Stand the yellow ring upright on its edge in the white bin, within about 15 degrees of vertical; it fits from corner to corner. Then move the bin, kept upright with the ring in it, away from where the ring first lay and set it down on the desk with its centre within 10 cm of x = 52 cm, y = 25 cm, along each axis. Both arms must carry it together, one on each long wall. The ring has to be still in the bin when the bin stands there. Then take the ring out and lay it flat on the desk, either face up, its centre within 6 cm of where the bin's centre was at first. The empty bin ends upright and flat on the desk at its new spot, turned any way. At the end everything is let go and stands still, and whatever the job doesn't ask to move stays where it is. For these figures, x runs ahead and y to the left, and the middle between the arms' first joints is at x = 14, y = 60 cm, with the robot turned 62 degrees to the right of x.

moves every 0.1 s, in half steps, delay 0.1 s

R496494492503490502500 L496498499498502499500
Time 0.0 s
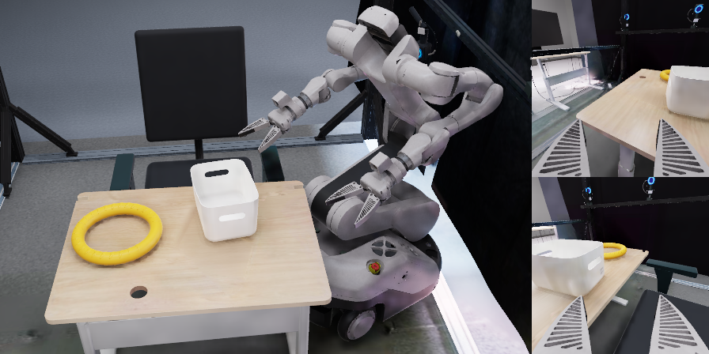C535 R480779712422536448445501583119e624727785 L552777603423535447443498582119e687725694

R493486486506482506500 L493498500497504498500
R488476471508472510494 L488496499493508496491
R486472464509466511494 L484496499492512494491
R477466456509464511493 L478494500492514494491
R473462451509464511500 L476492500491514496500
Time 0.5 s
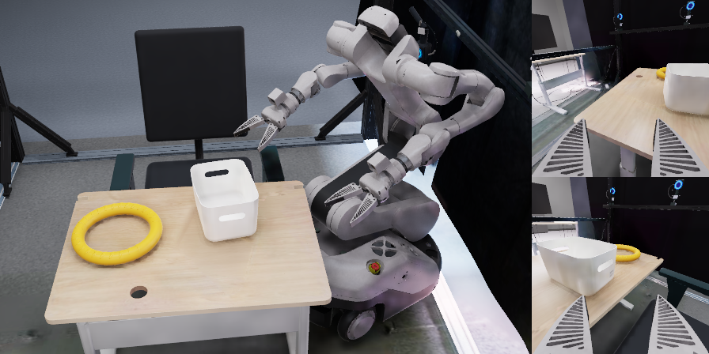C535 R478775707432536436429491570112e614736792 L549777603421535450448503585108e688727691

R469460446511466509494 L472490503489514495493
R466462443509468508500e356576543 L471492504489516495495
R461464443507472507495e348564533 L469490503489516495493
R459468443507474507500 L469490503489516495495
R455468445507480504495 L468490505489516495493
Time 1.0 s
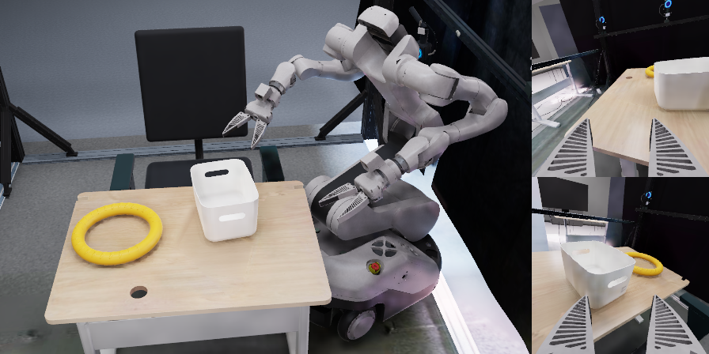C535 R470767695450538422414482547104e584754801 L542775604416535458459513590096e688733682

R454468447507484504500 L468488505488516497495
R454470447505486503494 L466486504488516497493e499520444
R455474445504488501500 L468490505489516495495e497520440
R454476447504490501495 L466492508491516496493
R451474448503492502500 L466490508492516497495
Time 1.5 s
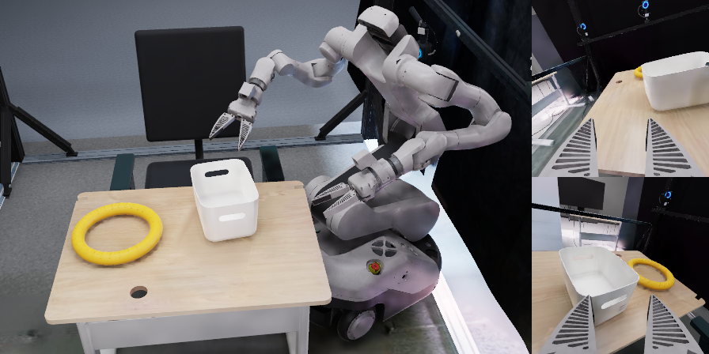C535 R460762682460542419409479535094e551760798 L535772605412534466473523593083e688738669

R449476447503496499495 L465490505492514497493
R448478448503498499500 L464490507491514496495
R445478449503498499494 L464490507491516496493
R447482450503500499500 L465490505491516496495
R447482450503502499495 L466490504492514497493
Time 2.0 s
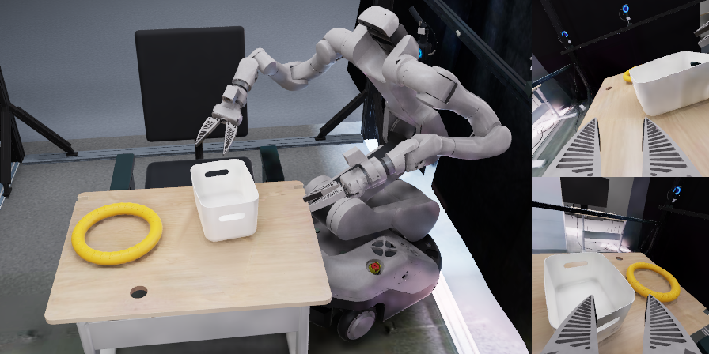C535 R449759668464545418407480530086e527759789 L526769607409534475486531594071e684743657

R448484448502502497500 L465488505492514497495
R446484447502502497495e428474454 L465488505492514497493
R445486449502504497500e434472455 L464488507492516497495
R444490450503504499494 L465488505492514497493
R447490450501504498500 L463488504492514497495
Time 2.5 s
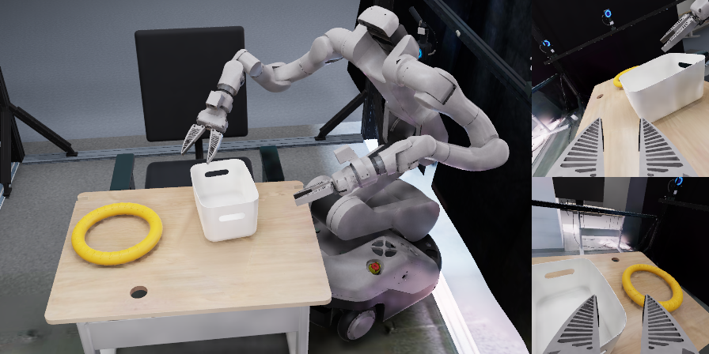C535 R438759655464549420407482531077e510755776 L517766609408535485499537593058e678747643

R448494448502504497495 L464488507492514497493e470498437
R446496447504506498500 L464488507492514497495e469496436
R446498447504506498500 L466490508493514496494
R449500447e461472450 L466490508493514496500
R451506448504504498500e464470454 L464486507495514497500
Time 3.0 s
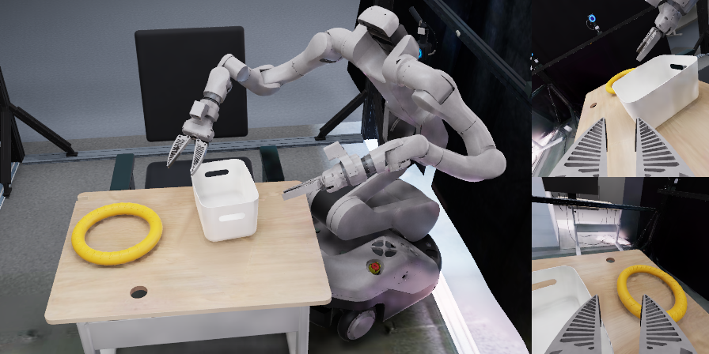C535 R427762642464553423407485533071e500751762 L509763611407537494511543590047e670747629

R454508447 L464486507495514497500
R457508445504502498500 L466486504495512497500
R459516446506502499500 L466488504495512497500
R462518445506500499500 L468488505495510497500
R465522445504498501500 L469486503495510497500
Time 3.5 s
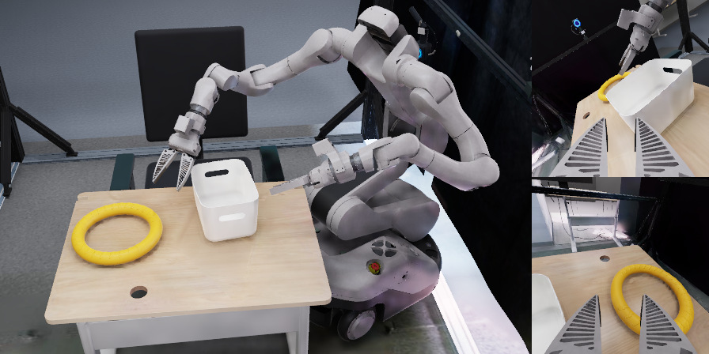C535 R417769629464559427407485534071e494745749 L500761613408540503522546586046e661746617

R466524446506496502500 L469486503496510495500
R470528448509496501500 L470488502498510496500
R481510468 L482490498
R486506471502496501500 L486490500498504499500
R484522470503496502500 L484492506499506497500
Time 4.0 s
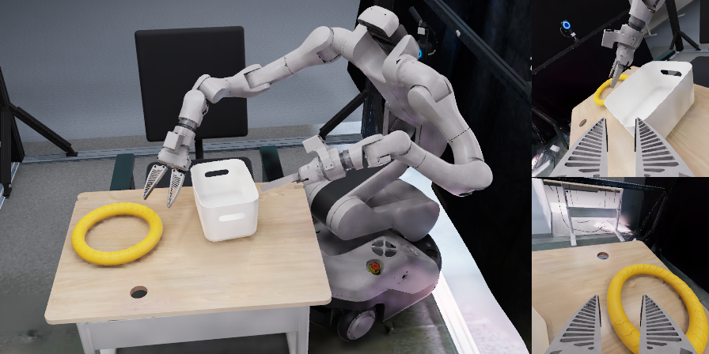C535 R411777619467563430406484530071e491739738 L494758614410542508529547583046e653743608

R484524470506496502500 L484494502498504496500
R492508480 L491496499
R491504484502498501500 L493496500501502498500
R493512486503496502500 L493500503
R496514485 L493500500499502497500
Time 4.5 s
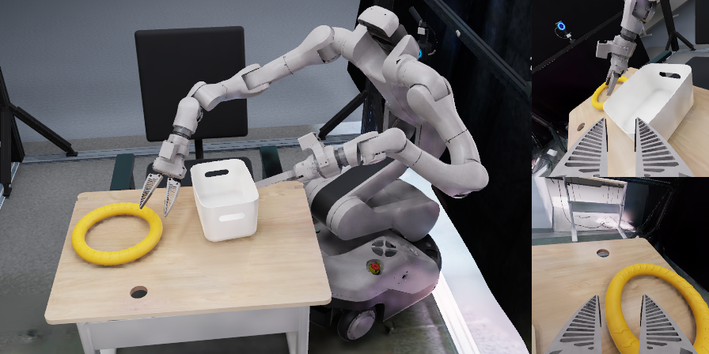C535 R409782614468565431405482527071e491736732 L491757615411544511533547582046e649742605

R495506487 L494500501
R495508489502498501500 L496498499
R497508491 L497502501501502498500
R497504491502498501500 L497502501
R497506491503496502500 L496500502
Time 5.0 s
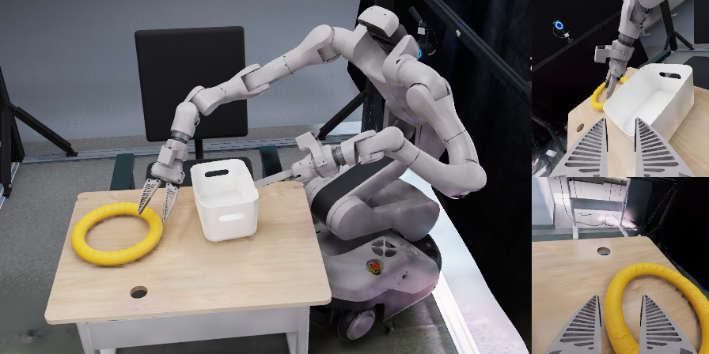C535 R408785611469566432405482525071e491735728 L490756615411545511534547582046e646741603

R497506491 L497500505
R496500492
hold
hold
hold
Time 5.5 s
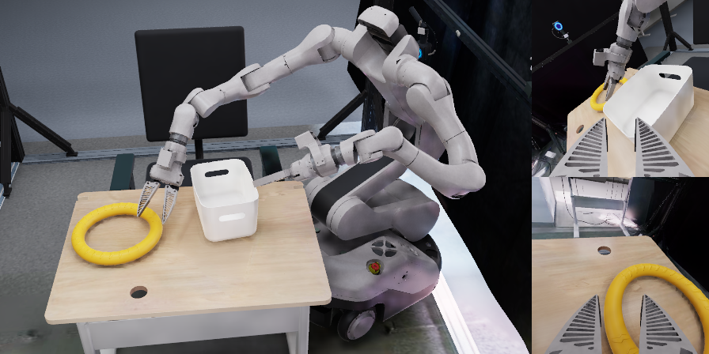C535 R408786610470567432405481524071e491734726 L490756615411545512534547582046e646741603

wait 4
R502522489500500500494
R503542481500500500494
R506552477500500500493
R505556479
R502552482500500500495
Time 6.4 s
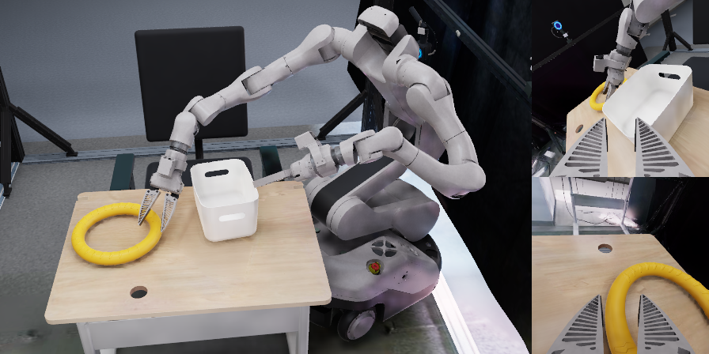C535 R407793606469567432405480523062e493735722 L490756615411545512535546582046e646741603

R500546486
R501534488
R499526490
R498514492
R499508494
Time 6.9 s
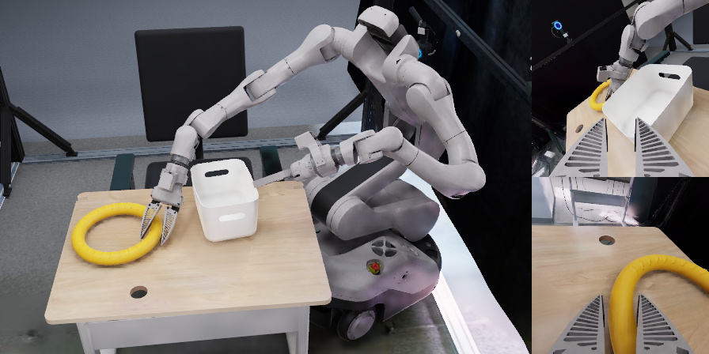C535 R408802603470567432405480523059e497735716 L490756615411545512535546582046e646741603

R499502497500500500491
R498500499500500500491
R500500500500500500483
R500500500500500500483
R500500500500500500483
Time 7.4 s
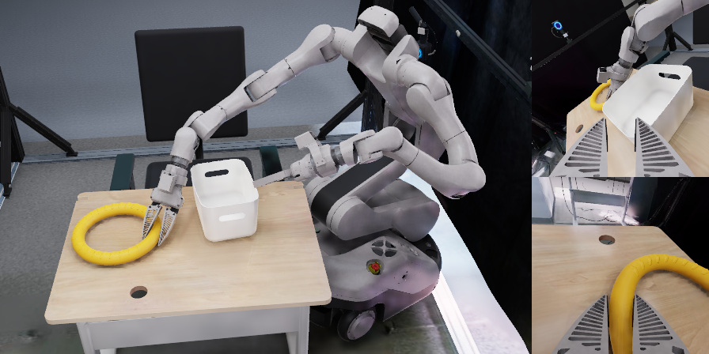C535 R407803603469567432405480523039e497734715 L490756615411545512535546582046e646741603

R500502500500500500483
R500502500500500500491
R500500500500500500491
R505474503498502496491 L496500502498506492500
R509446504494502494490 L494502506498510484500
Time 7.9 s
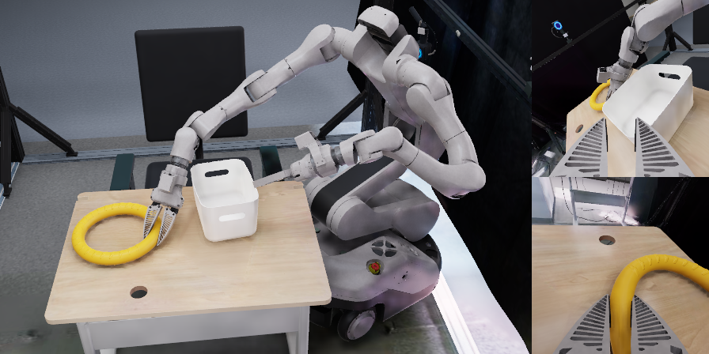C535 R408802603470567432405480523036e497735716 L490757616412546513536546581046e645740602

R514432507488502489490 L492492497497510483500
R519434511485502487490 L492490497497510483500
R522436515485502487490 L492488494495510482500
R515464510491500492490 L493486493497506491500
R517464511489500491490 L493480488496506492500
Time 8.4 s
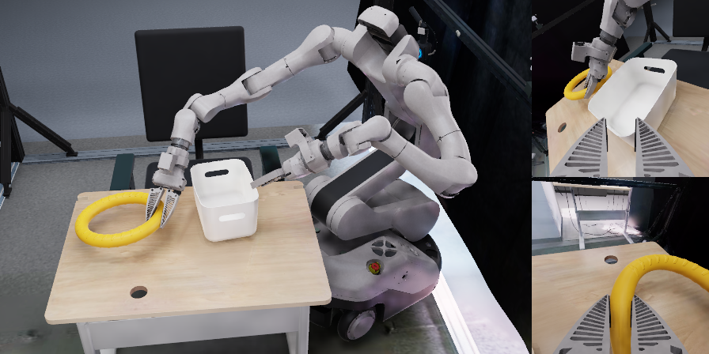C535 R412785604474562426404490526036e493736725 L489758618422560520550539577046e634729592

R527446511484500484490 L497494501497510486500
R529436515481500482490 L495486497498510484500
R518464512489500488490 L493482493498504492500
R521466512489500488490 L494480491497506493500
R528446512482498483490e503514517 L497492501497510486500
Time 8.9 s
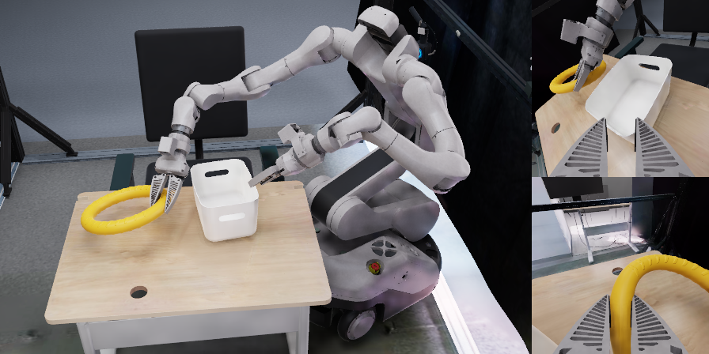C535 R416773606480555419404503526035e492738731 L488758618431568525560533573046e626720587

R530434516481498482490 L493484496497510486500
R522470510491500489490 L491478489496504495500
R525466510489498488490 L491482492496506495500e479452488
R528446512482498483490 L496494499497510486500e466440487
R529436517481498482490 L491476489493510488500
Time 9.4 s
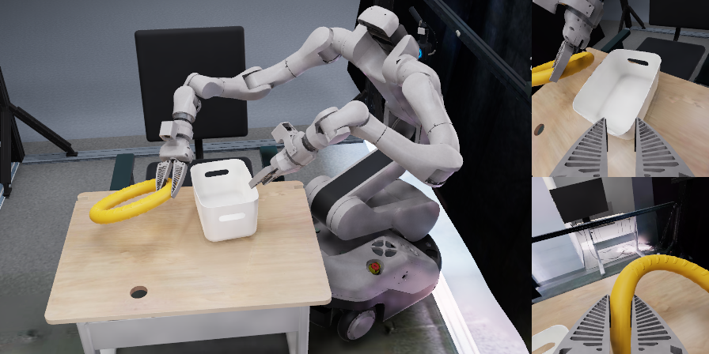C535 R422760609487546412405518524035e492740735 L489760619443576530569525568046e617711584

R534440518482496481490 L488470492495510489500
R534438518480494479490 L488478499496512488500
R532438517482494481490 L488480499495512489500e457438495
R531440518482496481490 L490478501495512489500e460434499
R532434517482494481490 L488470492494512491500
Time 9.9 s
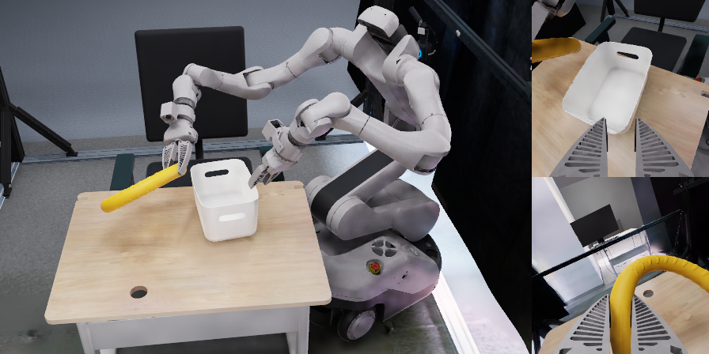C535 R429743614496532405408537516035e492741738 L489759619458585532578516561046e606698583

R532442517483494482490 L488476497495512489500
R532438517483494479490 L492484502493512488500
R534436518483492479490 L492484502493514488500e457420514
R532442517485492480490 L489476502494512491500
R530442520485492480490 L482468495490512493500
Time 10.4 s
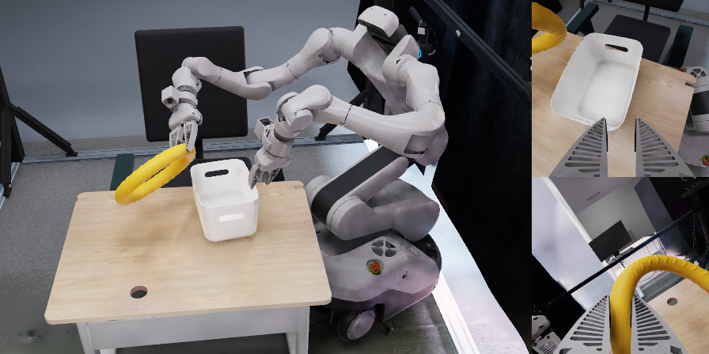C535 R436727618505518402415553505035e492741739 L490759619473590533585507552046e595684585

R533438522484490477490e493494514 L492480504491514489500
R532442521486490478490e492492519 L489474502491514492500
R523444527487492479490 L489474502491514492500
R527436528487490477490 L491480503488514489500
R528440523488490478490 L489478505488514492500
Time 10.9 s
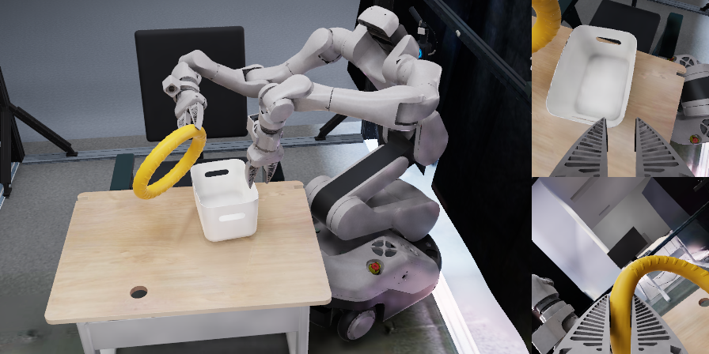C535 R443713624515504401427568491035e490739741 L490758618487595529590499544046e585667592

R532442524491488477490e487482513 L488480507486516493500
R538438530492486473490e484478516 L494486506482516491500
R512464525497492483490 L492486509489512495500
R514472522500492486490 L492486509487512498500
R527468525500488478490 L499498504483512496500e478464548
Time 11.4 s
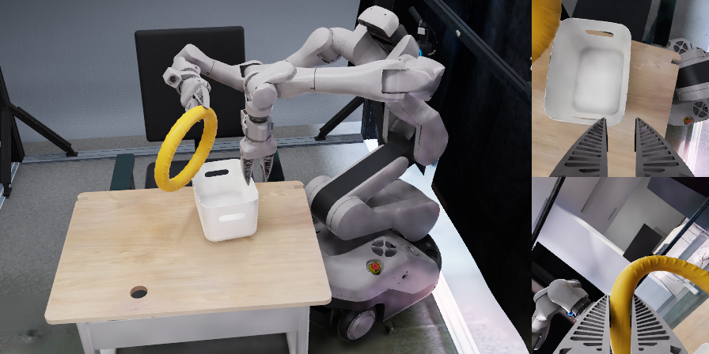C535 R450702630524495403443580481035e488735743 L489756619496598519593497535046e575654605

R532474531504486476490 L501500506479514495500e479458553
R524488533510488475490 L493492507477514502500
R518498531515490478490 L498496511478512504500
R514504526515492481490 L502502504478510504500e500464539
R506498523512496486490 L502502501482508502500e498466539
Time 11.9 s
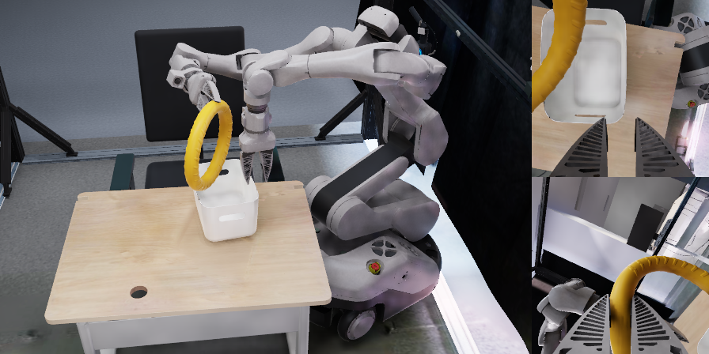C535 R459701635535496406464592483035e484730751 L489757619498600502596502528046e572647613

R505498518509498489490 L498496506485506504500
R507502512508498491490 L500500507489504505500
R506502509506498494490e493474529 L504502505492504502500
R504498508503498495490e493472529 L503502502494504501500e500482524
R499484509502498497490 L502502501494504501500e499480526
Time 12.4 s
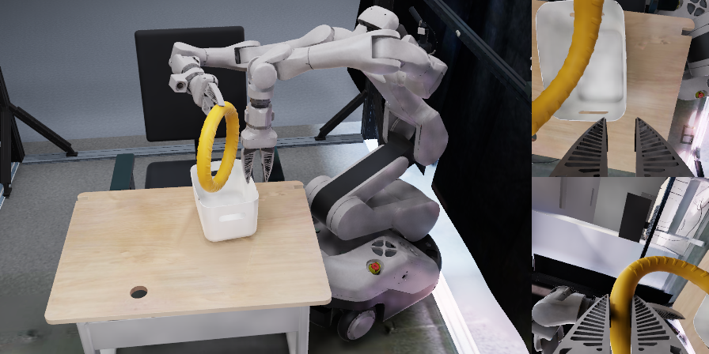C535 R462706637538502408473596491035e483725758 L489757619495600492597507524046e573642619

R503484507501498496490 L497496505493504503500
R506494506503498495490 L499500509493504503500
R506500506503498495490e497480519 L504504505494502501500
R502492504e497482515 L504502505
R495478504 L502502504
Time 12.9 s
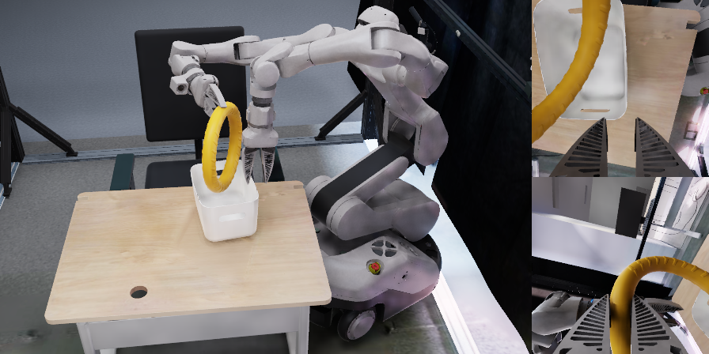C535 R463707639540504409477597495035e482721761 L489757619493599487597510523046e573639622

R497486501
R500488500 L502502504
R500488500
R500488500
R500490500
R500494500
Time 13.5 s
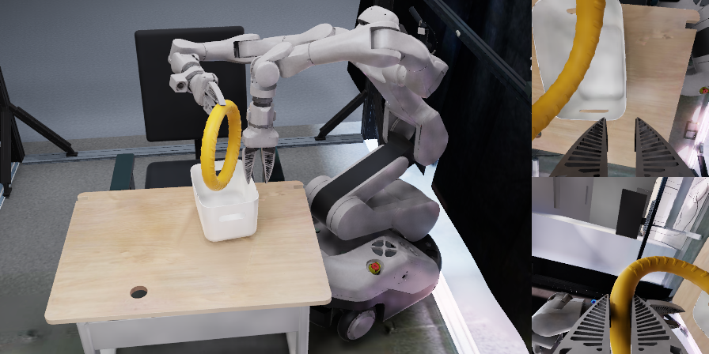C535 R463706639540504408477597494035e482720762 L489758620493599487597510522046e573639623

R500496500
hold
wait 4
R500522500497502501490
R502546501496504502490
R503576502499504502490
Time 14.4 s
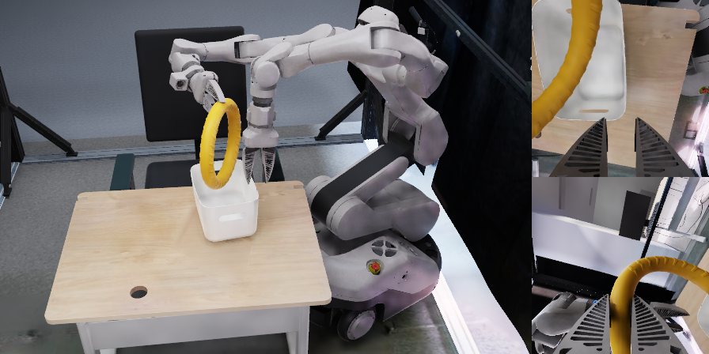C535 R463705639539501408476597491035e482721763 L489758620493599487597510522046e573639623

R503576502
R503574499500502500490e514520522
R503570499e512514522
R499544502
R499536502
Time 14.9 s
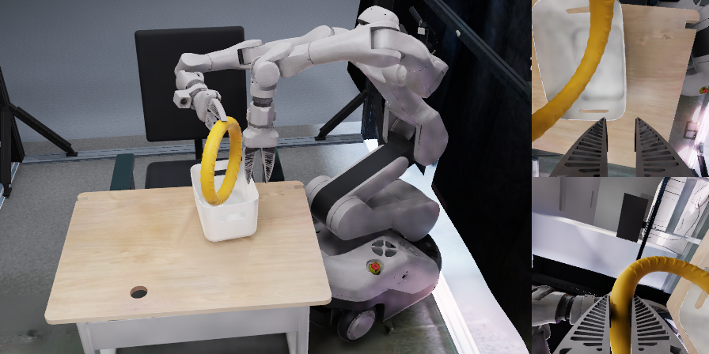C535 R463720639537500407475596490035e486728767 L489758620493599487597510522046e573639623

R502546501
R503550499
R501532498e502498511
R500526500e501494510
R496516502
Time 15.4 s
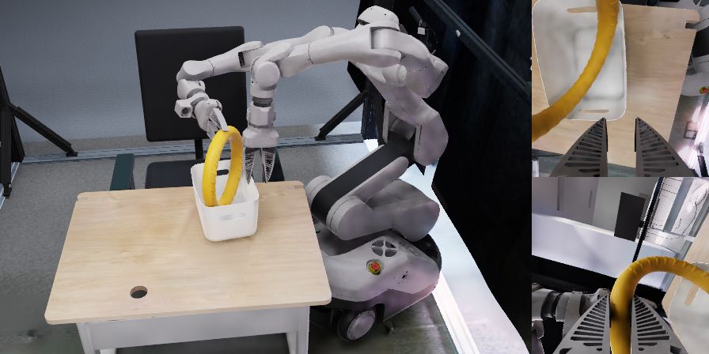C535 R464728639537500407475596490035e487730768 L489758620493599487597510522046e573639623

R498520499
R500526500
R500528500
R500528500
R500530500e500496507
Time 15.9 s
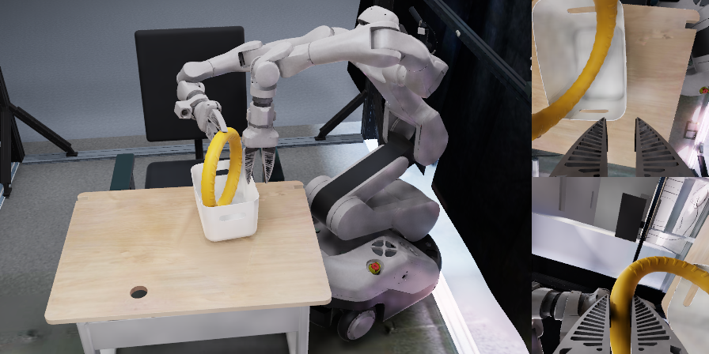C535 R463729639537499407475596489035e487729768 L489758620493599487597510522046e573639623

R500530500e501494510
R499522502
R499522502
R499522502
R500522500
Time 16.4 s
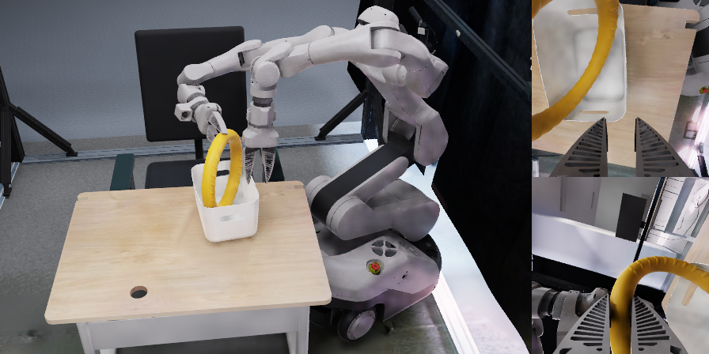C535 R464731639537498407475596488035e487729769 L489758620493599487597510522046e573639623

R500522500
R500522500
R499520502
R499520502
R500520500
R500520500
R499518502
R499518502
R500518500
R500518500
R500518500
R499518502
R499508502
R500500500
R500500500503500499528
R502504501500500500528
R502502501500500500519
hold
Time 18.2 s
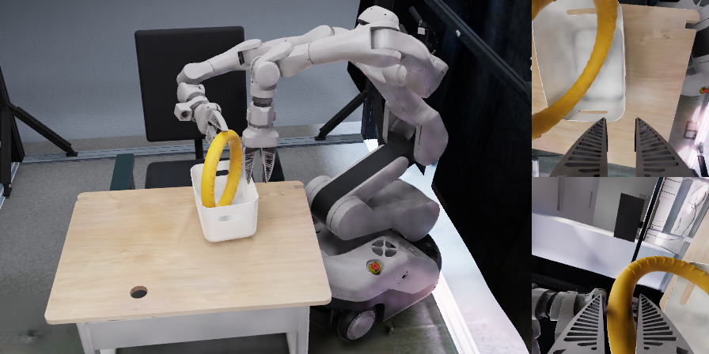C535 R463731639537500407474596490060e487728769 L489758620493599487597510522046e573639623

hold
R504498501
R502498501
R488498511 L498500503
R475500519 L498500506
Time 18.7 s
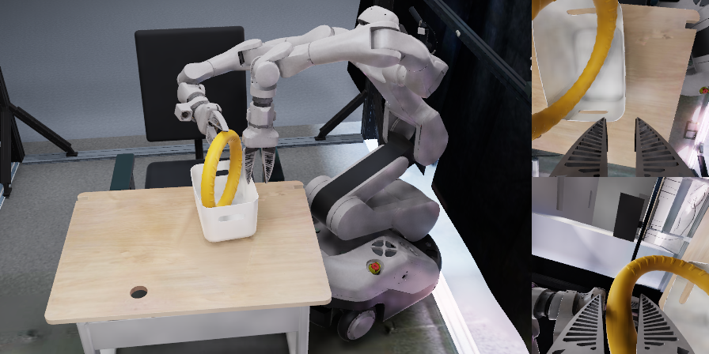C535 R463731639537500407474596490061e487728769 L489758620493599487597510522046e573639623

R462494525500502507500 L496502517
R452488528499502512500 L495504525503500499500e491496520
R447482525499502523495 L496506524e491496520
R450482517499504533495 L494500516
R457490510499502538494e490468508 L496500514
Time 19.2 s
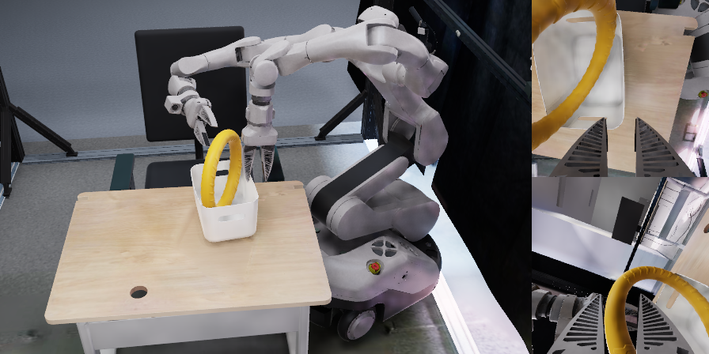C535 R453731646535505407463593491058e485724767 L489758624493599488597509522046e571638626

R462500510499500540500 L495500511
R467504507501498542500 L496500509
R473512504502496540500 L496502509502498501500
R481526504503494538500 L497502508
R482530502503492538500 L499502509e496496514
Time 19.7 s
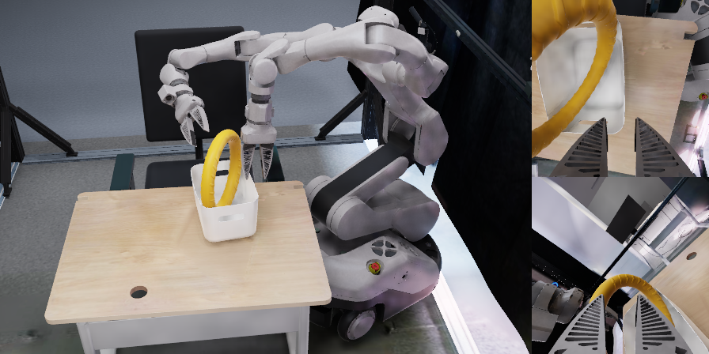C535 R445735648533518407435575492054e483720768 L488758627493599488597510522046e570638627

R484536502504490537494 L498504511e494496516
R487536498504490537494 L496500509
R487536498506490538495 L498500511
R489538498506490538500 L498502511
R489536498504488537500 L498502513
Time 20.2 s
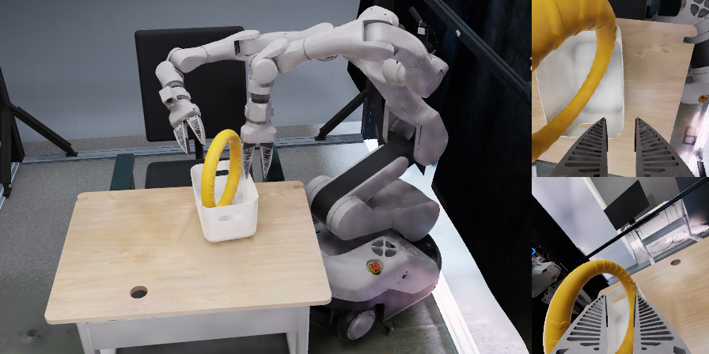C535 R441746648531534411415551489047e483719767 L488759629493599488597510523046e570638629

R490536501507490533500 L501502513
R494520498503492521500 L502502508
R494514498503494521500 L502504508
R491518499504494522500 L501504510501502498500
R493516500504492519500 L501504510
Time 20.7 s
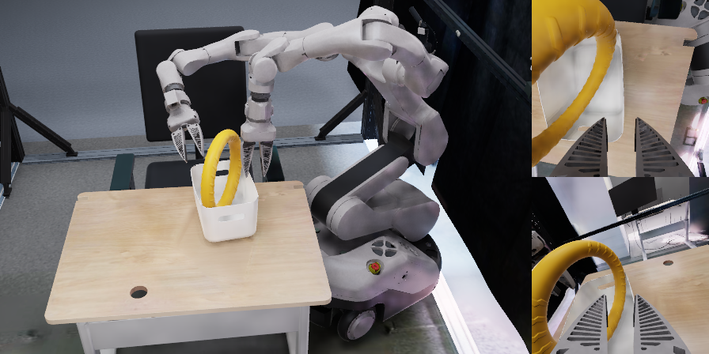C535 R439753648529544415406530484046e483719767 L487759632493599488597510523046e569638630

R493512500503494514500 L499502509
R494508498501496513500 L499502509
R494508498502496516500 L499502509
R494510501503494517500 L501502510
R494510501503494514500 L500502507
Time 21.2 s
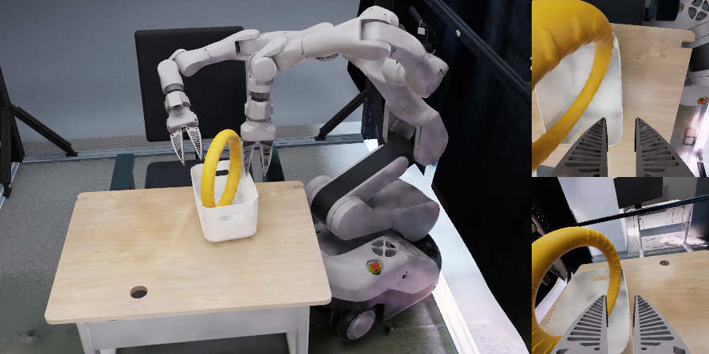C535 R438757649526550417404518480046e483718768 L487760634493599489597509522046e569638631

R493506500503496514500 L500502507
R496506499502496511500 L501502506
R497502501501498506500 L501502503
hold
hold
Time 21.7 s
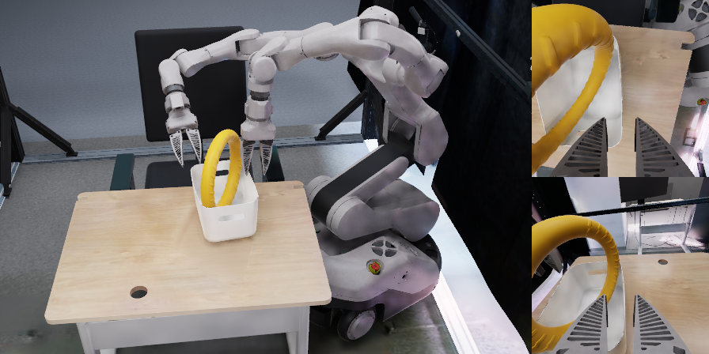C535 R437758649525553419403511478046e483718767 L487760634493599489597509522046e568638631

hold
R501518488 L498524499502502501500
R504538476 L496546495
R507550471 L500556493
R508552474 L500556493
R507546478 L500550493
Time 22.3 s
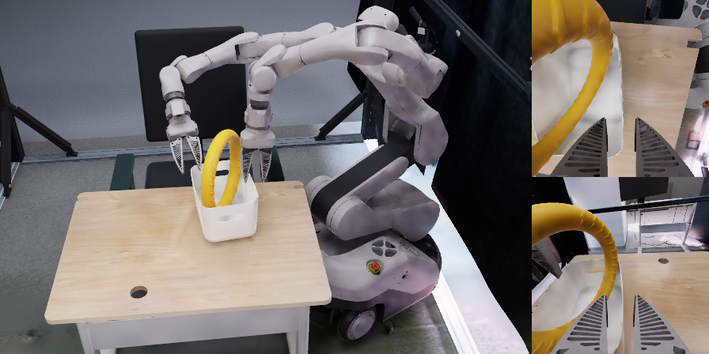C535 R437764644524553419403511478046e483721765 L486768634492599490597510521046e566641629

R508542481 L502544494
R506534484 L501534496
R506530487 L501528496
R504520491 L500520493
R503516495 L500512493e495514489
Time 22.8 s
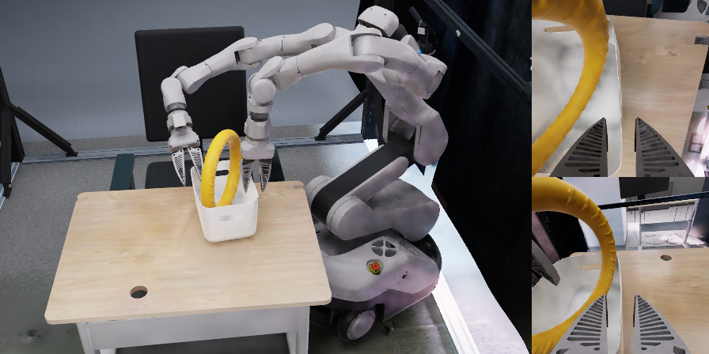C535 R439772640524553419403511478046e483724762 L486776634493599490597509521046e563645628

R501510498500502500494 L499506494498500499494
R500508500500502500494 L502504497499500497494
R502504501500500500488 L501500496500500500488
R502502501500500500488 L498500496499500502488
R502500501500500500488 L499500497500500500488
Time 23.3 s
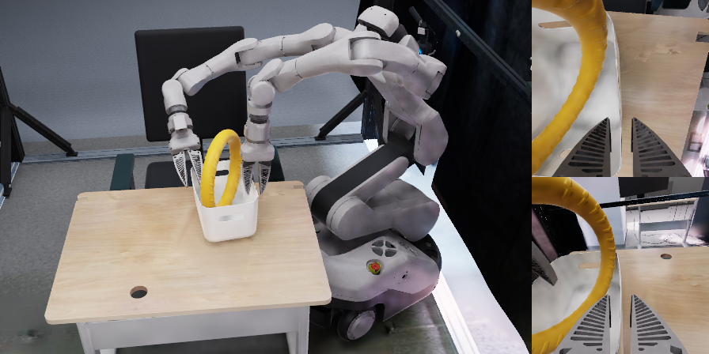C535 R439773640524553419403510478032e484725762 L487778633493599490597509521031e562647627

R500502500500500500488 L498500499500500500488
R500502500498500499488 L498500499500500500488
R500500500500500500489 L500500500500502500490
R503500499500500500492 L498500499500502500492
R501498498500500500494 L499500502500500500495
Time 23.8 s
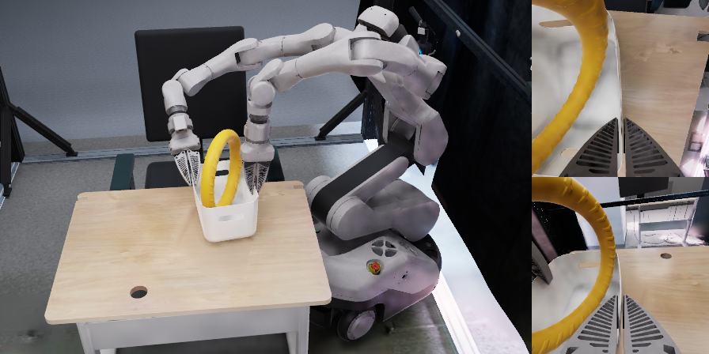C535 R439774640524553419403510479007e484725762 L487778633493599489597509521006e562647627

R500498500500500500495
hold
hold
R507478493500500500504 L506480492500500500504
R513458485 L512458486
R524448468498498499500 L522452471499498502500
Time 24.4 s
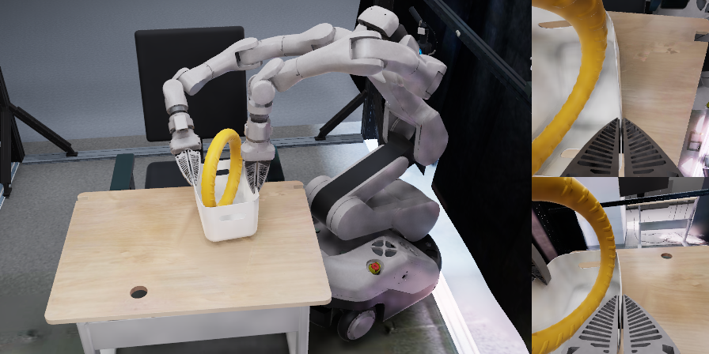C535 R440772639524554419403511479005e483724762 L488776633494599490597508521003e564646626

R531454458 L530458462
R538466451500496500500 L537468455500496500500
R539472449 L538474454
R540478447497496501500 L540482452e547488459
R542484449 L541486453499498502500e548492457
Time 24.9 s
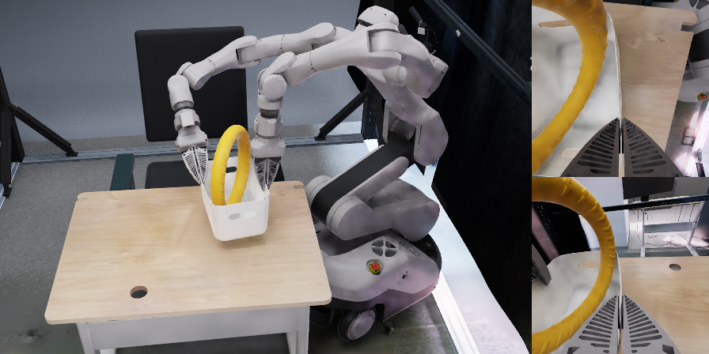C535 R448765629525554420403511477005e482722759 L496768623494599489597509523003e573640621

R543488447500496500500 L543490454
R543488447 L543490454500496500500
R543490447500496500500 L541492453500496500500
R545494448 L543494454
R544494445498496499500 L543496454500496500500
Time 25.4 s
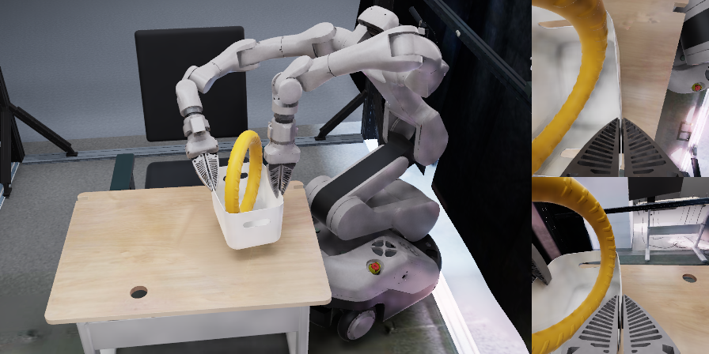C535 R458763617527554420404511474005e481722752 L506766612494599489596509525003e584638613

R545496448e505514460 L543496454
R543498447500496500500e506516458 L543498454e550506469
R547504447 L545502458500496500500e550508469
R546506446500496500500 L545506458
R543506447 L542504456
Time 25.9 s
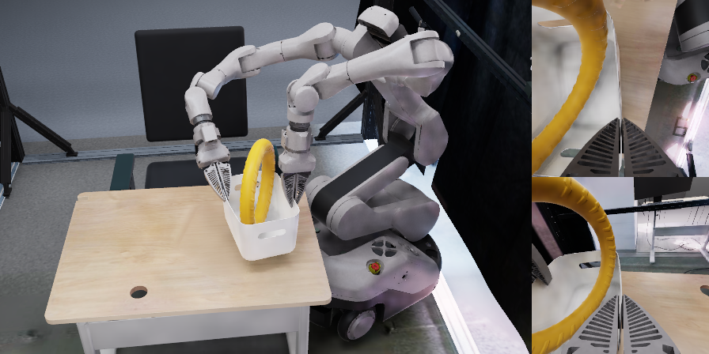C535 R468763604530554421405511472005e483724743 L517767600494599488596509528003e595639606

R543510450498496499500 L541508457502498501500
R543514450500496500500 L541512460
R527508467 L524506478
R522510474499498502500 L521508483500498500500
R521516473 L521516480
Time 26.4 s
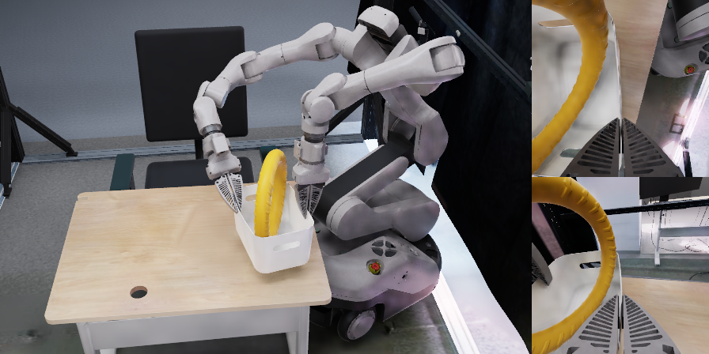C535 R477765593531553422405511470005e485726735 L525769591494599489595509530003e604641602

R523520472500496500500 L522518478
R514512483 L512510489
R508512488 L507512493
R506514492 L504514493500500500500
R506516492e511518495 L505516496
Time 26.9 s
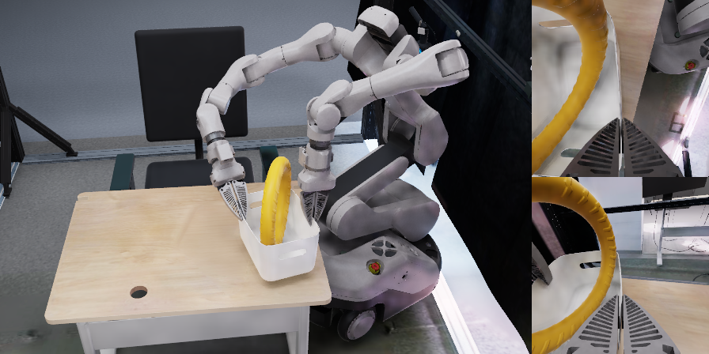C535 R480769589533554422406511468005e486728731 L529773587494599489595509531003e606642600

R506516492e511518495 L505516496
R507516493 L505514496
R505512496 L505512496
R505512496 L502510497
R505512496 L504512498
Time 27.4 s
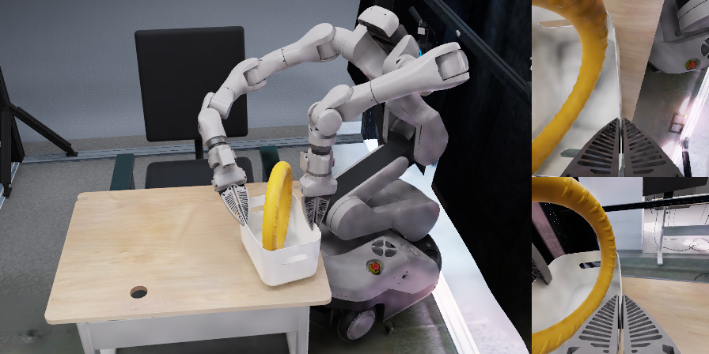C535 R481772588533554422406511468005e488730729 L530776586495599489595509531003e606644599

R503510495 L504510498
R502506497 L503506499
hold
hold
hold
hold
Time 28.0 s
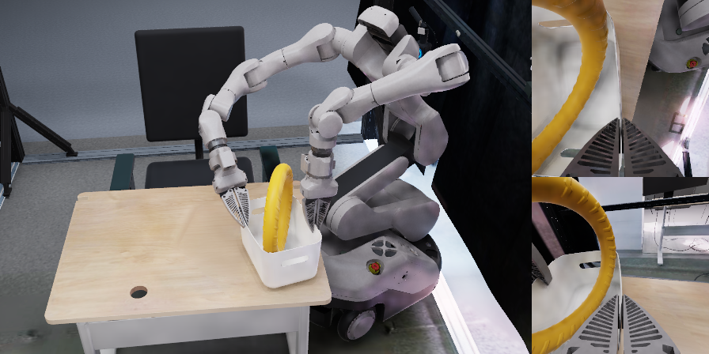C535 R482773587533553422406511468005e488731729 L530777585494599489595509531003e606644598

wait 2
R500500500500500500540 L499500502500500500529
R500500500500500500540 L500500500500500500529
R500502500500500500527 L500500500500498500519
R500502500500500500507
hold
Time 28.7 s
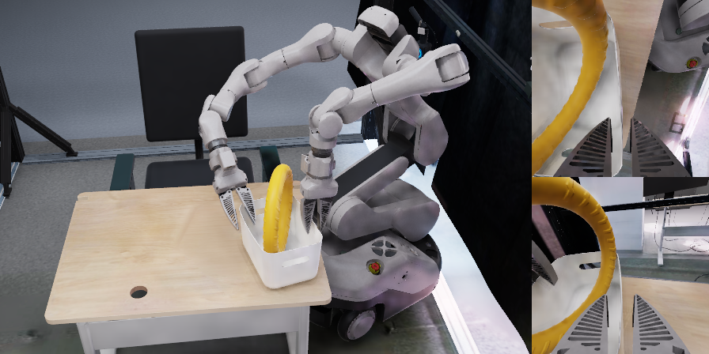C535 R482773587533553422406511468044e488731729 L530778585494599489595509531031e606644598

hold
hold
hold
R495476511
R490452525
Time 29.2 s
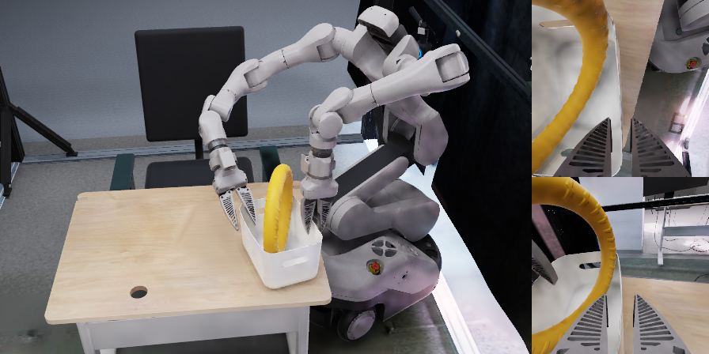C535 R482773587533553422406511468045e488730729 L530778585495599489594509532031e606644598

R492430530499502487507
R496422531498504474507
R498440525498504477500
R502448523500504476500
R509444523499504466500
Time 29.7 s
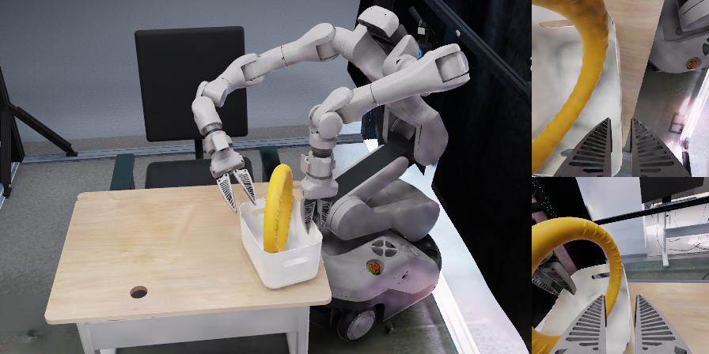C535 R482760594539548421408524469051e485727733 L530778585495599488594509532031e606644598

R510444521500504461506
R511452519500504461506
R516458516500504461507e508514496
R519462515501504460505e510520492
R527468513502502458506
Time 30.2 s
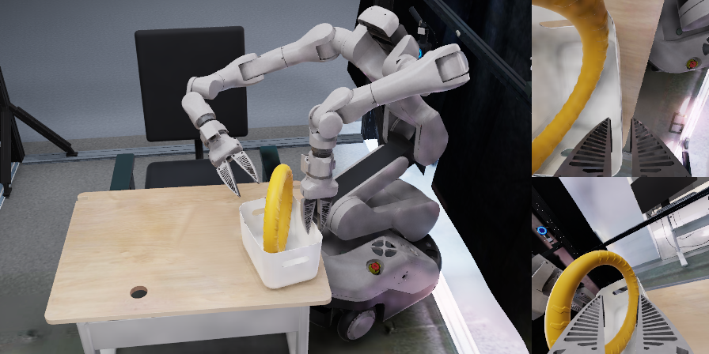C535 R484746598549533419419552472059e486728733 L530778585495599488594509532031e606644598

R527468511499502458500
R524468507498502460505
R523474506501502460500
R519476503501500460500
R518480502500500461500
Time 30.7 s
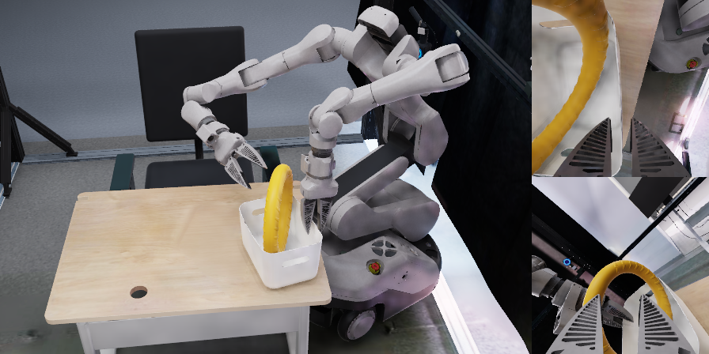C535 R490739601556514418442577473065e488732732 L530778585495599488594509532031e606644598

R512484501500500476500
R510488499502500475500
R508480498501500469500
R508488498500500476500
R507488500500500476500
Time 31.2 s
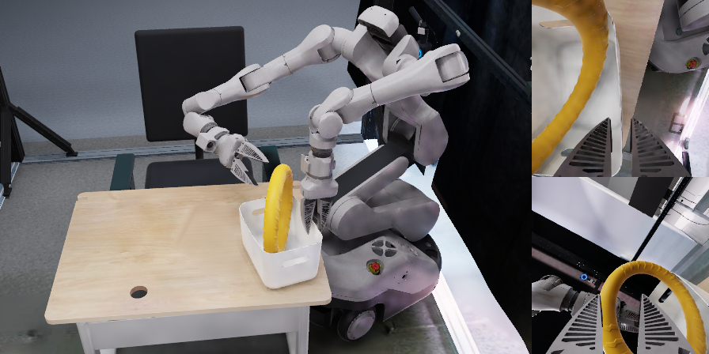C535 R492736600558500418463589474065e491736729 L530778585495599488594509532031e606644598

R504484501501502469500
R504488501501502474500
R504490501502500472500e505510503
R503486499502500465500e507512504
R494490501503502478500
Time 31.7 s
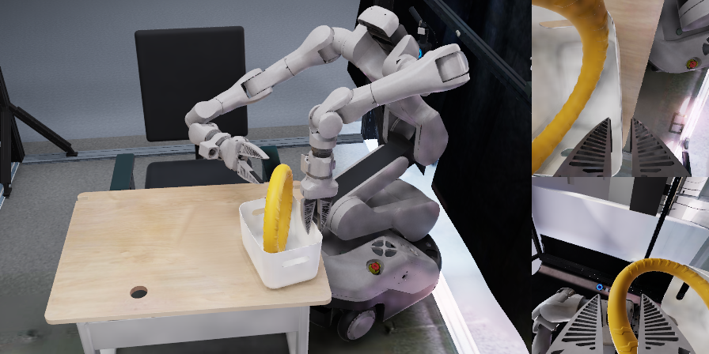C535 R494733600555487418485596475065e494739728 L530778585495599488594509532031e606644598

R497492501500502493500
R502496501
R499492502
R496492502
R497490501
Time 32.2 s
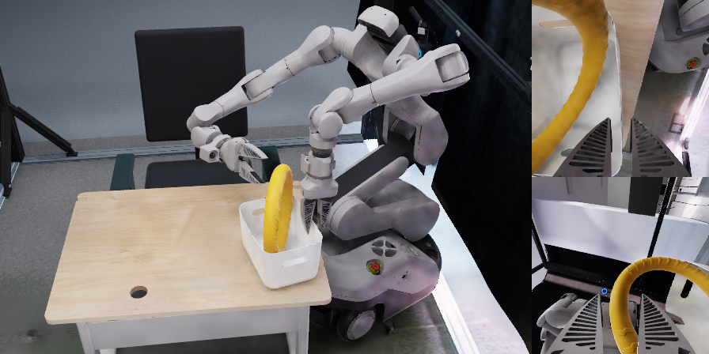C535 R494733600554484417491597476065e494740729 L530778585495599489594509532031e606644598

R497492501
hold
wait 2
R522498486501498498500
R545498472
R557498469499498497494
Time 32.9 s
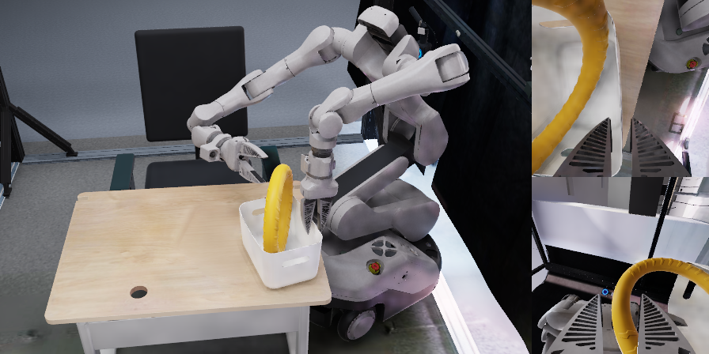C535 R495732599554484417492597476065e495741728 L530778585495599489594509532031e606644598

R552500472498500499494
R542500477500500500493
R534498482
R522498488e499502504
R516500491e496498507
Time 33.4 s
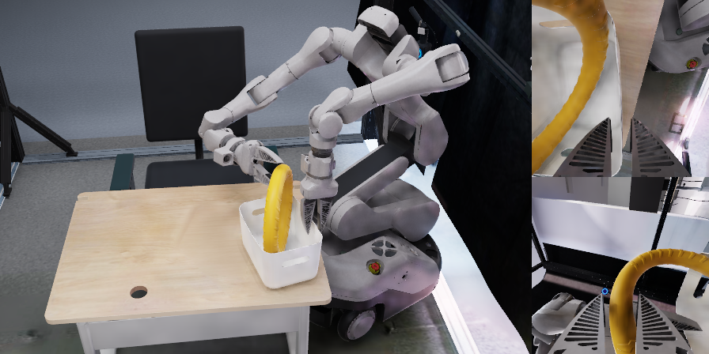C535 R506731593554483417492597476056e498745728 L530778585495599489594509532031e606644598

R505500496500500500492 L500500500500500500492
R501494498500500500492 L500500500500500500492
R503498499500498500484 L500500500500500500484
R503502499499498502484 L500500500500500500485
R504502501499500502484 L500500500500500500489
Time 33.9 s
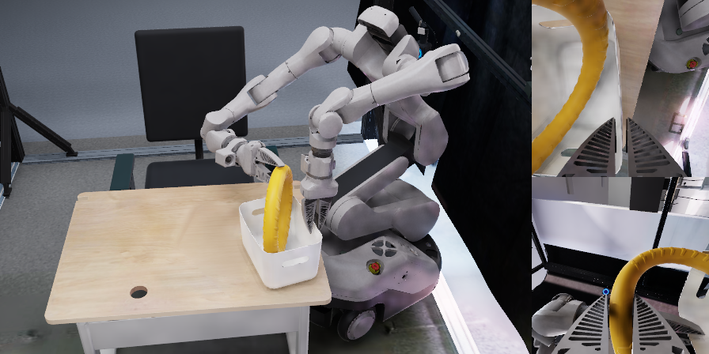C535 R506731592554483417493597475039e498745729 L530778585495599489594509532012e606644598

R504498501500500500484 L500500500500500500493
R503500502500500500492
R502500501500498500492
R502500501500498500492
R503472499
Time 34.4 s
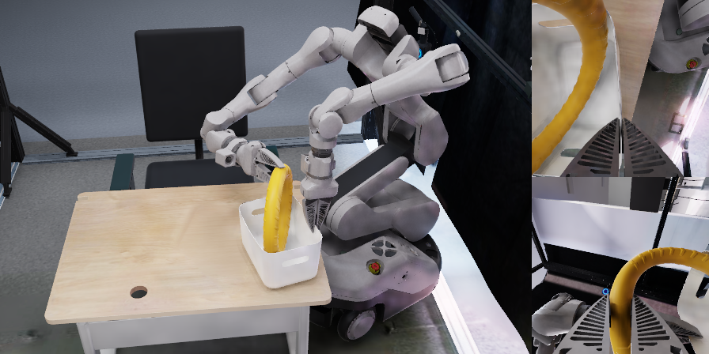C535 R506731592554483417493597475036e498745729 L530778585495599489594509532003e606644598

R506444499
R503420502499500502490
R501418503
R497424501499502504490
R494450498
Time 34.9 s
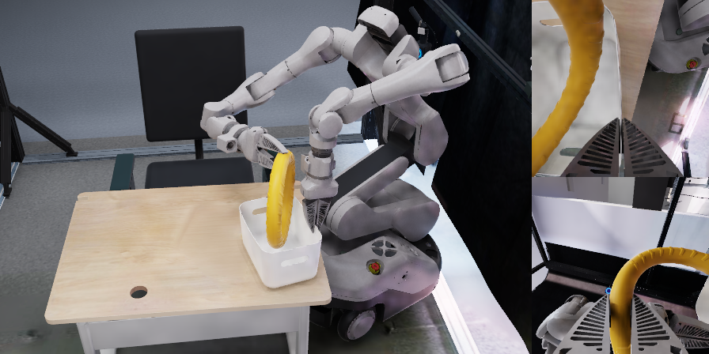C535 R508717592555484418492597476035e495742730 L530778585495599489594509532003e606644598

R491448506501502510490
R490438515505504518490
R488426518502504518490
R480446530505506528490
R475462541510508536490
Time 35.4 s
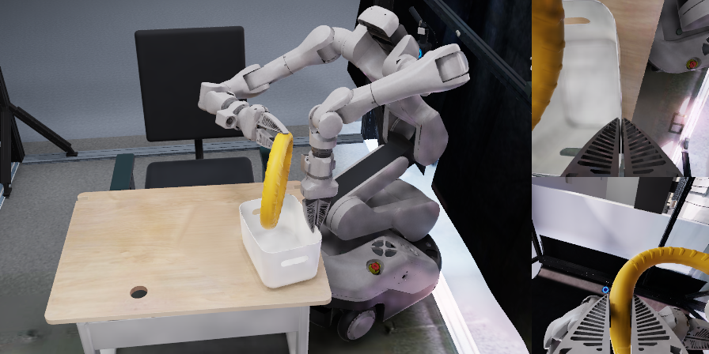C535 R508704595555494417480596480035e490736734 L530778585495599489594509532003e606644598

R469476549510512538490
R468494551512512537490
R466514554513512535490
R466524554513512535490
R467534550512512532490
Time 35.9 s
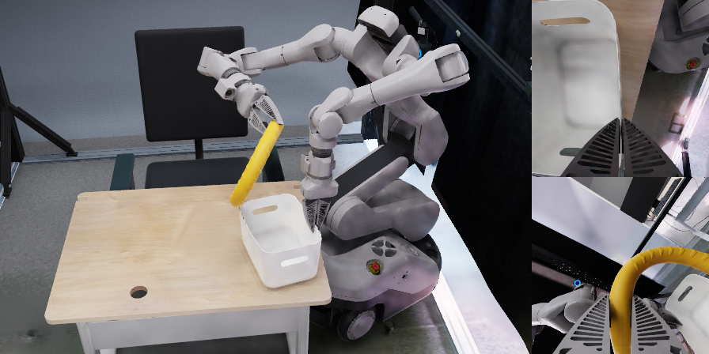C535 R503704608546519413450586493035e483726746 L530778585495599489594509532003e606644598

R469538546510512528490
R469546542509512526490
R466556540512512525490
R468560536510510524490
R469558535510510524490
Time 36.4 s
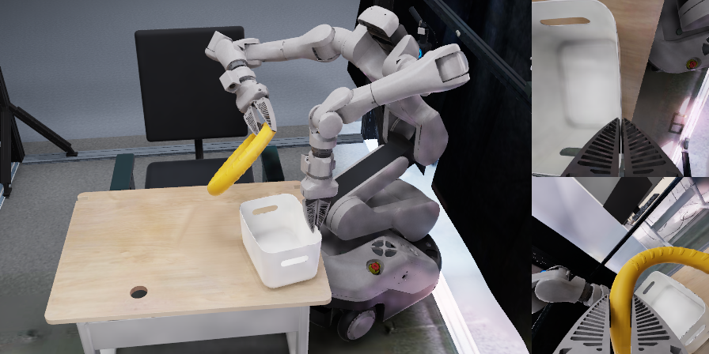C535 R497716619532537413431572505035e482723759 L530778585495599489594509532003e606644598

R473562533510510521490
R473560530510510521490e512514532
R474566528509508518490e514518526
R479570527509506518490
R481570528509506518490
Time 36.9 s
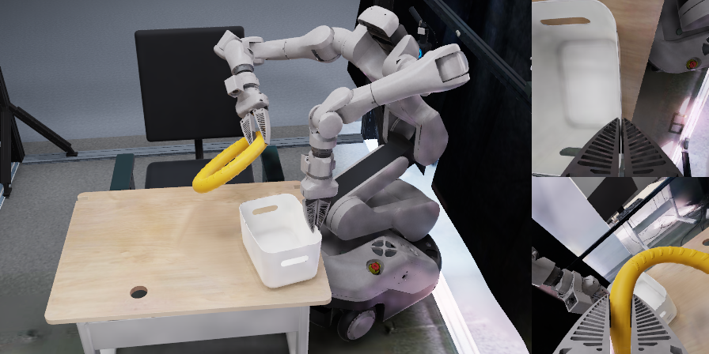C535 R492730627519549415419557515035e485725768 L530778585495599489594509532003e606644598

R480566525509506518490
R478568522509506518490
R479568520509506518490
R482568517508506517490
R483566515508506517490
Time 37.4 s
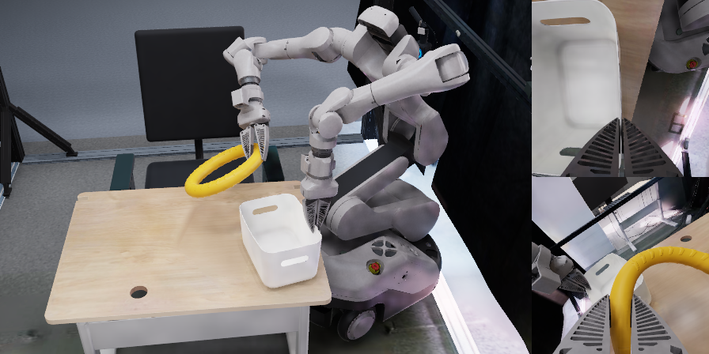C535 R489748632508558419412542522035e488728774 L530778585495599489594509532003e606644598

R486568514508504517490
R487570513508504517490
R489574512509502516490
R491572511509502516490
R493570507508500517490e518538495
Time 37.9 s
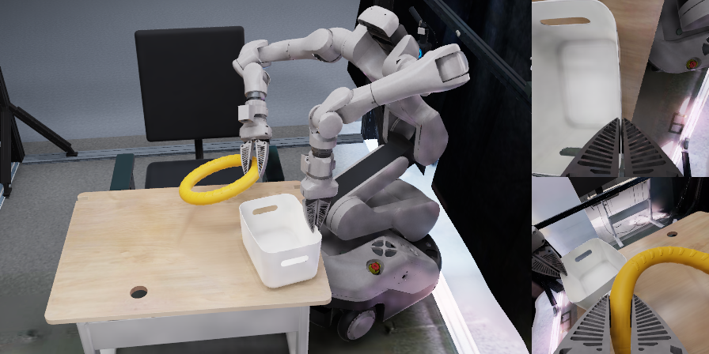C535 R487765636496563423407527526035e492733777 L530778585495599489594509532003e606644598

R498570503508500517490e520542492
R503574502509500516490
R503572499509498516490
R502570497507498514490
R503568495507498514490
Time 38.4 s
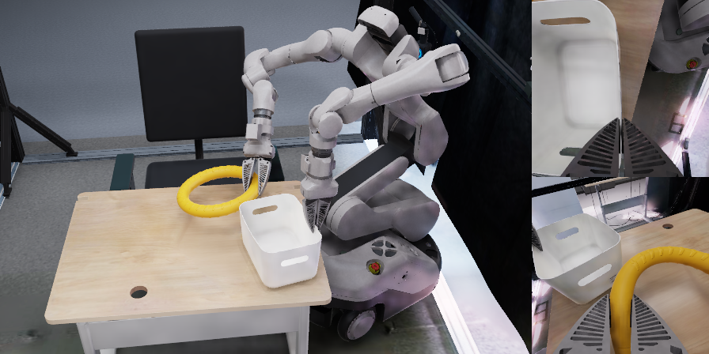C535 R486782636487568427404511527035e496741775 L530778585495599489594509532003e606644598

R504564493507496514490
R503552492507496512490
R499542494504498508490
R495524497
R497522498502500504490e513516495
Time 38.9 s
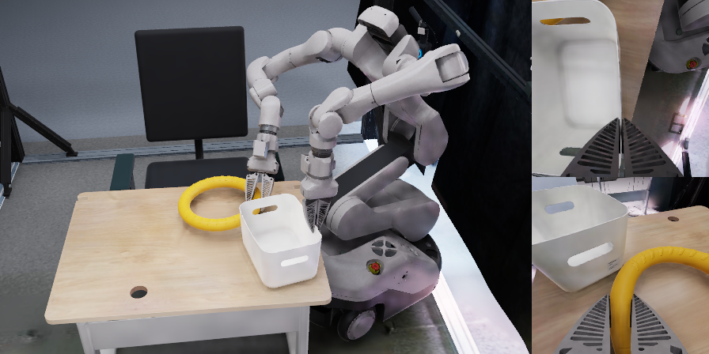C535 R488795635483570430403500524035e500747772 L530778585495599489594509532003e606644598

R497524498e513518495
R498524499
R494518498
R494516498501502503490
R495514497
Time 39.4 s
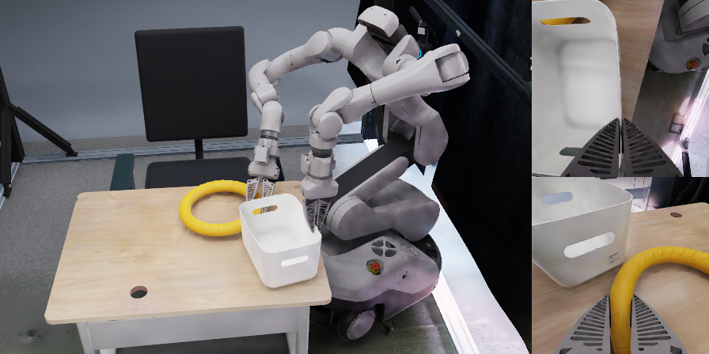C535 R488800635482570431403499523035e502749772 L530778585495599489594509532003e606644598

R495512497501500503490
R494512498
R494514498
R494510498
R496506499
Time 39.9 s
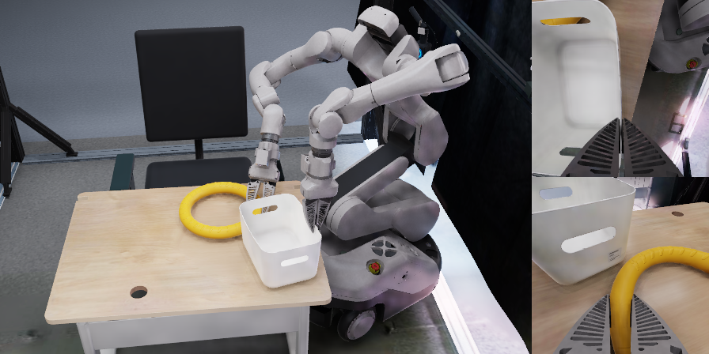C535 R488802634482570431403497523035e502750772 L530778585495599489594509532003e606644598

R494506501
R494506501
R494506501
R496506502
R496506502
R496506502
R497504501
R497504501
R496506502
R496506502
R496506502
R496506502502500501531 L500500500500500500540
R496506502502500501531 L500500500500500500540
R494504501502502501521 L500500500500500500532
R496500499 L500500500500500500509
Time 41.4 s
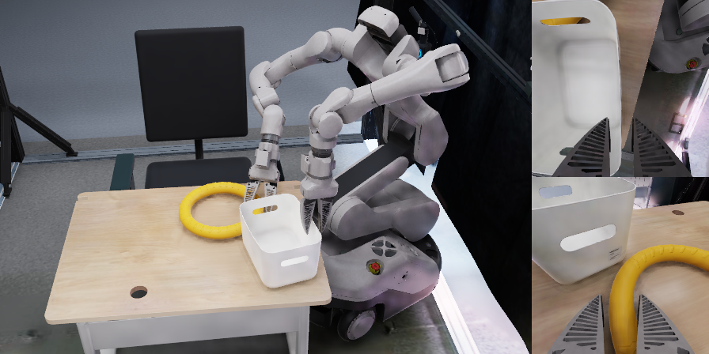C535 R488803634482570431403497523062e503750772 L530778585495599489594509532040e606644598

hold
hold
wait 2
R504456515 L501460503
R508410527 L502420504
R499386533 L498398506
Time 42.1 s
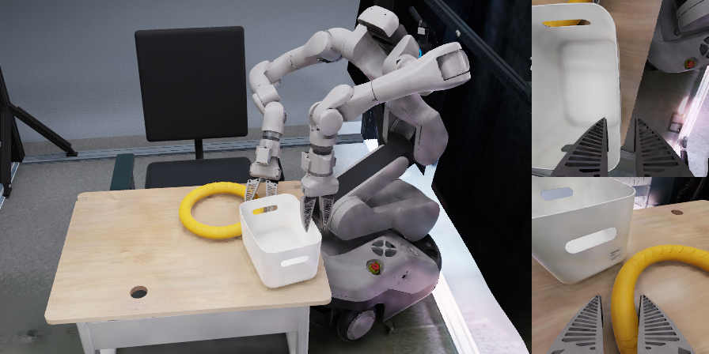C535 R490798636482571432403498524064e502749772 L531773586495599488594508532045e607643599

R500390536 L497396505
R494434523 L497434501
R491476506 L498474499
R497496501
R498496499
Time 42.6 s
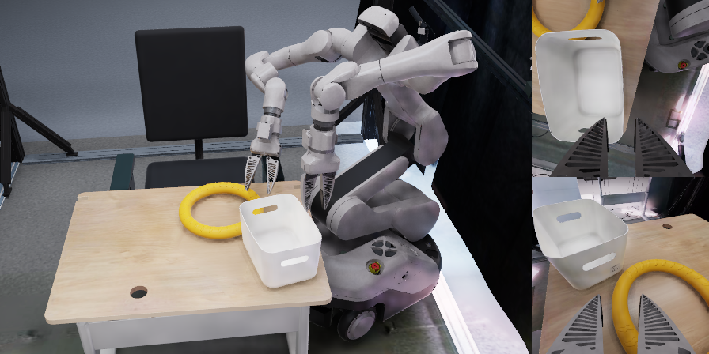C535 R490782642481571432403497524064e496742773 L531757586494599488594509531045e613637604

R500496500
hold
hold
hold
hold
hold
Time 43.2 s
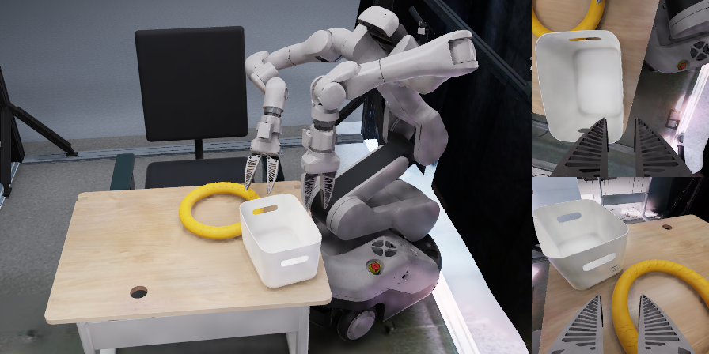C535 R490782642481571432403497524064e496742773 L531757586494599488594509532045e613637604

hold
hold
hold
hold
hold
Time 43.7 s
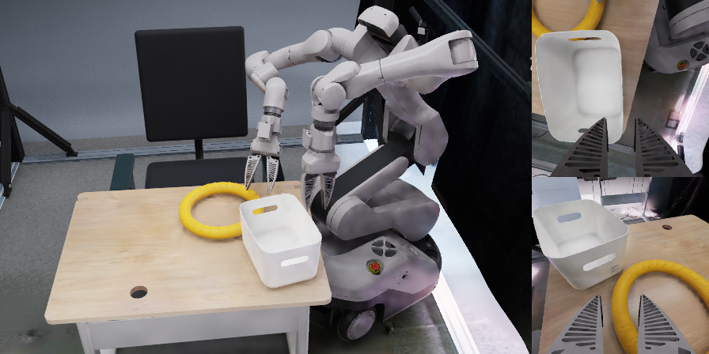C535 R490782642481571432403497524064e496742773 L531757586495599488594509532045e613637604

hold
hold
hold
hold
hold
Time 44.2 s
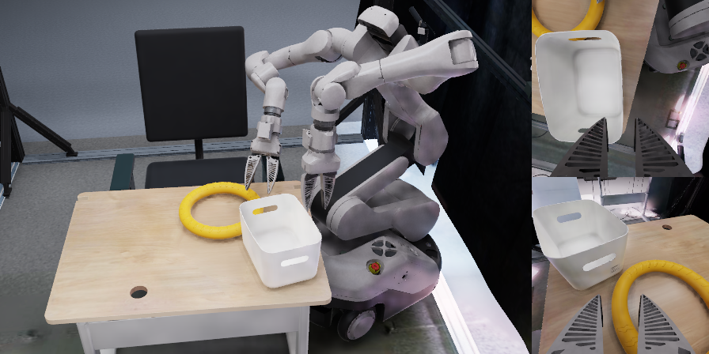C535 R490782642481571432403497524064e496742773 L531757586495599488594509532045e613637604

done
